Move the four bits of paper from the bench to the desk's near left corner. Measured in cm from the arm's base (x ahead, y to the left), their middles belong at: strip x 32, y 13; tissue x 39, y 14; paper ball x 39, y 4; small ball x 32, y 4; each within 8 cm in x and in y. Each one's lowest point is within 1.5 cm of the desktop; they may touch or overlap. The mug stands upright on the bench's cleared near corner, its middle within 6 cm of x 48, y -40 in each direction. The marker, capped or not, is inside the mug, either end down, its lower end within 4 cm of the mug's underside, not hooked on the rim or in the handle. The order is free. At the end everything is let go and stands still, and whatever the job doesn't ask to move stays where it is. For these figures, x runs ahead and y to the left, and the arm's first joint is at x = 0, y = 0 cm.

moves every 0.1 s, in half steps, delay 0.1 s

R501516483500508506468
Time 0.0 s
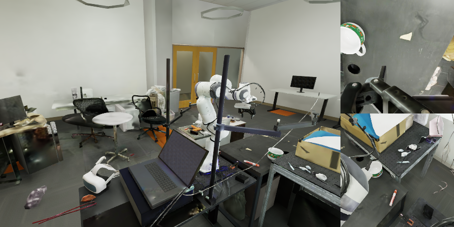C517 R683633615525597508435510576088e570552542

R506534465501518511468
R508562434502534523471
R512582411503544531482
R514598397503552537492
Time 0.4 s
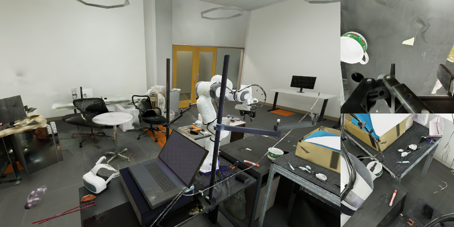C517 R684638610520598507442506581060e571551543

R513604394503556539500
R511604394504558542500
R511604397504560542500
R512602398504560542500
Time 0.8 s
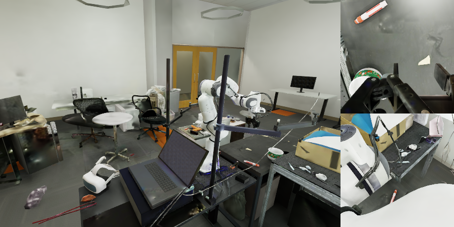C517 R686654593504600505466497594056e579549547

R514602399504560542500
R517600399504560542500
R521598400504560542500
R523604407502560544500
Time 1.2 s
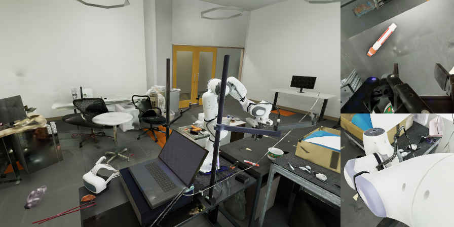C517 R687670576486599509497491600056e592548551

R525610411502560544500
R525622427504558545500
R525632440504558545500
R522638458502556544500
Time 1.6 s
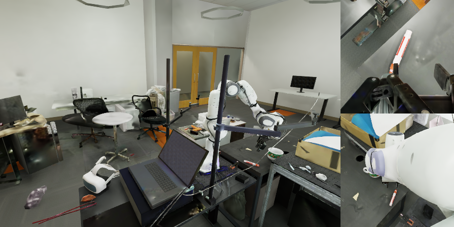C517 R688687563471594518529491595056e612551555

R522638474502554541500
R519614490502544535500
R518586497502534528500
R517546504503522518500
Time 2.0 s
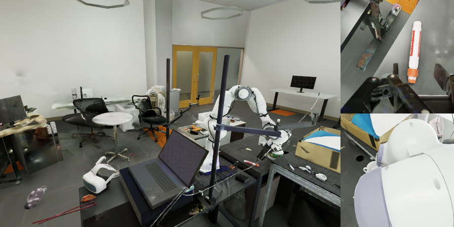C517 R688707557460588527552498585056e634560559

R518516507504514511500
R515496510503508505500
R514486512505506504500
R509484511505506504500
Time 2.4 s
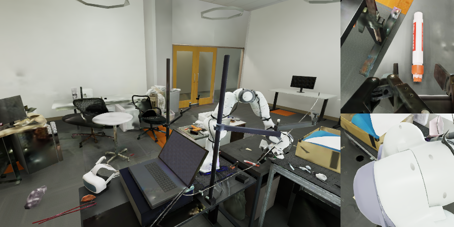C517 R690712557457586528557501582056e641566561

R507486511505506504500
R505488509503506503500
R505490509503506503500
R505490509503506503500
R505490509503506503500
R505490509503504503500
R505490509503504503500
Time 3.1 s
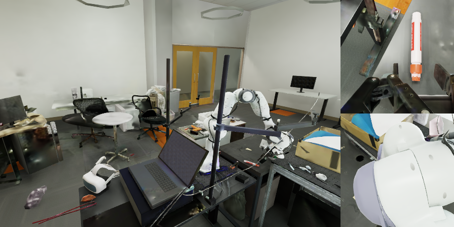C517 R690712557457586529557501582056e641566561

R505490509503504503500
R506490508503504503500
R506490508503504503500
R505490507504504501500
R503492505504504501500
R503492505503504503500
R502492507503504503500
R502492507
R502492507
R503492505
R503492505
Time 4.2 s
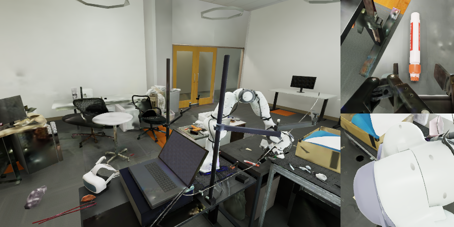C517 R690711558457586529558501582056e641566561

R503492505
R503494505
R502494504
R502494504
R499500507504504501500
R497504510504506501500
R497508510504506501500
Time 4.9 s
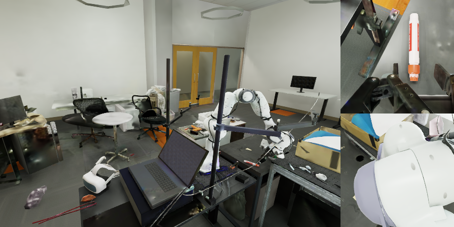C517 R690711558457585530558501581056e641566560

R494512510504506501500
R491516511504506501500
R489516509
R488518508
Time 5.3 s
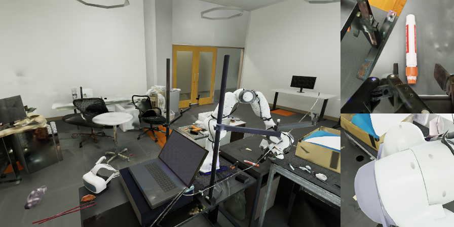C517 R690712559457585532560500580056e642566560

R488518508
R489518507
R489518507
R489520507
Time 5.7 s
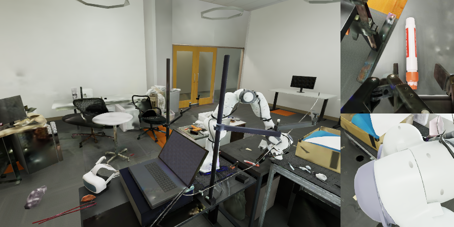C517 R688714561456584533561501579056e643567561

R491520505
R493522505
R495524503
R496520502
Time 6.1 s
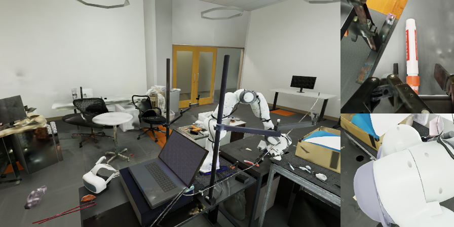C517 R687716562456584533561501579056e643567561

R497520500
R498522499
R498522499
R498524499
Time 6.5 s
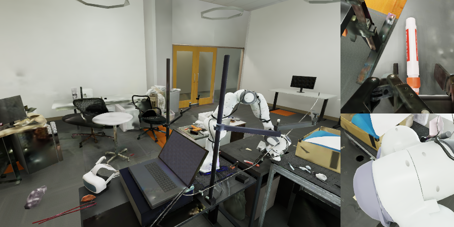C517 R687717562456584533562501579056e644568561

R500526497
R500526497
R501526496
R503526497
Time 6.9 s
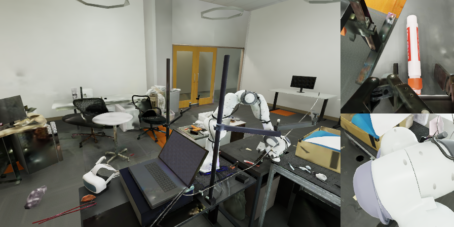C517 R686720562456584533562501579056e645569562

R503526497
R504526498
R504532498
R500500500500500500500
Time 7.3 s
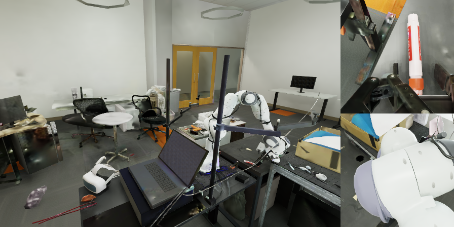C517 R686721562457584533561500579056e646570561

hold
hold
hold
R500496500500500500488
R500494500500500500488
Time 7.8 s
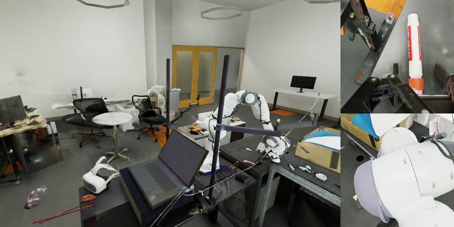C517 R686721562457584534561500579055e646570561

R498494499500500500460
R496498499500500500460
R496498499500500500460
R496500499500500500467
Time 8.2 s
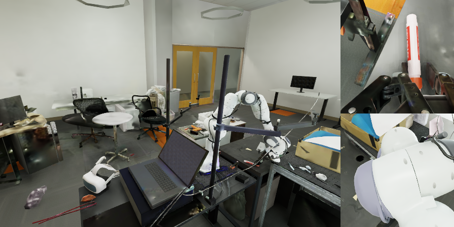C517 R687720562457583534562500579028e646569561

R497500500500500500478
R497500500500500500481
R497500500500500500481
R497500500500500500481
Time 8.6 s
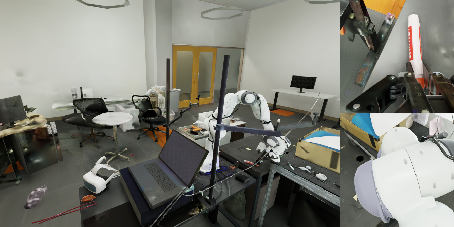C517 R687720562457583534562500579019e645569561

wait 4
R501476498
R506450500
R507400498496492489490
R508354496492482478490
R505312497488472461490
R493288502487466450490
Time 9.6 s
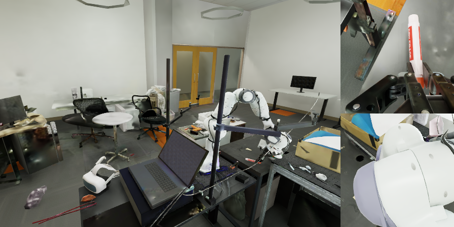C517 R690710562459586530557498582019e637564560

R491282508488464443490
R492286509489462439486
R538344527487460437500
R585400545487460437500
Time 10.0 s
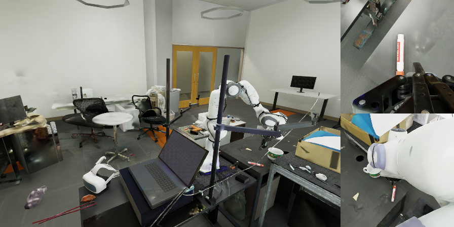C517 R693680562479596518539492592000e610550555

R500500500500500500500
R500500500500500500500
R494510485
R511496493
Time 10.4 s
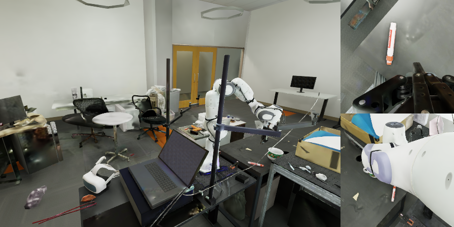C517 R696672565489598515533489594000e599548552

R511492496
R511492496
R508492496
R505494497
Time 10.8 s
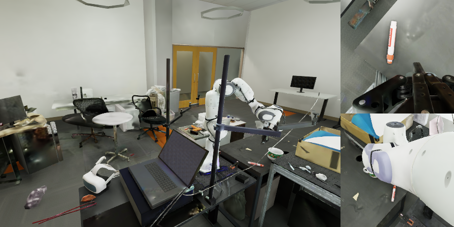C517 R697672564490598515533489594000e600548552

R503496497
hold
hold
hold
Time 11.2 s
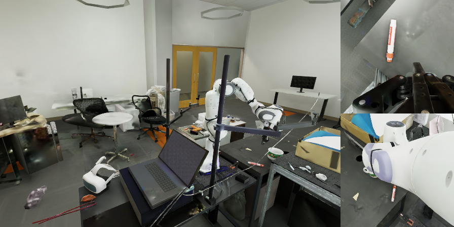C517 R698672564490598515532489594000e600548552

hold
hold
hold
hold
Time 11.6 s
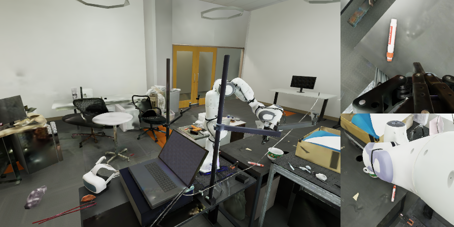C517 R698671564490598515532488594000e599548552

hold
R501520496500500506540
R503538487501502511540
R506576477502504525540
R512610471504506535540
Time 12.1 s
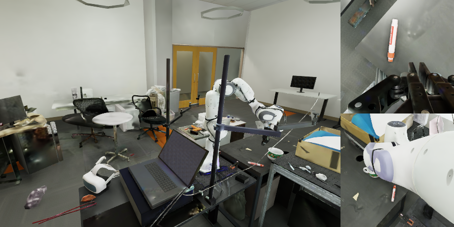C517 R697673563489598516532489594017e602549552

R517644470505508546534
R523666472506508552524
R522666480504508551515
R523658485504506548505
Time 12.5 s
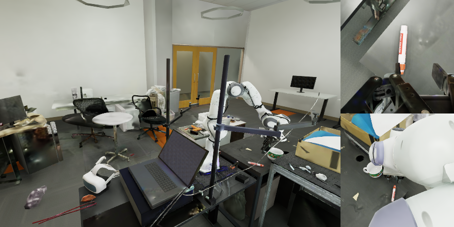C517 R697689558472594519537493593053e620554557

R519626495505506538500
R519594503506504531500
R515556507506504521500
R512528510507504514500
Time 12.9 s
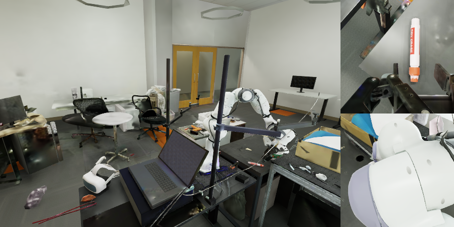C517 R698707556457588518539500592056e641565563

R508512512506504508500
R505504512506504505500
R501504511506506505500
R498506512506506505500
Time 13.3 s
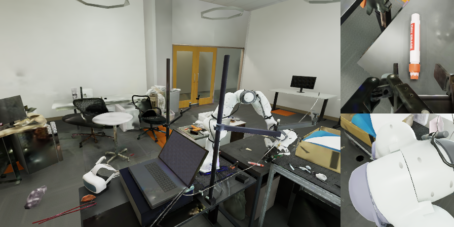C517 R700709556455587518539501592056e644568563

R497506510506506505500
R497508510506506505500
R495508512506506505500
R497508513506504505500
R497506513506504505500
R497506513506504505500
R495506512506504505500
R497506510506504505500
R497506510506504505500
R497506510506504505500
R497506510506504505500
R497506510506504505500
R498508509506504505500
R500508506505504504500
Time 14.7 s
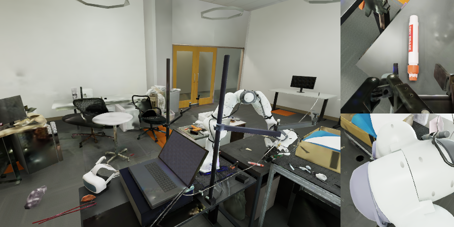C517 R699709557454587520540500592056e644568563

R502508504
R503508503
R502506504
R500506503
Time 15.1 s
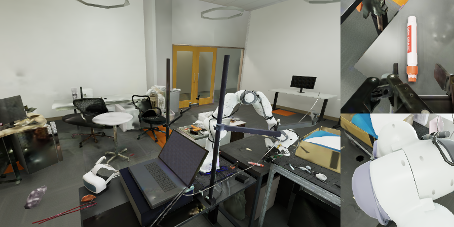C517 R699709557454586522541499591056e645569562

R500504503
R502504501
R502504501
R497510503
R495516503
R493518505
R492522504500502503500
R491524505
R492524504
R492524504499502502500
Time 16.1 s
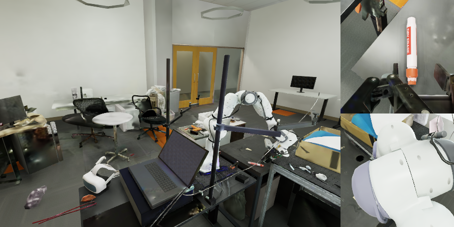C517 R698711558452585523541499591056e646570562

R492524504
R493522502
R492524504
R492524504
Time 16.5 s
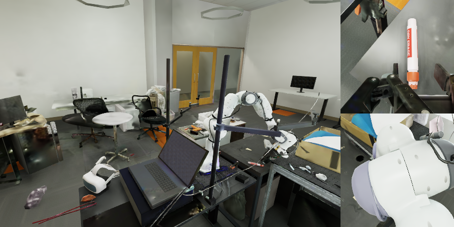C517 R697713558451584523542499591056e647571563

R492524504
R489526504
R486526504
R485524503
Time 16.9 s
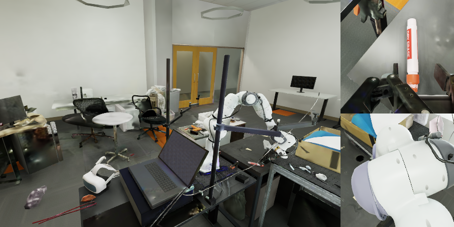C517 R696715559451584523542500591056e648572563

R487524503
R487526503
R490522502
R492524501
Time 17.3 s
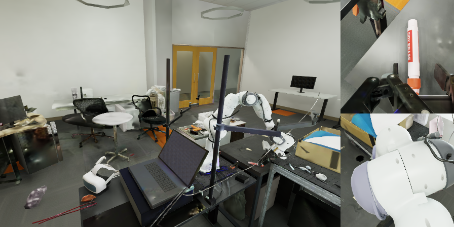C517 R694717560451584523542500591056e648572563

R494526500
R496528499
R497528497
R497530497
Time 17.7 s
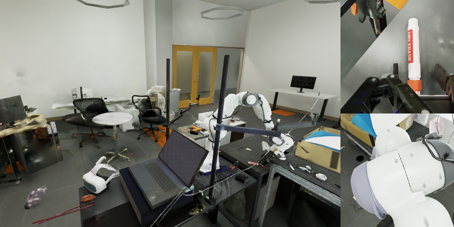C517 R694719560451584523542500591056e649573564

R497528497
R498528499
R500528497
R500530497
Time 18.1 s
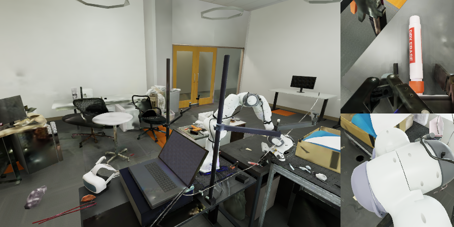C517 R694721560451584523542500591056e650574564

R500500500500500500500
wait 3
R498498499500500500488
R498494499500500500488
R498494499500500500460
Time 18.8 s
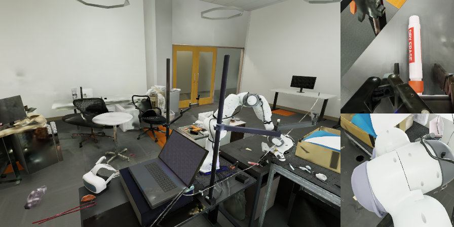C517 R694720560451584523542499591049e650574564

R497498500500500500460
R496498502500500500460
R496500502498500499468
R496500502498500499478
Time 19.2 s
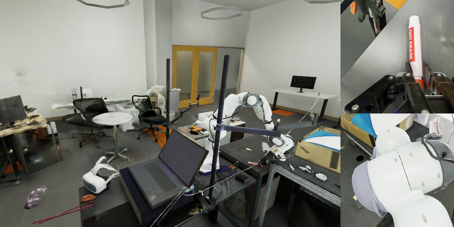C517 R694720560451584524542499591020e650574563

R496500502498500499482
R496500502498500499482
R496500502498500499483
R496500502
R496500502
R496500502
R496500502
R499478502
R503454503
R506410502496494489490
R507368498495490481490
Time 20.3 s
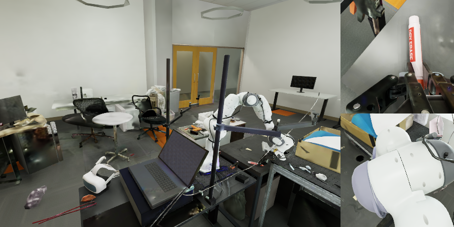C517 R695718561452584524542498591018e647572563

R501330496491484467490
R495308493489480454490
R490300494488478446490
R484300500488478443490
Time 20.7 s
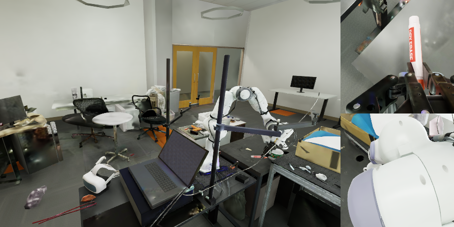C517 R699697560464592517532495595018e632560561

R520342520489478441490
R560382540490476440490
R603444558489476441490
R631490568487476444490
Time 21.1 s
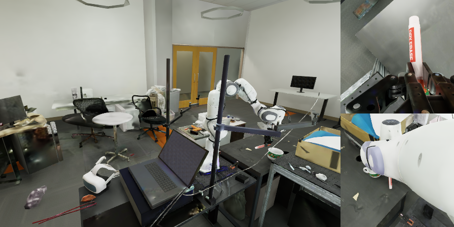C517 R705673564493599510518491598018e607549555

R647522571487476447490
R658536570486476449490
R659538563484476450490
R660536558483474455490
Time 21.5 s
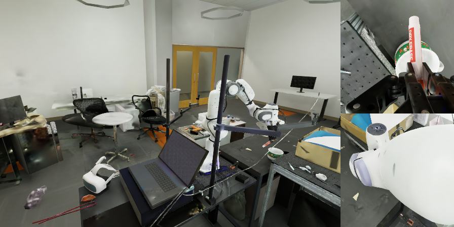C517 R725672576523597507504492600018e610550558

R639530546485478462490
R618524537488482471490
R584516518490488481490
R557510506492492491490
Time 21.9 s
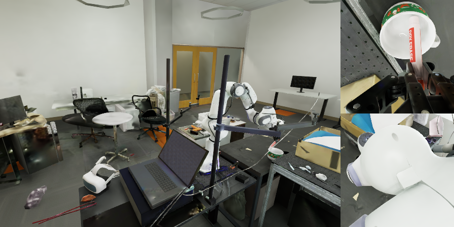C517 R741676584541591506494497600018e621554564

R538504498493494496490
R527500496494496498490
R522500495494496498490
R521502494494496498490
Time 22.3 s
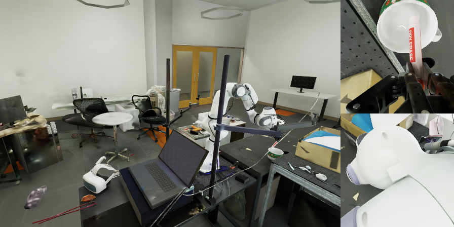C517 R745676585543590505493498600018e624556566

R521502494496496499490
R521504494494496500490
R519504493494496500490
R519504493494496500490
R518504494494496500490
R518504494494496500490
R518504494494496500490
R518504494494496500490
R518504494494496500490
R518504494
R514506493
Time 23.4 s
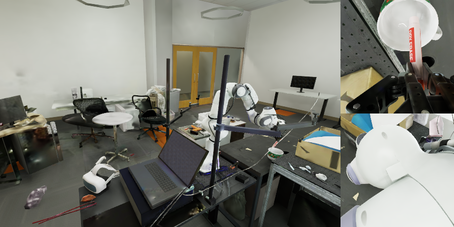C517 R746676585544590505491499600018e624556566

R508506496
R503504497
hold
hold
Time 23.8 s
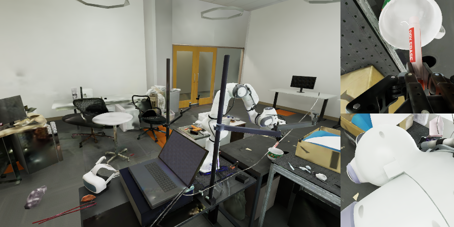C517 R747676585544590504491500600018e626557566

hold
R501522498
R504546498
R504576498
R508596499
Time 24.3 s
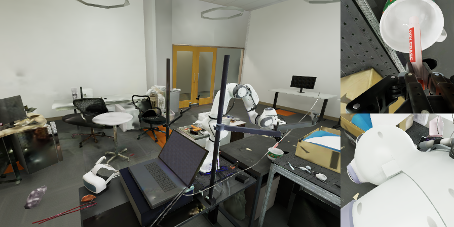C517 R747679584543590504490501600018e628558567

R512594502
R512584502
R513564503504502495490
R513550503504502495490
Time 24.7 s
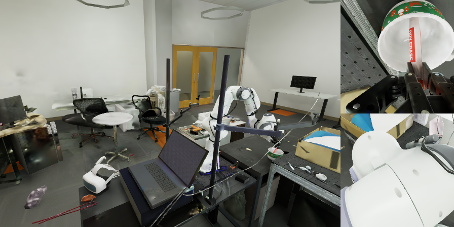C517 R747693584542591503490502599018e635563570

R512528502505502497515
R509512502505504497515
R509500502505504497515
R506496502505504497506
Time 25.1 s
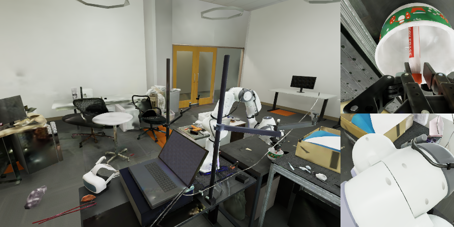C517 R747698584542591503489502599029e639566571

R506496502505502497500
R503498503505502497500
R502498501505502497500
R502498501505504497500
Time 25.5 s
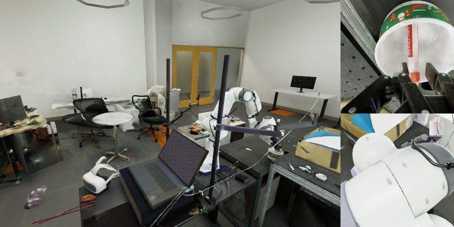C517 R748698584542591503489502599032e639566571

R502498501505504497500
R502498501504502495500
R502498501504502495500
R499474502
R494450500
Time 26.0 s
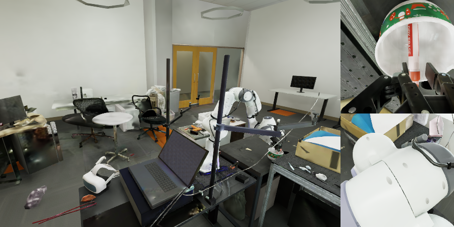C517 R748698584543590503489502599032e639565571

R490414497502494501519
R482382490499484504519
R475374468494466513517
R470376446490450518507
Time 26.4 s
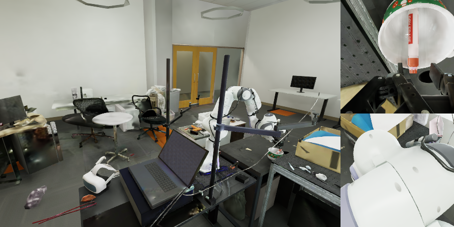C517 R749689584542591504484503599048e635562568

R466402419489442519500
R468426405489438519500
R466458401488436521500
R469478403488434521500
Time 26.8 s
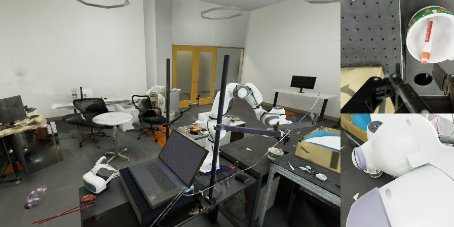C517 R746675570531595506456508589051e626556560

R473496407489434519500
R477506410490434521500
R481516411490434521500
R487526410490434521500
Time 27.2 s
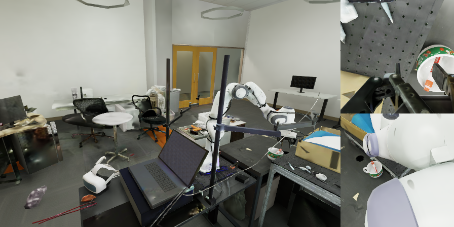C517 R741674553517598506427509568051e625556555

R490538406488434521500
R494544401486434520500
R494558404489446517500
R498568409491456514500
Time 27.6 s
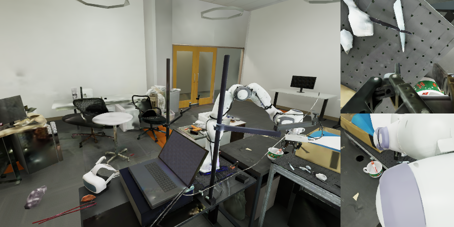C517 R738678538505600503408504539051e630558552

R500568432495474509500
R500564453498486506500
R506542477499494502500
R511522491
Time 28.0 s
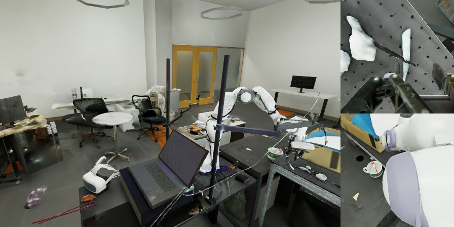C517 R736688527499600500403499526051e636562549

R513506497
R513498500
R511498499
R510500501
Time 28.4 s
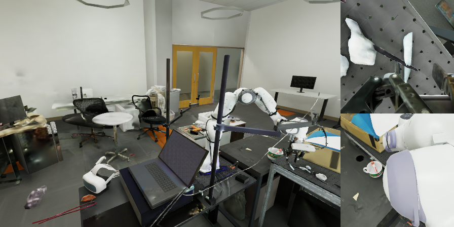C517 R737690526498600500403498525051e638563548

R507500501
R507500501
R507500501
R507500501
R507500501
R507500501
R504502501
hold
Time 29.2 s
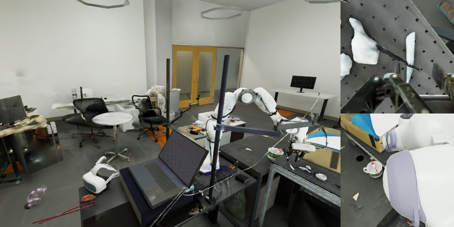C517 R738689526499600499403500525051e638563548

hold
hold
hold
hold
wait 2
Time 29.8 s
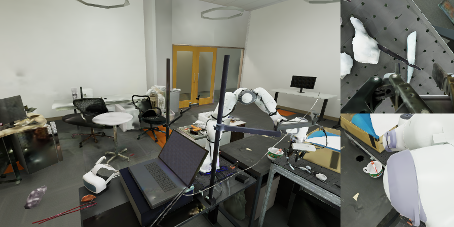C517 R738690526500600500403500525051e638563548

hold
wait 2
R499506502
R500512500
R501514498
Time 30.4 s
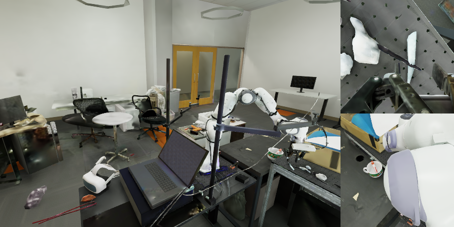C517 R738690526500600500403500525051e638564548

R501518498502498501500
R503520497
R504518498
R506518500
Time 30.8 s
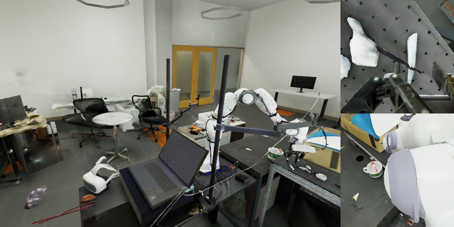C517 R738693526499600500403500524051e639564548

R506518500
R507516501
R507516501
R507516501
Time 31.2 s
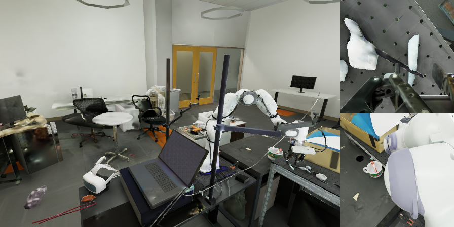C517 R738695526499600500403499524051e640566547

R507514501
R507516501
R507516501
R507516501
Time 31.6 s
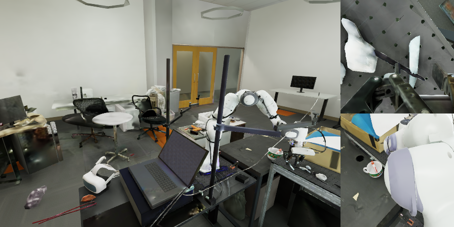C517 R738698526499600500403499524051e642566547

R507518501
R507518501
R507518501
R507516501
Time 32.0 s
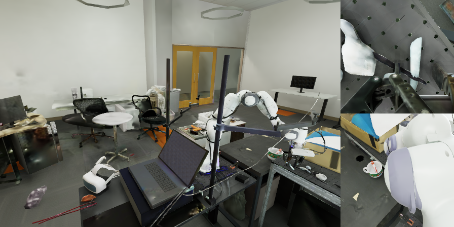C517 R738700526499600499403500524051e643567547

R500500500500500500500
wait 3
R500498500500500500491
R500498500500500500491
R500498500500500500460
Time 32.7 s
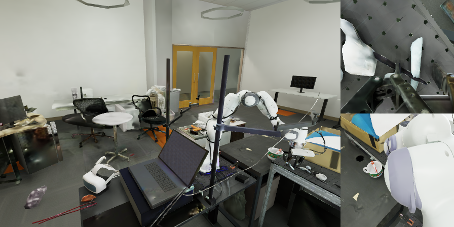C517 R738700526500600499403500524046e643567547

R497494500500500500460
R497494500500500500461
R494492500500500500471
R494492500500500500481
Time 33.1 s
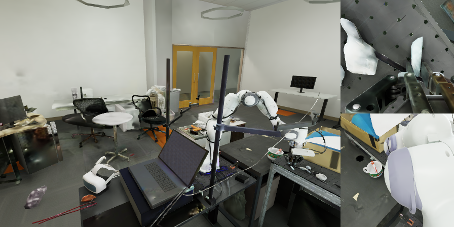C517 R738700526500600499403500524016e642567547

R494492500500500500488
R494492500500500500488
R494492500500500500488
R494492500
R494492500
R494492500
R494494500
R494472500
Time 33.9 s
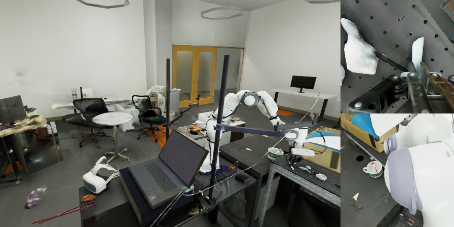C517 R738699526500600499403500524013e642567547

R496450502
R496426502
R494410500
R493432499
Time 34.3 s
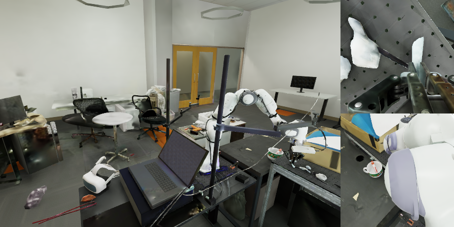C517 R738693526501600499403501523013e639564548

R493458499
R493486499
R494504498
R496510499
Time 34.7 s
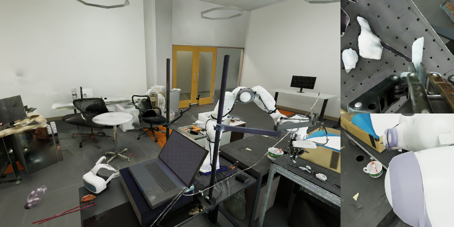C517 R738684526502600500403502523013e635561548

R497508497
R500506497
R500506497
R500506497
R500506497
R500506497
R500506497
R501504498
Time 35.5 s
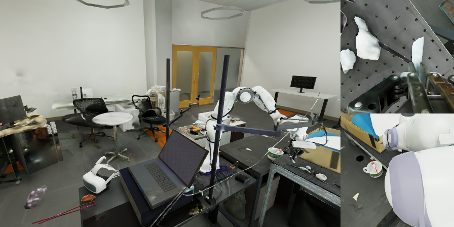C517 R737685526501600500403501523013e635561548

R504504498
R505504497
R507504498
R507504498
R507504498
R507502498
R507502498
R507502498
R507502498
R507502498
R507502498
R507502498
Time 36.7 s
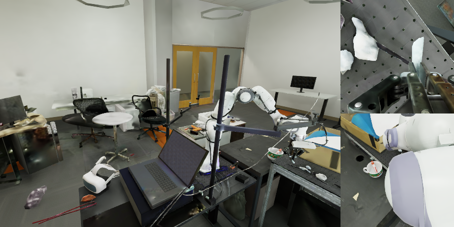C517 R737685526500600500403500523013e635561548

R507504498
R506504500
hold
hold
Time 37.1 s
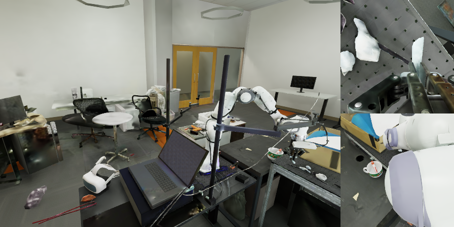C517 R737686526500600500403500523013e635562548

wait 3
R483492520
R468486538500498500490
R434474572500494500490
R404462599500490500490
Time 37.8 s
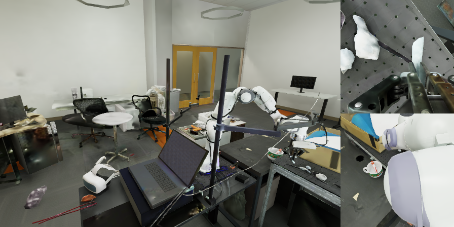C517 R737686528499600499403500523013e635561549

R375456624500488500490
R356452637500486497490
R345460641501486496490
R342472639500486494490
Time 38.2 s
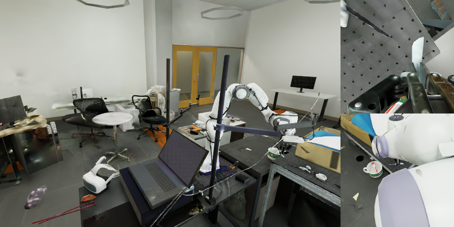C517 R724682546497600500401497516013e624555553

R343482634501486493490
R345488631499486492490
R349490630499486492490
R352490629501486490490
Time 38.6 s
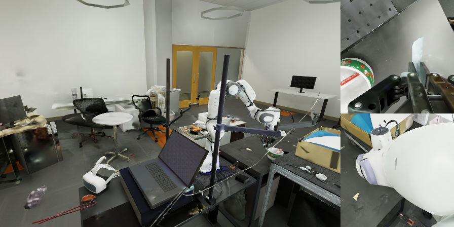C517 R704680568496600499400496508013e608550558

R355490629502488491490
R355492629504488493490
R358492629505490491490
R360494626505490491490
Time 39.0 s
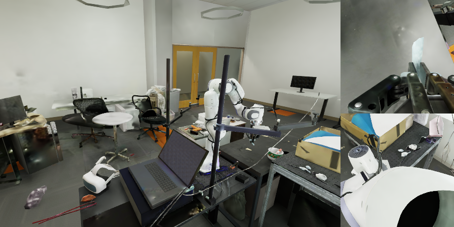C517 R685680589496600498400496499013e594548559

R362496624505490491490
R365498624505490491490
R371522619505490494490
R378544614505490494490
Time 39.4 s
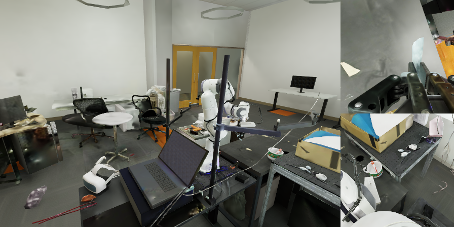C517 R665680611497600497400497491013e584548560

R402590595505490494490
R423626579505490497490
R451652553506492500490
R472662534503492503490
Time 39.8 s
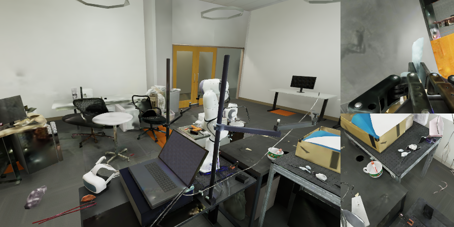C517 R650690626501600498401501484013e587549564

R486644517503494505490
R492620509505498507490
R496596507506500505490
R499578504506502502490
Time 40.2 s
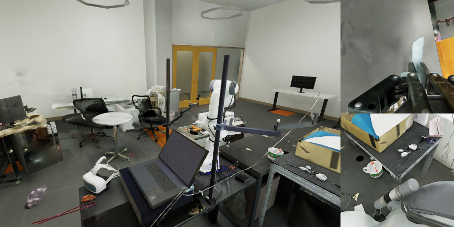C517 R647709628500600497402499480013e609552574

R496566502
R490558502
R489538507
R491520508
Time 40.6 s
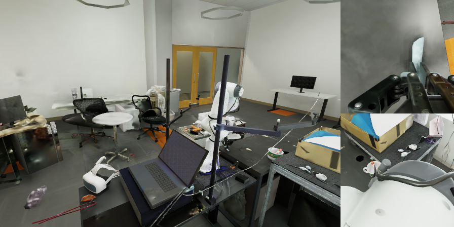C517 R647720627499600498402499480013e620557579

R494506510
R494504508
R492504506
R492504506
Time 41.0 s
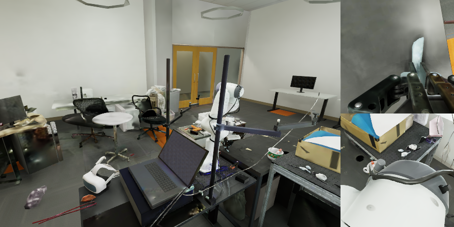C517 R647721627499600498402499480013e622558580

R492504506
R492504506
R491504505506500500520
R491504505506500500520
R490504502503500500519
R500500500500500500510
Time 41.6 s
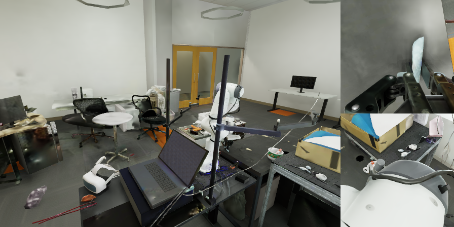C517 R648721628500600498402499480026e622558580

hold
hold
hold
hold
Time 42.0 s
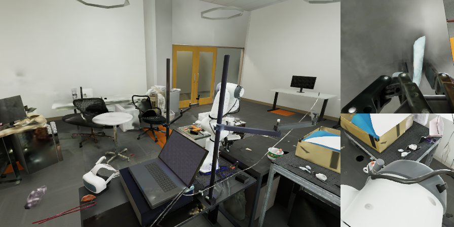C517 R648721628500600498402499480032e622558580

R497500497
R497474497
R497450497
R501402493500500500540
R507358485500498497540
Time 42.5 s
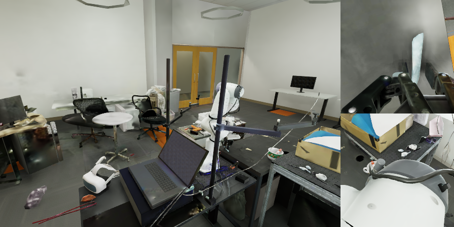C517 R647719630498600499402498481033e619557579

R520324464500498494540
R526306441496498492540
R547318406498498490532
R562336385499500492523
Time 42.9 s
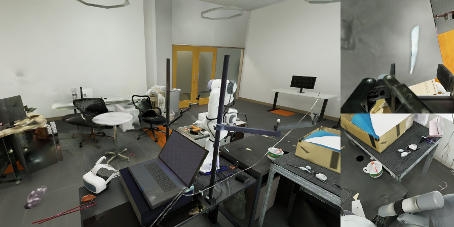C517 R651698629496600499402496482068e600550570

R583384364501500493513
R594424351
R600464346503502500500
R606488346
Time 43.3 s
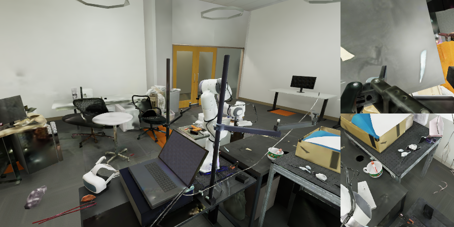C517 R665679612500600499401500483086e582548560

R608500350
R613502360
R619502365500498500500
R623504369
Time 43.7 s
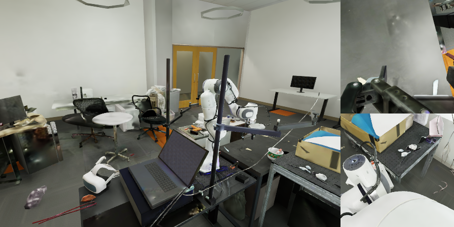C517 R681678589500600499401500485086e587548558

R628506370502498501500
R631508369
R632510368500498503500
R633510366
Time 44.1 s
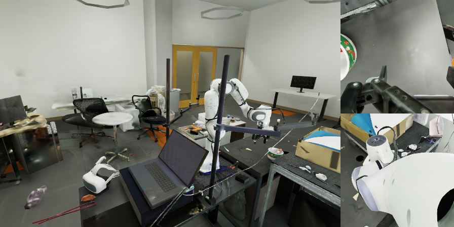C517 R699677568501600500401501487086e599548557

R633510366500498503500
R632508368
R632514368500498503500
R632518371
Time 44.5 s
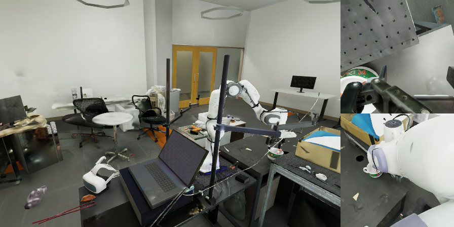C517 R718678547501600499401501488086e615552554

R632532373505498504500
R633544376505500504500
R634554378507500504500
R636560379507500504500
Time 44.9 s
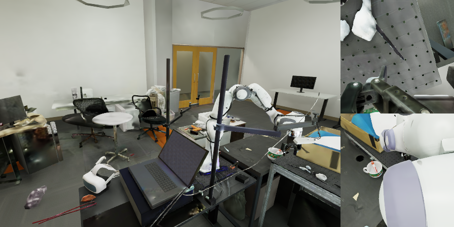C517 R735681526501600497401500489086e631559550

R638552379509500502500
R643542377507500501500
R636532385508498499500
R631526393508498499500
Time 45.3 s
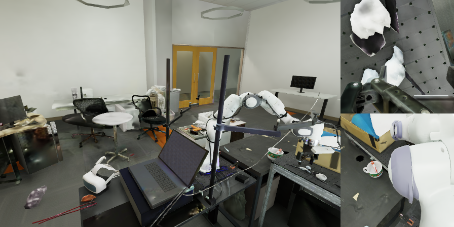C517 R751687507499600497400499491086e648573544

R608524421508498499500
R589522444508496496500
R563518475508496496500
R542510493508496496500
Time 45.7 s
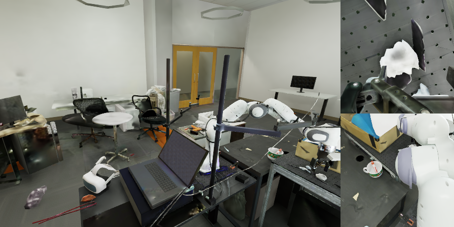C517 R764691493498600496400498492086e658587537

R527502505510496498500
R519496508511496496500
R516494509511496496500
R514496509511498496500
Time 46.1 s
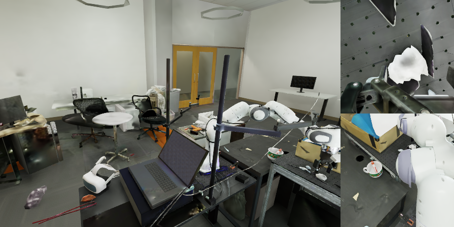C517 R767692492498600496400498491086e660592536

R512498507511498496500
R509500508511498496500
R509500508510498498500
R509500508510498498500
R511500509511498496500
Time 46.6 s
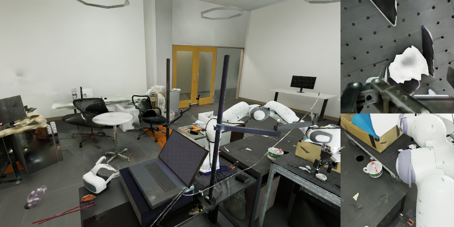C517 R767692492498600496400497491086e660592536

R511500509509498495500
R509500508509498495500
R509500508509498495500
R509500508509498495500
R509500508509498495500
R509500508509498495500
R509500505508498496500
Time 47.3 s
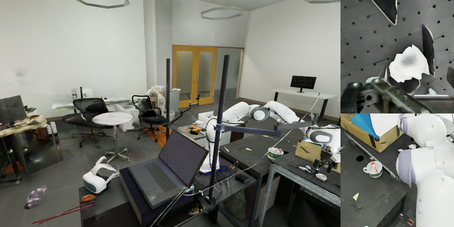C517 R767692492498600497400498491086e660592536

R509498502505498497500
R507498501
R506500502
R505500504
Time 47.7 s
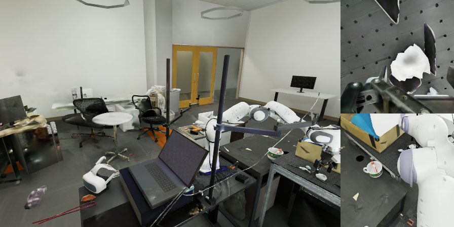C517 R768691492499600500400499491086e660592535

R505502504
R506502502
R504502501
R505504504500514500500
R506506505500530500500
R508508506500546500500
R508510506500554500500
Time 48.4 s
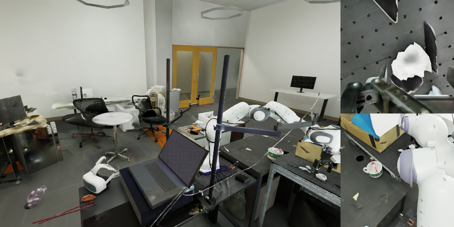C517 R768692493500600501400500498086e660593535

R507514504497548500500
R506516502497538500500
R507514501497526500500
R508516499496518499500
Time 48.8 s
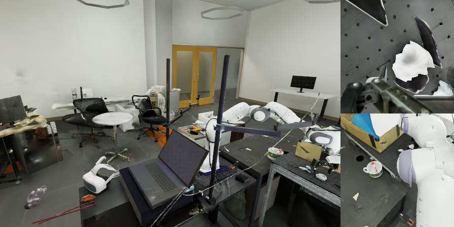C517 R768694494500600503402499518086e661593535

R510518498496512499500
R508518496496508499500
R508518496494506500500
R508520496493506499500
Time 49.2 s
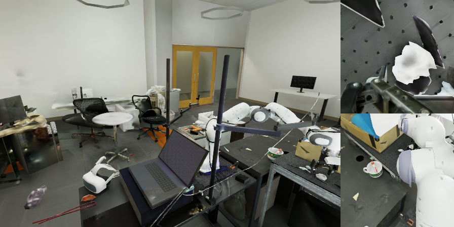C517 R768696494499600503403499522086e661595535

R510518498494504498500
R510518498494504498500
R507518498496504499500
R505518497496504499500
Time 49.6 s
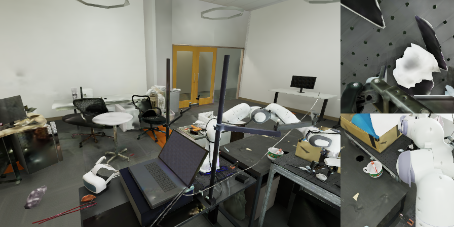C517 R768699494499600503403499522086e662596535

R507518498496504499500
R507518498496504499500
R507518498496504499500
R508518496496504499500
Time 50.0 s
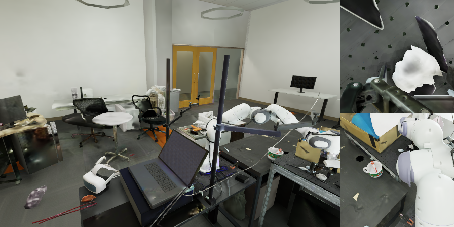C517 R768701494499600503403499522086e662597535

R510518498496504499500
R510518498494504498500
R510518498494504498500
R500500500500500500500
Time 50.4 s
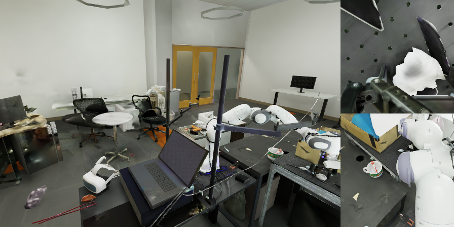C517 R768703494499600502403499522087e663598535

R500500500
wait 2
R500496500500500500491
R500494500500500500491
R498494499500500500460
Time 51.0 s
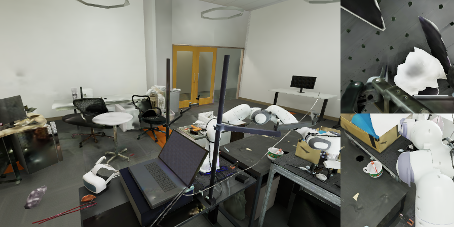C517 R769702494500600502403500523081e663598535

R493500499500500503460
R494502500499500502460
R490504502500500503460
R489506501500500503460
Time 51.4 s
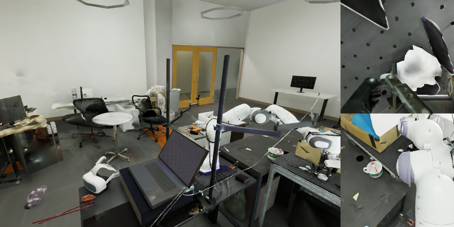C517 R769701494501600502403500523059e663598535

R489506501500500503460
R489506501500500503460
R489506501
R489506501
R489506501
R489506501
R489488501
R489470501
R489450501
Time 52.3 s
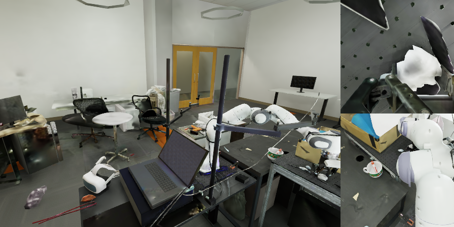C517 R769701494500600502403500523059e662597535

R492430501
R494436500
R494450500
R493468499
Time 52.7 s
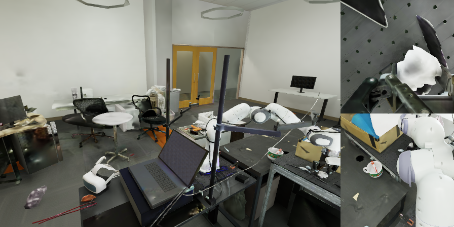C517 R769695494500600503403499523059e662596535

R493482499
R493486499
R493486499
R494486498
R494486498
R494486498
R494486498
R494486498
R494486498
R494488498
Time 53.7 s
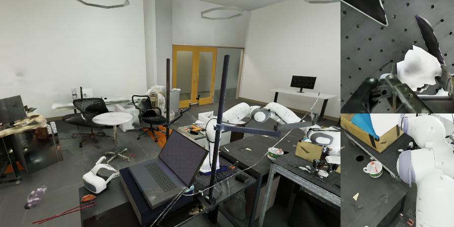C517 R769693494500600503403499523059e661595535

R494492498
R494496498
R494500500
R494504500
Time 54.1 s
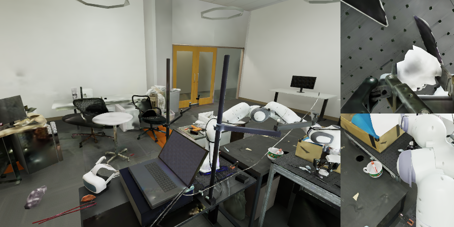C517 R769692494500600503403499522059e661594535

R496504502
R497502503
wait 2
R485500521
R471502541
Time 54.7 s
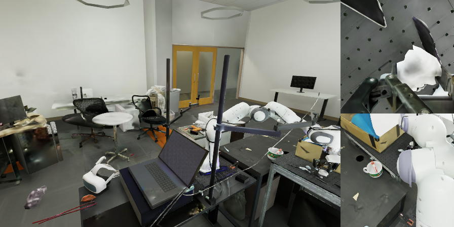C517 R768692494499600503403498522059e660593536

R445496574
R424490600497504497490
R403470622497504497490
R387452635497506497490
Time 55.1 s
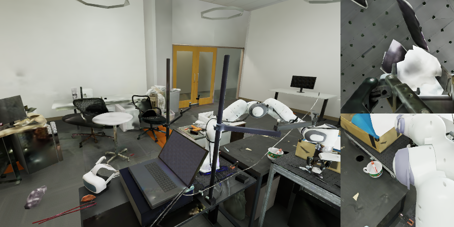C517 R762692504498600503402498522059e656584540

R379436638498506496490
R376428636498506496490
R372434633498506496490
R374446632497506495490
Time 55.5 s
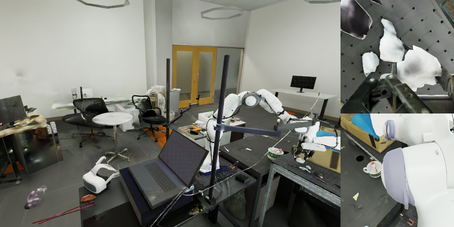C517 R747685525497600502403497523059e643568549

R377464634498506493490
R380480637498506493490
R384488638498506493490
R387492638498506493490
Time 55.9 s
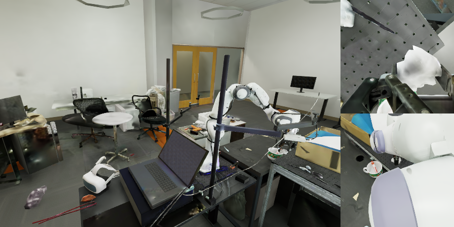C517 R728680547496600501403496525059e626556555

R391490636499506492490
R394488636499506492490
R397486633499506492490
R399486632499506492490
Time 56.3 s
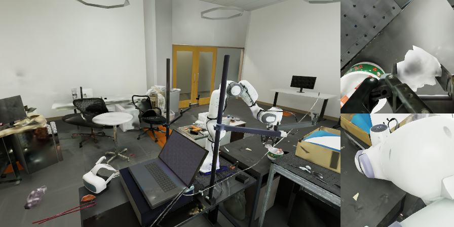C517 R710681569496600501403496526059e613551558

R401486634499506492490
R404486633499508492490
R405488635499508492490
R408492637501508490490
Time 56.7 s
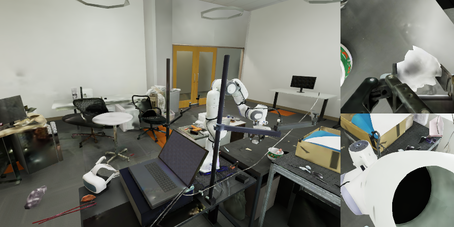C517 R692681590496600499404496527059e601549560

R415516635502508491490
R419542633504508493490
R440586615505508494490
R459620599505508497490
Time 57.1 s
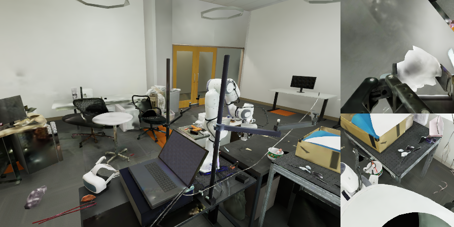C517 R676684609499600497404500528059e597548562

R485640571504508498490
R506648552503508500490
R516630540504506501490
R521610534506506502490
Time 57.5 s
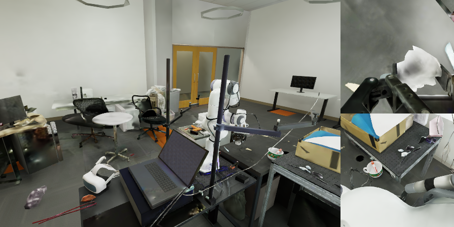C517 R669702616501600497404501529059e608551568

R525588529504506501490
R529574524504506498490
R526564525504504498490
R523560522504504498490
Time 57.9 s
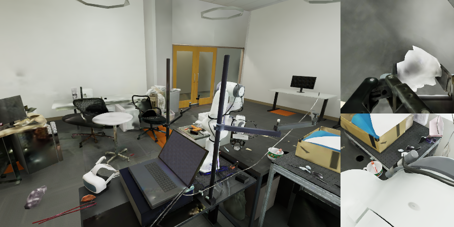C517 R668715616499600498405500530059e621556574

R525542523504504498490
R528528523503504497490
R529516524504504495490
R529508524504504495490
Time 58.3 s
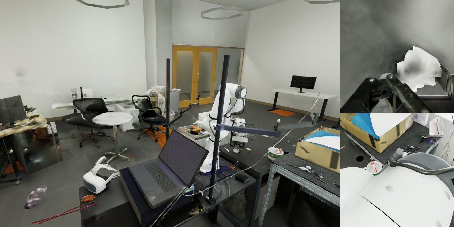C517 R667720616498600498405499530059e626559577

R528506523504504495490
R529506522503504497490
R529506522503504497490
R527506520503504497490
R527508520
R527508520
R527508520
R527508520
R526508519
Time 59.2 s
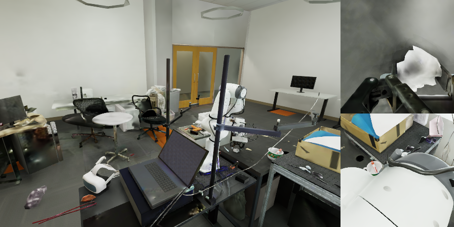C517 R668720617499600498405500530059e626559577

R523508516
R515508513
R511506509
R508504506
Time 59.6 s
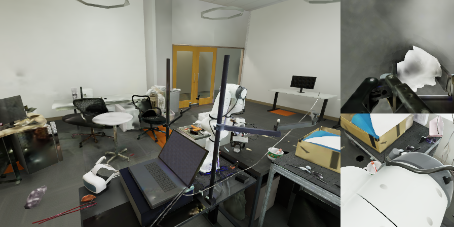C517 R670721618499600498405500531059e627560578

R508502506
R508502506
R508502506
R508502506
R508502506
R506502505
R505502504
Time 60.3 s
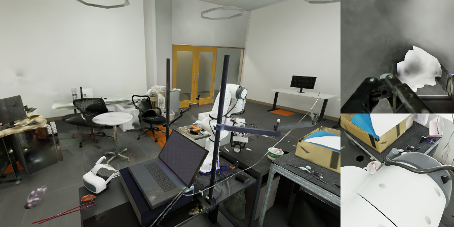C517 R671721619500600499405500531059e628560578

hold
hold
hold
hold
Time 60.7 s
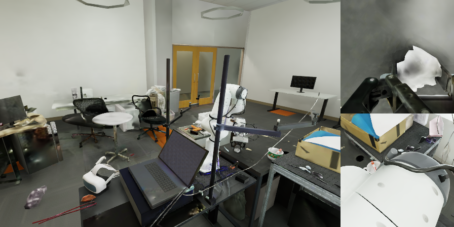C517 R671721619500600499405500532059e628560578

hold
R498500499500500500528
R498500499500500500528
R498500499500500500528
R498500499500500500521
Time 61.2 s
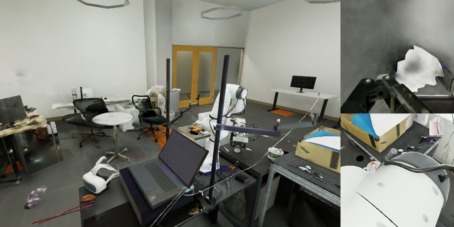C517 R671721619500600499405500532071e628561578

R498500499500500500511
hold
hold
hold
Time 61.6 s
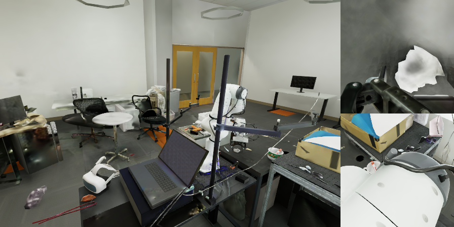C517 R671721619500600499405500532087e627560578

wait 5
R498474499
R498450499
R501402496500502500483
R502356491500506500483
R510320472500510500486
R517300454500514500500
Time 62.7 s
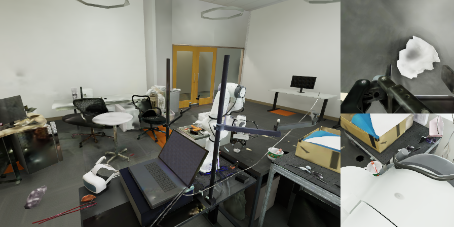C517 R673712621500600500406500535072e621556574

R536312423499516502500
R553332403499518502500
R576380381500518503500
R595420374502518504500
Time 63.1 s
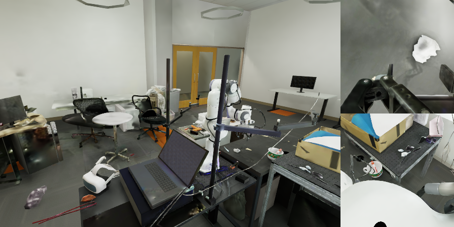C517 R682686612502600499410503544070e602549564

R606460370502518507500
R614484371502518507500
R621496374502518507500
R625502376501518508500
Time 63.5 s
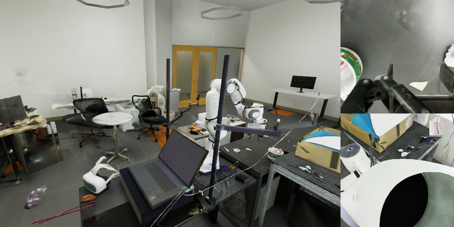C517 R698678591504600499416503555070e601549560

R630506377501516508500
R634506378501516508500
R635506376501516508500
R637504377501516508500
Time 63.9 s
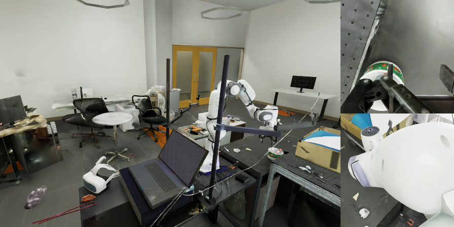C517 R716678571503600499424503564070e613551559

R637504380501516508500
R639504381504516508500
R640510386505516507500
R642516387508516506500
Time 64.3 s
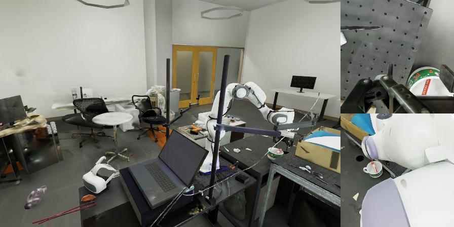C517 R735678550503600496431505573070e628557556

R642528387508516506500
R644538388508516506500
R631556403509512505500
R621570419510508506500
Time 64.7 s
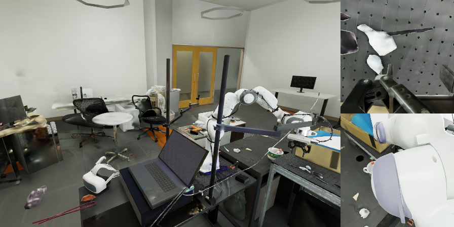C517 R753681531502600495440505580070e643568553

R591572448512504505500
R567568473512500505500
R544544495510498503500
R528518508512496502500
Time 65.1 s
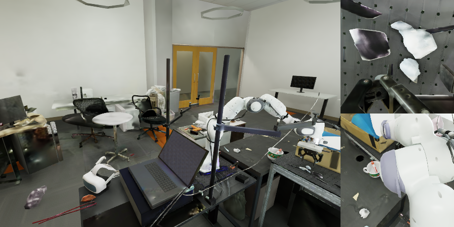C517 R765692520500600495443505582070e655581549

R517500514512496502500
R511490515512496502500
R506490515512496502500
R504494514512496502500
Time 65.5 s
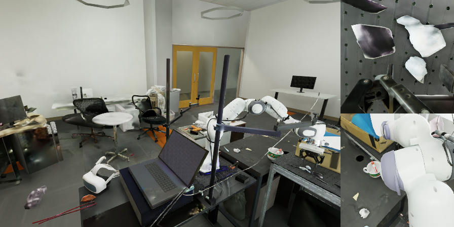C517 R767693519501600494443505582070e658584548

R503496515513496503500
R503496515513496503500
R503496515513496503500
R504496514512496502500
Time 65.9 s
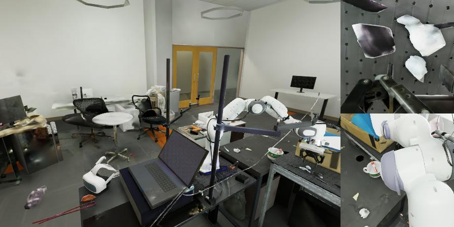C517 R767693519500600494443505582070e658584548

R503498513512496502500
R502498510510498501500
R502500510509498502500
R504500508509498502500
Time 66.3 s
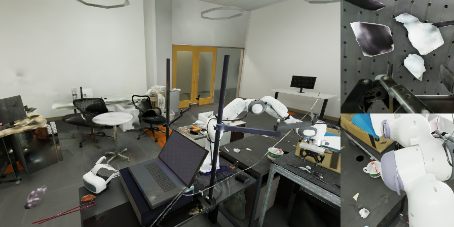C517 R767693520500600496443504582070e658584548

R504500508509498502500
R504500508507498501500
R504500508507498501500
R502500507507498501500
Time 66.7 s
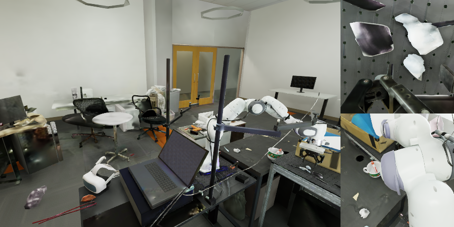C517 R767693520500600496443503582070e658584548

R502500507507498501500
R502500507507498501500
R502500507507498501500
R502500507507498501500
R502500507507498501500
R503500505506498500500
R503500503
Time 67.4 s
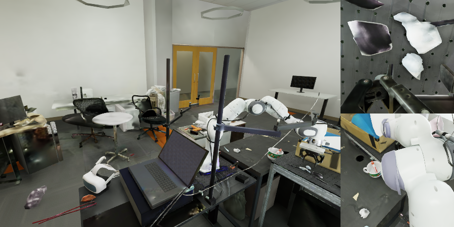C517 R767693521500600498442501582070e658584548

hold
hold
hold
hold
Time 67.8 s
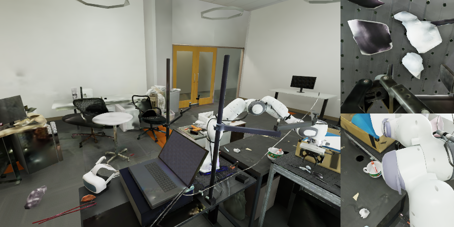C517 R767692521500600499442501581070e658584547

hold
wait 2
R503506500502494501500
R503512500502488501500
R506514500502486501500
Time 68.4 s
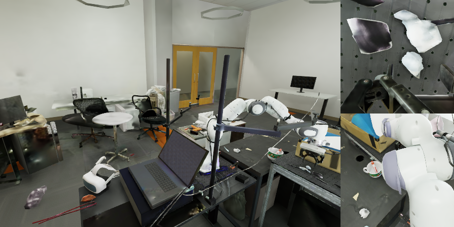C517 R767693521500600500441500580070e658585547

R506518500502490501500
R506520500502492501500
R506518500
R503518500
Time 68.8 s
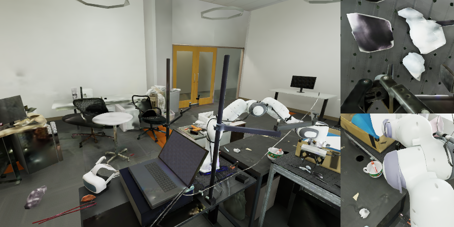C517 R768695521499600501436499577070e659586546

R503516500
R503514500
R503514500
R503514500
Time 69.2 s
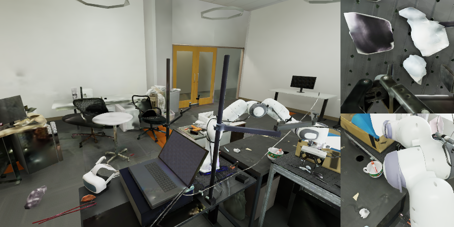C517 R768698521498600501436498577070e660588546

R506516500
R506516500
R507518498
R508518499
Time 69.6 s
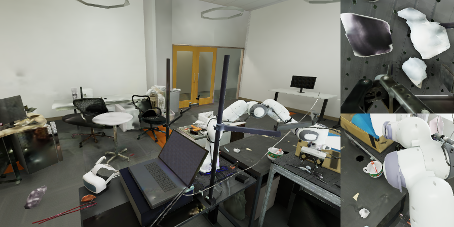C517 R767700521497600502436497577070e660589546

R510518498
R510518498498500493500
R510522498498500493500
R507526498
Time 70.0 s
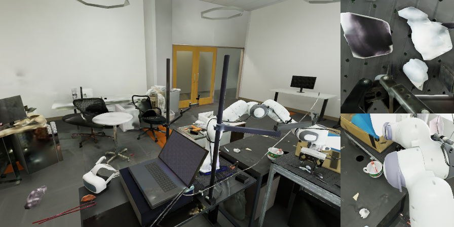C517 R768701521498600502436497577070e661590546

R500500500500500500500
R500500500
hold
hold
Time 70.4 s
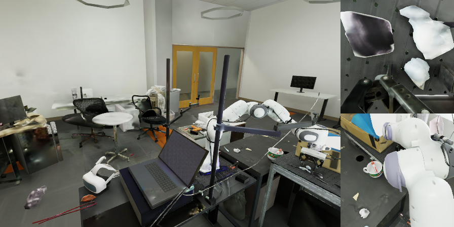C517 R768701521498600502436498577070e661590546

R500496500500500500494
R500494500500500500494
R500494500500500500460
R499496502500500500460
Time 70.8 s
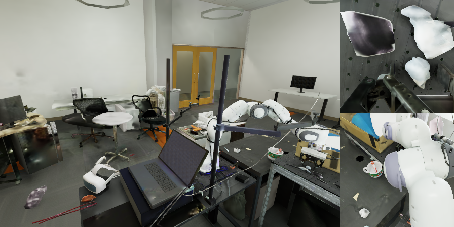C517 R768701521498600502436498577062e661590546

R499498502500500500460
R495502503500500500460
R493504505500500500460
R491506505499500502470
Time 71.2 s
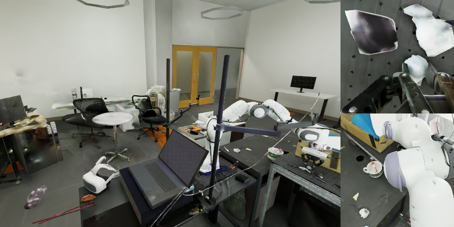C517 R769700521499600501436498577029e661590545

R491506505499500502472
R491506505499500502472
R491506505499500502472
R491506505
R491506505
R491506505
R491506505
R491482505
R491458505
R491430505
R493404502
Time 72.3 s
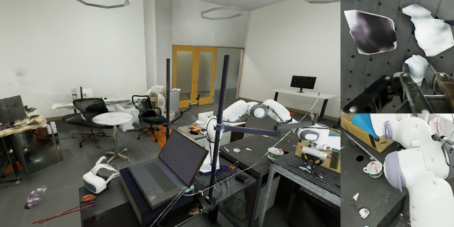C517 R769699521498600502436497577028e661589545

R494414500
R493438499
R491466498
R491484498
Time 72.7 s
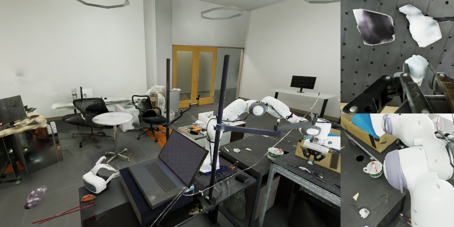C517 R769689522499600503436497576028e658586546

R491492498
R493492496
R493492496
R493492496
R493492496
R493492496
R493492496
R493492496
R493492496
R493492496
R493492496
R494494498
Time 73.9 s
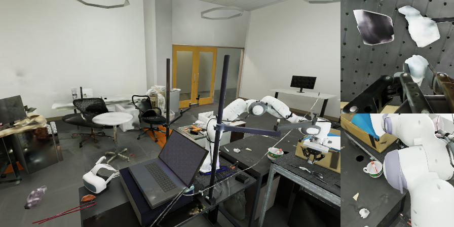C517 R769688522498600502435497576028e658585546

R497496497
hold
hold
hold
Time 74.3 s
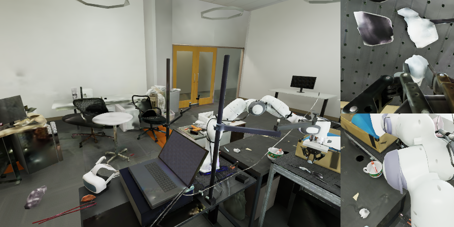C517 R768687522498600501435498576028e658584546

hold
hold
hold
hold
R483492514501498498490
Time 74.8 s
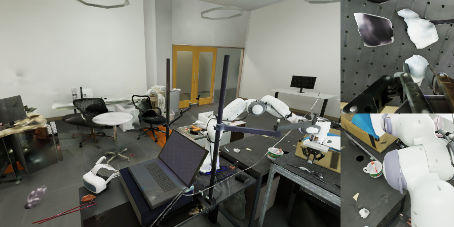C517 R768687521498600501436498577028e657584546

R466484529501494498490
R432470556501490498490
R404456576500486497490
R376452597500482497490
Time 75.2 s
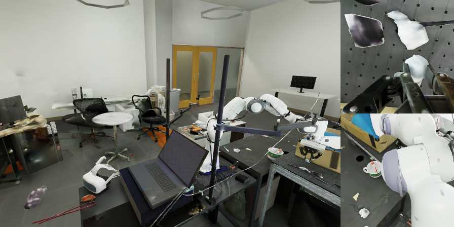C517 R763686525497600501434497575028e654579548

R356452609501480496490
R344464617501480496490
R338476618501480496490
R337486616501480496490
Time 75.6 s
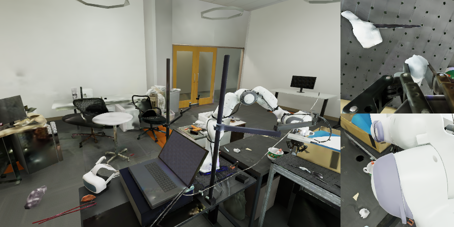C517 R746680541497600501428497569028e639565554

R340492613501480496490
R344492612501480496490
R348490610501480493490
R352488608501482493490
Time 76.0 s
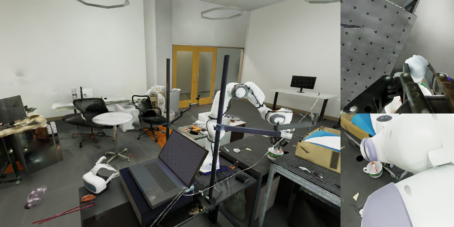C517 R722680559496600501421496561028e622554557

R355486608499482492490
R357486608499482492490
R360484607499482492490
R362486606501482490490
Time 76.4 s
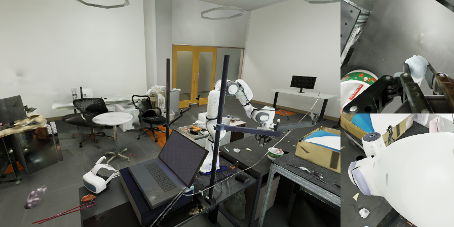C517 R699681577496600500415496553027e605549558

R364488606502482491490
R371508603502482491490
R377530606504484493490
R399572593505484494490
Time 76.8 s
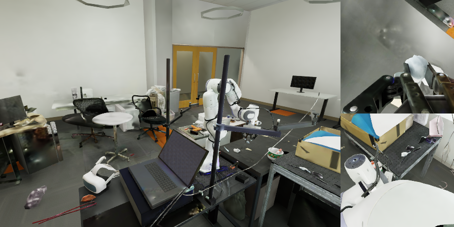C517 R678682592497600498410498543027e591548558

R420608579507484495490
R452626554505486497490
R477638540506490500490
R498622530504494501490
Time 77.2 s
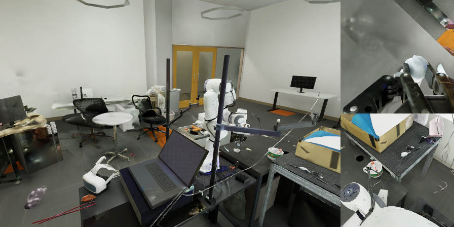C517 R663696602501600498406501535027e593548561

R511606525503496503490
R515588520
R520576517
R525566513
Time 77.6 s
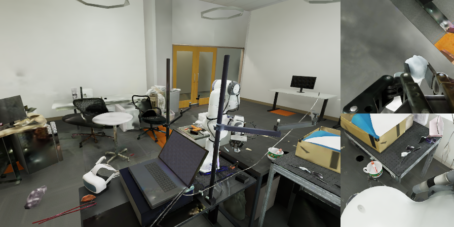C517 R659711603500600498405500531027e609551567

R524562512
R524544515
R525530521
R526516522
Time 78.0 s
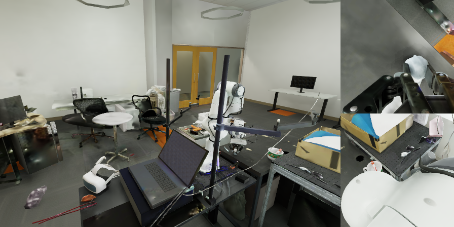C517 R659718601499600499405499532027e619554570

R529508522
R529504519
R527504518
R526504516
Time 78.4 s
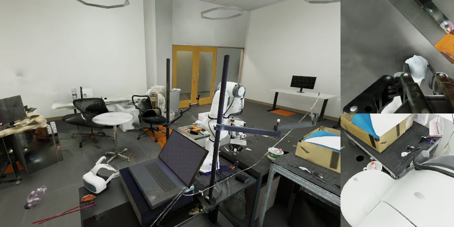C517 R659719602499600499405499532027e621555571

R526506516
R526506516
R526506516
R526506516
R526506516
R522506514
R515506510
R508504506
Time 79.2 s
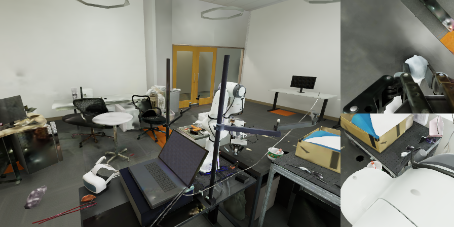C517 R661720604500600500405500532027e622556572

R503502503
hold
hold
hold
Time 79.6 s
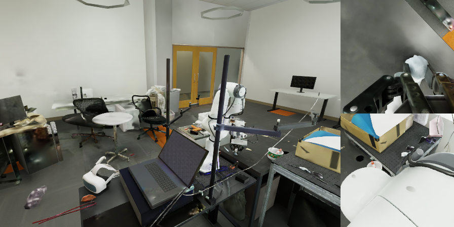C517 R662720604500600500405500532027e623556572

R502498501501500498527
R502500501501500498527
R500500500500500500527
R498500499500500500519
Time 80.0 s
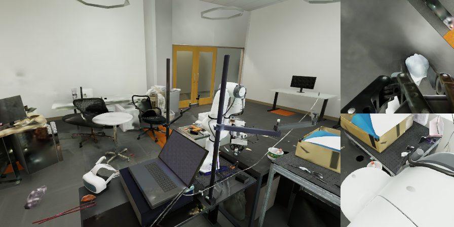C517 R662720604500600500405500532039e623556572

R497500500500500500510
hold
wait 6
R498474499
R498450499
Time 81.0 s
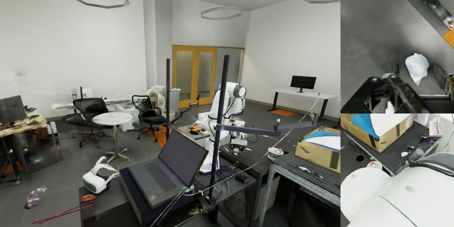C517 R662720604500600500405500532054e622556572

R504398495500500500526
R507354485497496500526
R523318467498494499523
R534298450497492497513
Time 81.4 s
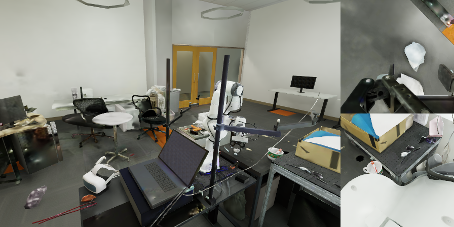C517 R664710606499600501406499533071e612552568

R559314424500492497500
R578338404501492498500
R598390384502492501500
R611434374502492504500
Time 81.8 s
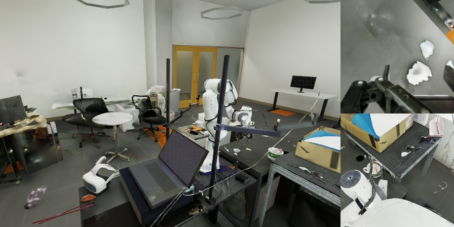C517 R675685597502600500405502531079e589548559

R621472369500490506500
R626492368499490507500
R632504371498488509500
R638510373498488509500
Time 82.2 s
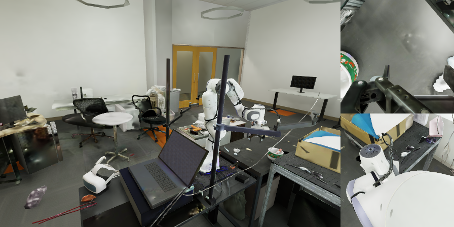C517 R693678577504600501404504529079e593548557

R641510376498488509500
R644510375499488510500
R644508375499488510500
R645508377501488508500
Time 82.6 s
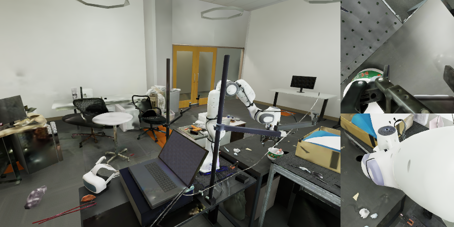C517 R713678557503600499404503526079e609550556

R647512381502488507500
R647518384505490507500
R646532388506490508500
R648542389508490506500
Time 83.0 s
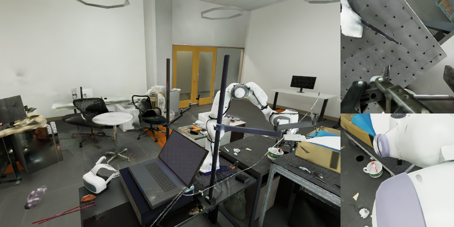C517 R732679536503600496403504523079e627557553

R638562404508490506500
R625576417510492506500
R593576448510492506500
R570570473512494505500
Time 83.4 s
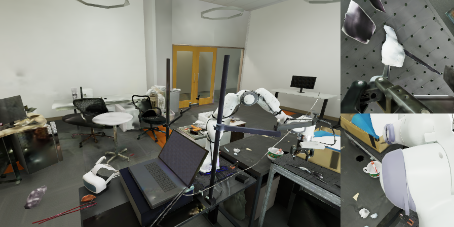C517 R750686519501600495402502521079e644568549

R545544496512494502500
R528518510512496502500
R517500517513496500500
R511490517513496500500
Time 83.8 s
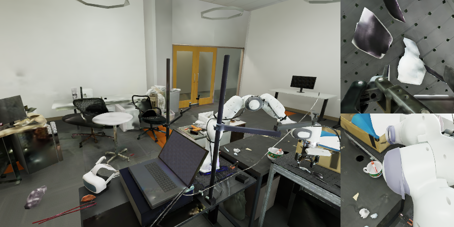C517 R755695515500600495402501520079e652576547

R509490518513496500500
R506494518513496500500
R503496518513496503500
R503496518513496503500
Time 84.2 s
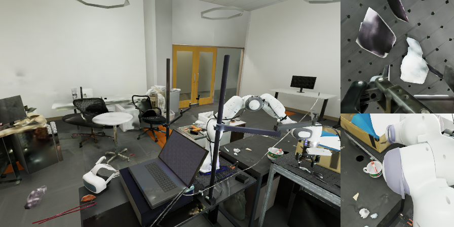C517 R756694515501600495402502520079e652577547

R503496518513496503500
R503496518513496500500
R503498518513496500500
R503498518513498500500
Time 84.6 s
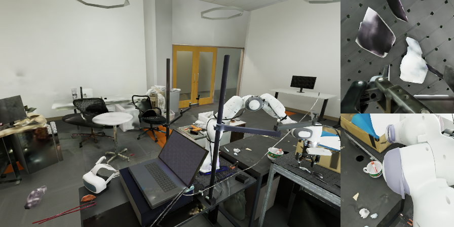C517 R756694515500600495402501520079e652577547

R503498518513498500500
R503498518513498500500
R503498518513498500500
R503498518513498500500
R503498513510496501500
R502498507507496501500
hold
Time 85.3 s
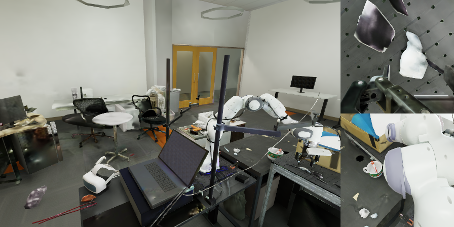C517 R756694517500600499402501519079e652577546

hold
hold
hold
hold
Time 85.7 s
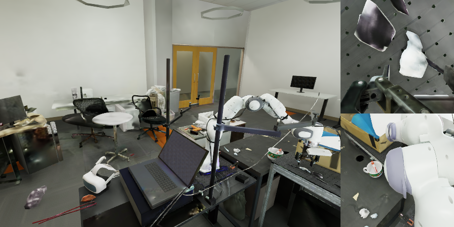C517 R756694517500600500402500518079e652577546

hold
hold
hold
hold
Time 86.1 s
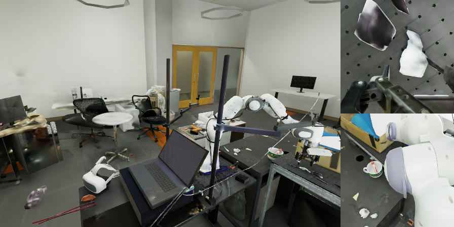C517 R757694517500600500402500518079e652577546

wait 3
R501504498
R504510498
R505512497
R505516497
R505518497
R505518497
R504518498
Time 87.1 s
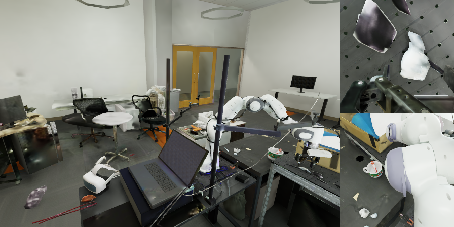C517 R757696517499600501402499518079e653578546

R504518498
R507514498
R507514498
R510514498
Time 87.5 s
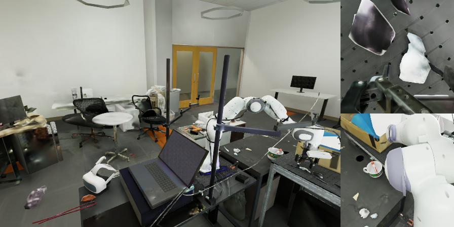C517 R756698517498600501402498518079e654579545

R510516498
R510518498
R508520496
R509520495
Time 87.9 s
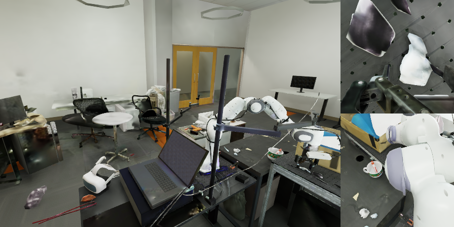C517 R756700517498600501402498518079e655580545

R509520495
R508518496
R510518498
R508524496
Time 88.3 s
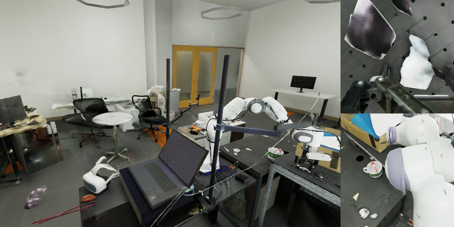C517 R756702517498600501402498518079e655581545

R500500500500500500500
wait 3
R500496500500500500492
R500492500500500500492
R500492500500500500460
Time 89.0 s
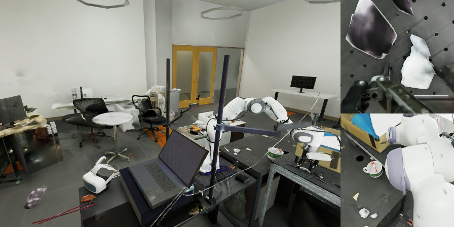C517 R757702517499600501402498518074e655581545

R496498502500500500460
R494498500500500500460
R490502502500500503460
R487506503500500503460
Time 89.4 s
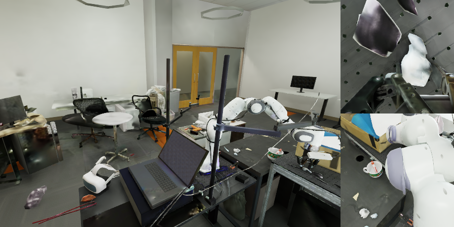C517 R758700517500600501402499518047e655581545

R486506501500500503460
R487506503500500503460
R487506503500500503460
R487506503
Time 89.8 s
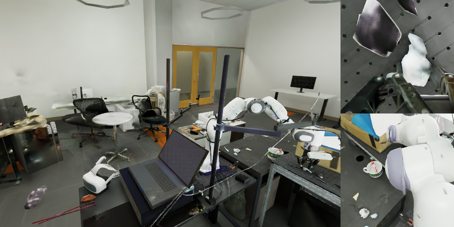C517 R758700517499600501402499518046e655581545

R487506503
R487506503
R487506503
R487482503
R487458503
R489432501
R496404499
R500414497
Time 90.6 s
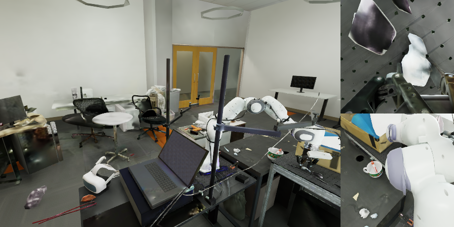C517 R757697517497600502402497518046e654580545

R500436494
R498462493
R498482493
R497490495
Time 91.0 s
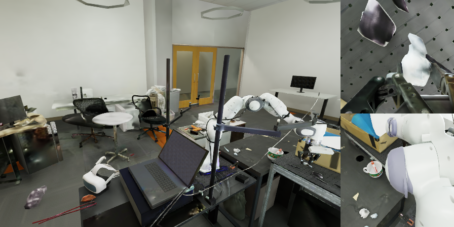C517 R757689518498600503402497518046e652577545

R497494495
R497494495
R497494495
R497494495
R497494495
R495494496
R495494496
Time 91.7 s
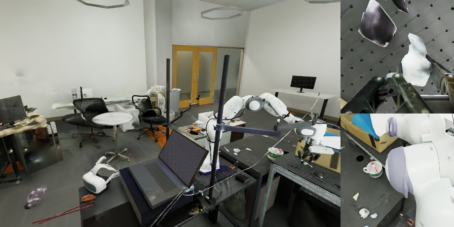C517 R757689517498600502402497518046e652576545

R496496499
R496496499
R498498499
hold
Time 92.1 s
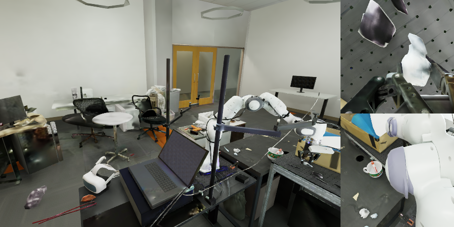C517 R757688517498600502402497517046e651576545

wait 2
R486492517
R473484535
R448468571
R429452600
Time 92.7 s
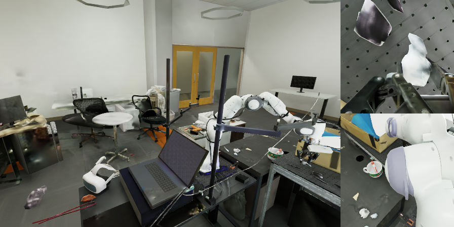C517 R755687519497600502402497518046e649574546

R407448626
R391448639
R381462645500500494490
R376476644
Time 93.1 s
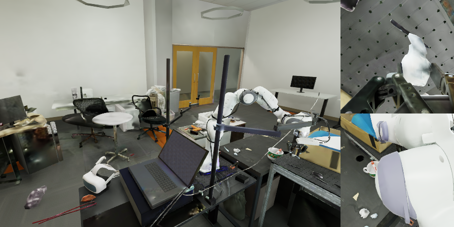C517 R743681537497600501402496518046e639564552

R375488643
R376494641
R380494640497500495490
R383494637498500493490
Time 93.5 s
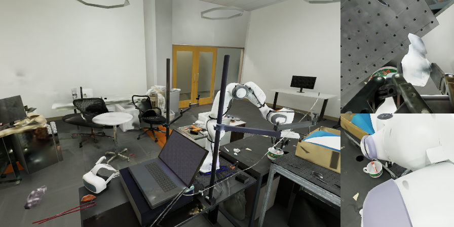C517 R726680559497600501402497517046e624555557

R386492636498500493490
R388490636500500494490
R391488636500502494490
R394488636501502493490
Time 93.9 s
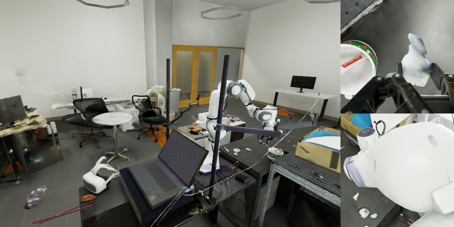C517 R708680581497600500401497516046e612551560

R396490637501502493490
R396490637501502493490
R397490638502502494490
R397490641502502494490
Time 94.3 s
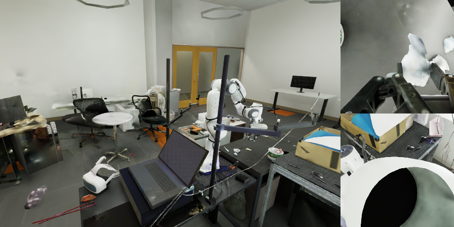C517 R691680602498600498401498515046e602549562

R400492644504502495490
R401494646505504497490
R405518645505504497490
R409542643507504498490
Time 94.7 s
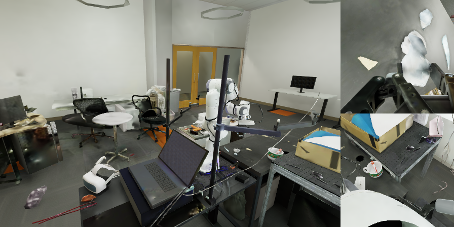C517 R674680623500600497401500514046e597548564

R426586626506504500490
R444626610506504502490
R473648582
R491656563503504505490
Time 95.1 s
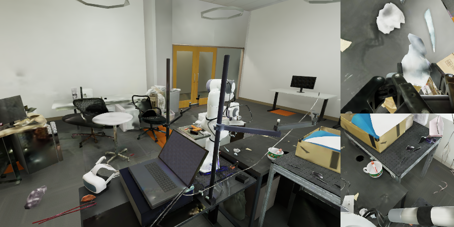C517 R661690638503600498401503514046e601550570

R504636545503504505490
R510610537503504505490
R513588532
R512574529
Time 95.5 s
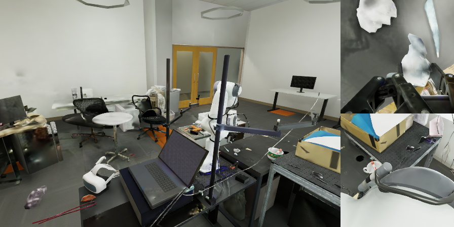C517 R658709641501600498401501514046e617556579

R511564525
R509560523
R510542522
R513528524
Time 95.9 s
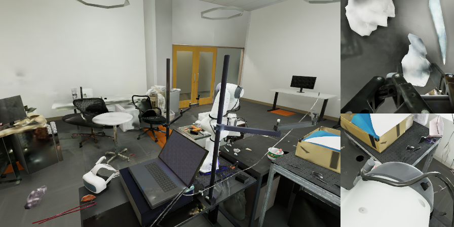C517 R658717641500600498401500515046e623560583

R516516524
R516510524
R518508523
R516510521
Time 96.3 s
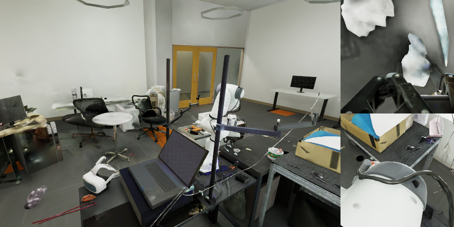C517 R658719641500600498401500515046e625561585

R515510520
R515510520
R513510522
R513510522
R513510522
R515510520
R515510520
R511510517
R510508516
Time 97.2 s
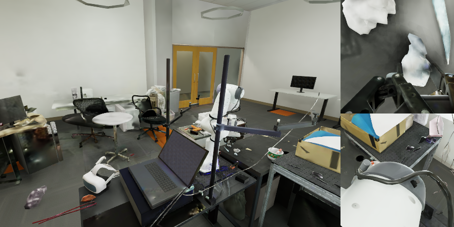C517 R658719642500600499401500515046e625561585

R508508515
R508506512
R507506511
R506504508
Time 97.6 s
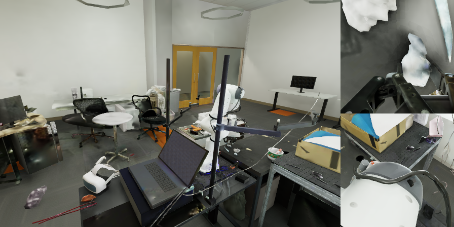C517 R659719643500600499401500515046e626562586

R506504508
R506504508
R506504508
R506504508
R505504507
R505504507
R502502504
R502502504
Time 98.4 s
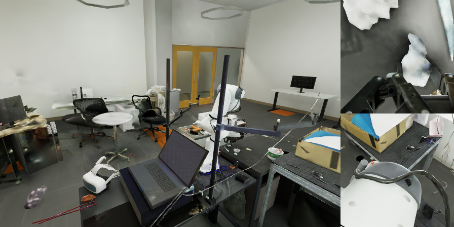C517 R659720644500600499401500516046e626562586

hold
hold
R502500501501500498516
R502500501501500498516
R500500500500500500516
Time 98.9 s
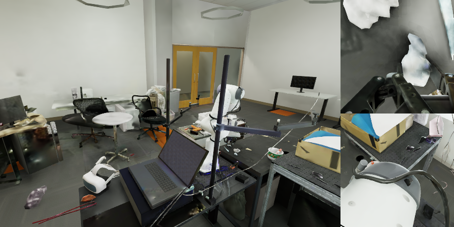C517 R660720644500600500401501516048e626562586

R500500500500500500510
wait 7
R498476499
R498450499
R501402496498500499495
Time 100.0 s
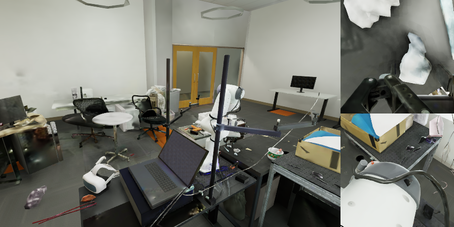C517 R660720644501600500401501516061e625562585

R503356490498500499495
R519320469497498495495
R530302449496498492500
R555324413495496491500
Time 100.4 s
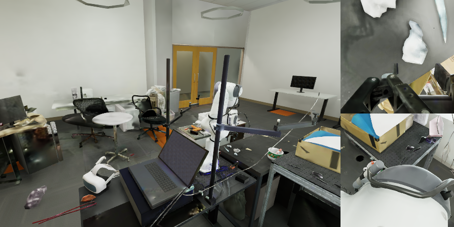C517 R663703647502600501401502517056e616556579

R574352387496496492500
R593410364495498493500
R608454356497498495500
R612492357497498497500
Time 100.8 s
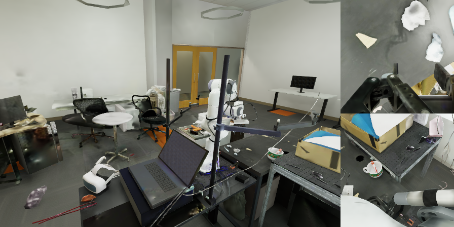C517 R678682634509600499402509517056e602550568

R617512361495496496500
R623520369497496495500
R628524378498494493500
R635526383498494493500
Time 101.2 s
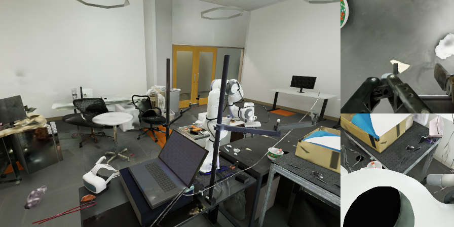C517 R696682612512599498402513518056e606550565

R640526386498494493500
R634524396498494493500
R628524404500494494500
R600520427498494496500
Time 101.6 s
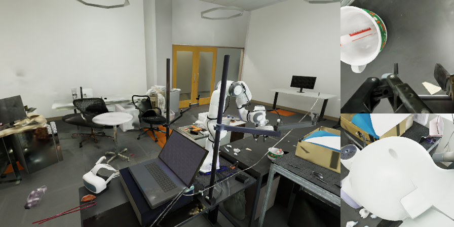C517 R718685592517598497403518518056e616552563

R576516447500494497500
R546510473
R525506489
R511502499
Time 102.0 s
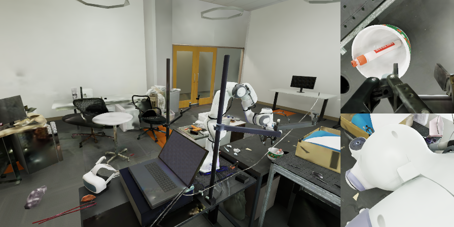C517 R726687586519598496403519517056e623555563

R506500500
R503498500
R503500500
hold
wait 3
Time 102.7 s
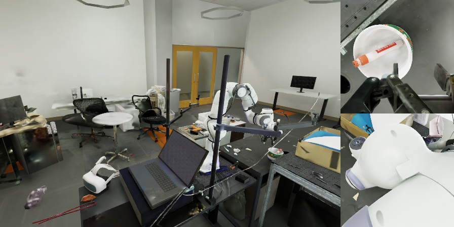C517 R727687586519598496403519517056e624555563

hold
hold
hold
hold
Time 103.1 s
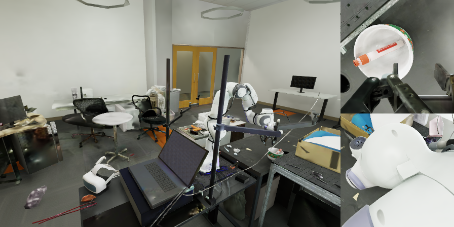C517 R727687585519598496403519515056e624555563

hold
hold
hold
hold
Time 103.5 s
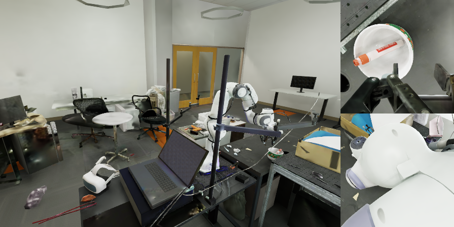C517 R727687586519598497403519515056e624555563

hold
hold
R506520500500498500490
R510540498500498503490
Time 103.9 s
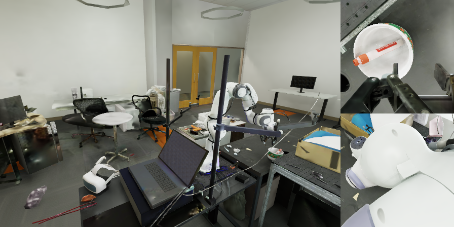C517 R727687586519598497403519515055e624556563

R514558496500498503492
R517568496
R518570497
R518566497
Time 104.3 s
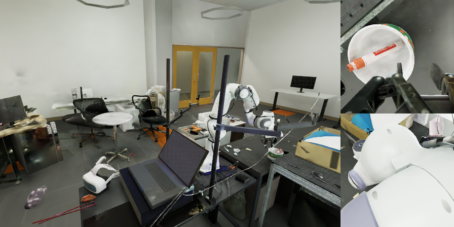C517 R728694586518598498403518514046e629558563

R517558496
R518550494
R514532493498498499460
R511518493498498499460
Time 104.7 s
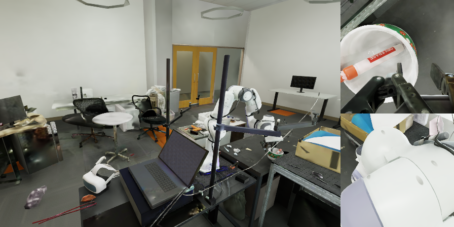C517 R730703586517599499403517515045e636562564

R508506494497498497460
R505498494497498497467
R502496494496498499477
R502496494496498499487
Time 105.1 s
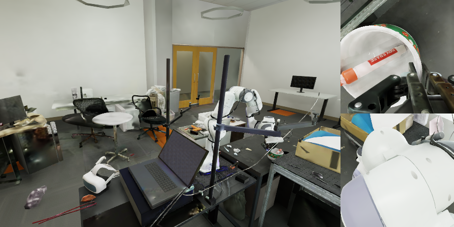C517 R731705586517599500403517515011e638564565

R502496494496498499491
R502496494496498499491
R502496494496498499491
R502496494
R502496494
R502496494
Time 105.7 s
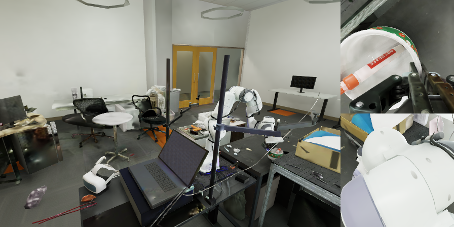C517 R731705586517599499403517514009e638564565

R501496496
R501478496
R500462497
R500426500
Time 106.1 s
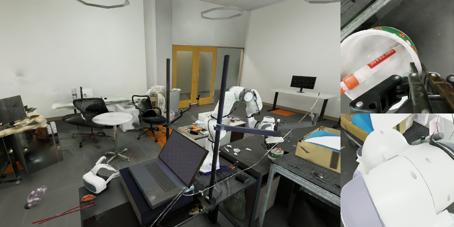C517 R731705585517598498402517513009e638563565

R500390500
R496352502
R492330504
R486334507
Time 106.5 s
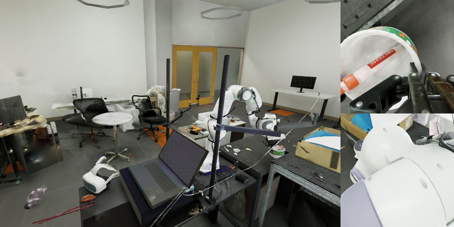C517 R733695584517598496402518513009e633560564

R481350507
R479396506
R479438506
R482468506
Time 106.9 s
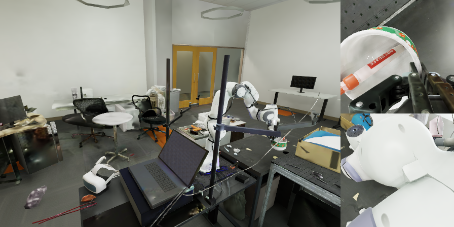C517 R733677584518598496403519513009e622555562

R484484507506500502491
R485486508506500502491
R485484508506500502491
R488484508
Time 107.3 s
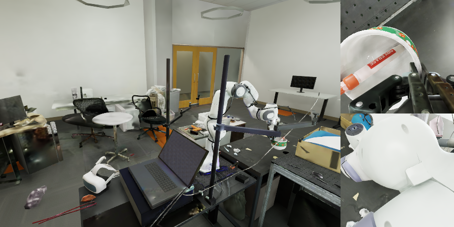C517 R733676584518598496403518513009e621554562

R488484508
R488482508
R488482508
R490474487506504500491
R490466465506508500491
R491456424506514500491
R489448392506520500491
R487450366506524500491
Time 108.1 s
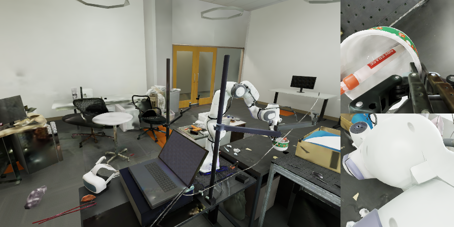C517 R733675578517598495403518517009e621554561

R483456355506524500491
R481466358506524500491
R478474364506524500491
R480484387506520500491
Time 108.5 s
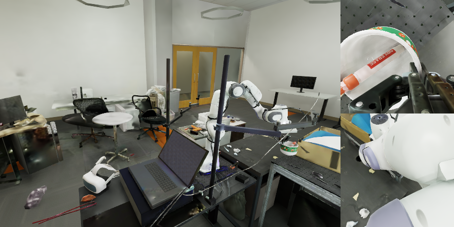C517 R734672554517598493406518530009e619553556

R482490409506516500491
R485510446507510498491
R489528473507504498491
R495534496505502497491
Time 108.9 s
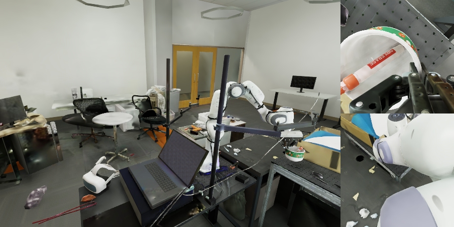C517 R732673537515598491409517538009e619553554

R501532508507500495491
R504522511507500495491
R505512509505500494491
R505504509505500494491
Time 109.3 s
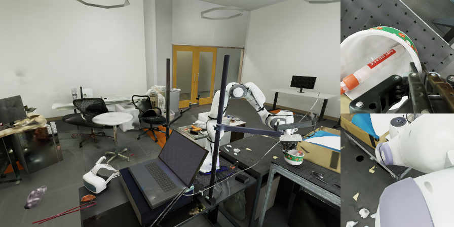C517 R731679536514599491409516538009e622554553

R505502509505500494491
R504502508505500494491
R502504510505500494491
R502504510505500494491
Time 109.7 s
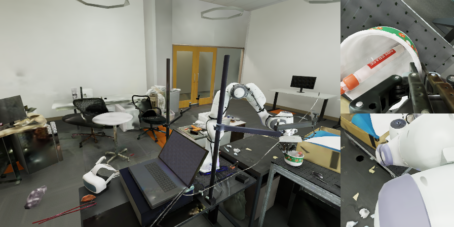C517 R732682537514599491409516538009e624555553

R502504510505500494491
R502504510505502494491
R504504508505502494491
R501500508505502494491
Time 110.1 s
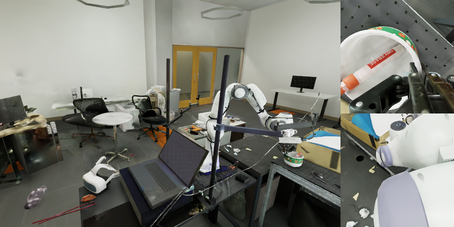C517 R732684537514599491409517537009e625555553

R501500508505502497491
R498500509505502497491
R498500509505502497491
R498500509505502497491
R498500509505502497491
R498500509505502497491
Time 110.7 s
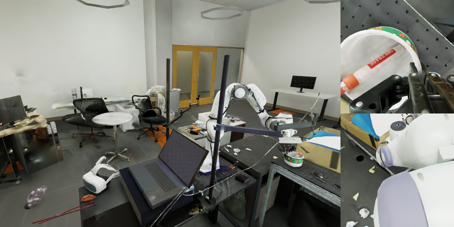C517 R732684537515599492409517538009e625555553

R499500507
R498500506
R496500505
R496500505
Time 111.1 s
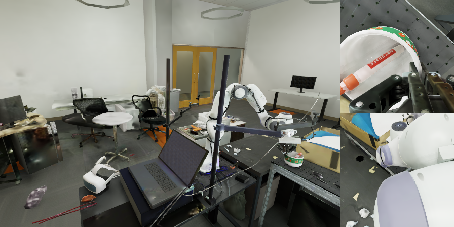C517 R732684537516598493410517539009e625555553

R496500505
R496500505
R496500505
R496500505500498500537
R496498505500498500537
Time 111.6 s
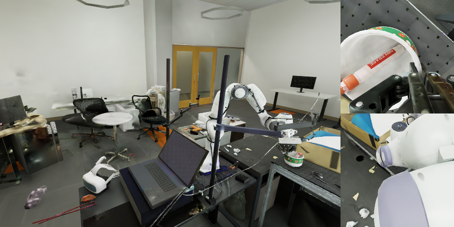C517 R732684537516598493410518539010e625555553

R495498503500500500536
R493500502502500501526
R491500498502500501517
R491500498500500503507
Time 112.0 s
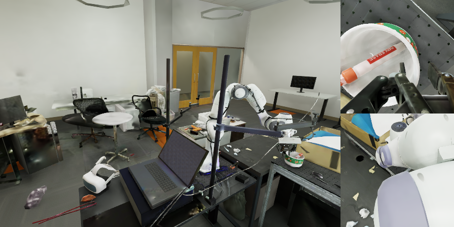C517 R733684538517598494409518538043e625555553

R493500496
R491500498
R491500498
R491500498
R493500496
R493500496
R493498496
R490474497
R487452497
R486414498
R480386499
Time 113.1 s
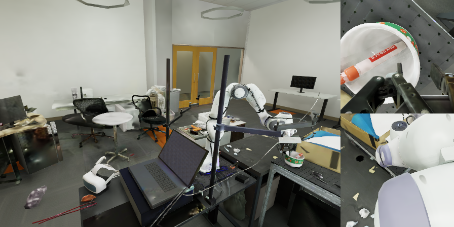C517 R733681538518598494409519538046e623555553

R483382499
R486392498
R487430497
R490466497
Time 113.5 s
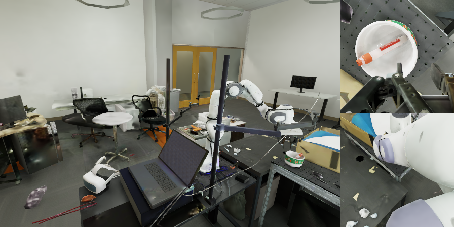C517 R732666538519598495410519538046e614551553

R493490496
R493502496498500506500
R495502496498500506500
R495502496498500506500
R495502496498500506500
R495502496498500506500
R495502496498500506500
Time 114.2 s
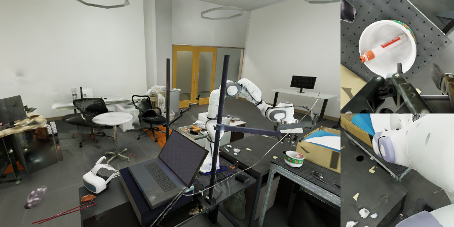C517 R731663538519598495410519538046e611550553

R498502496
R501500496
R504498495
R504498495
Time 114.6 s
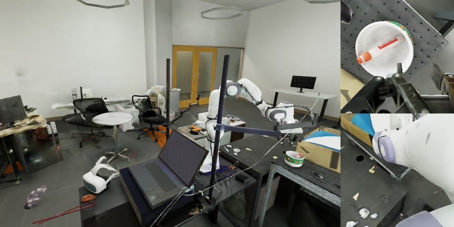C517 R730663538517598495409518538046e611550553

R504498495
R504498495
R504498495
R504498495
R505500497
R504500498
R504502498
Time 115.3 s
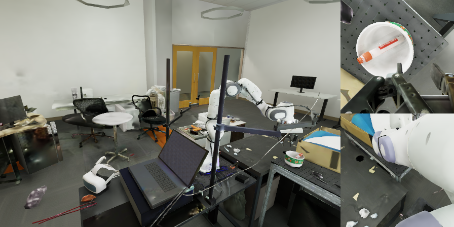C517 R730662538517598494409517538046e611551553

R503504497
R503504497
R503504497
R503504497
R503504497
R503504497
R503502500
R503502500
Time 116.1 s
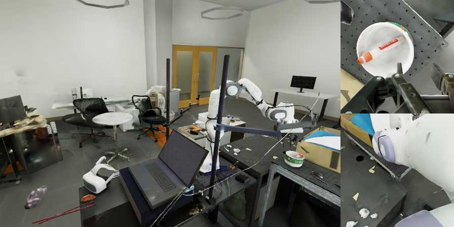C517 R730663538516598494409517537046e611551553

hold
hold
hold
hold
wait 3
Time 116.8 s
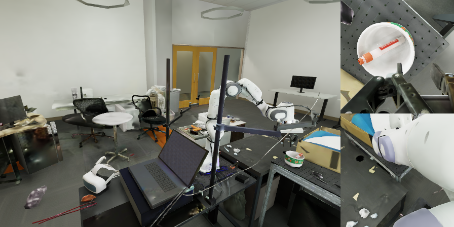C517 R731663538516598494409517538046e612551553

done
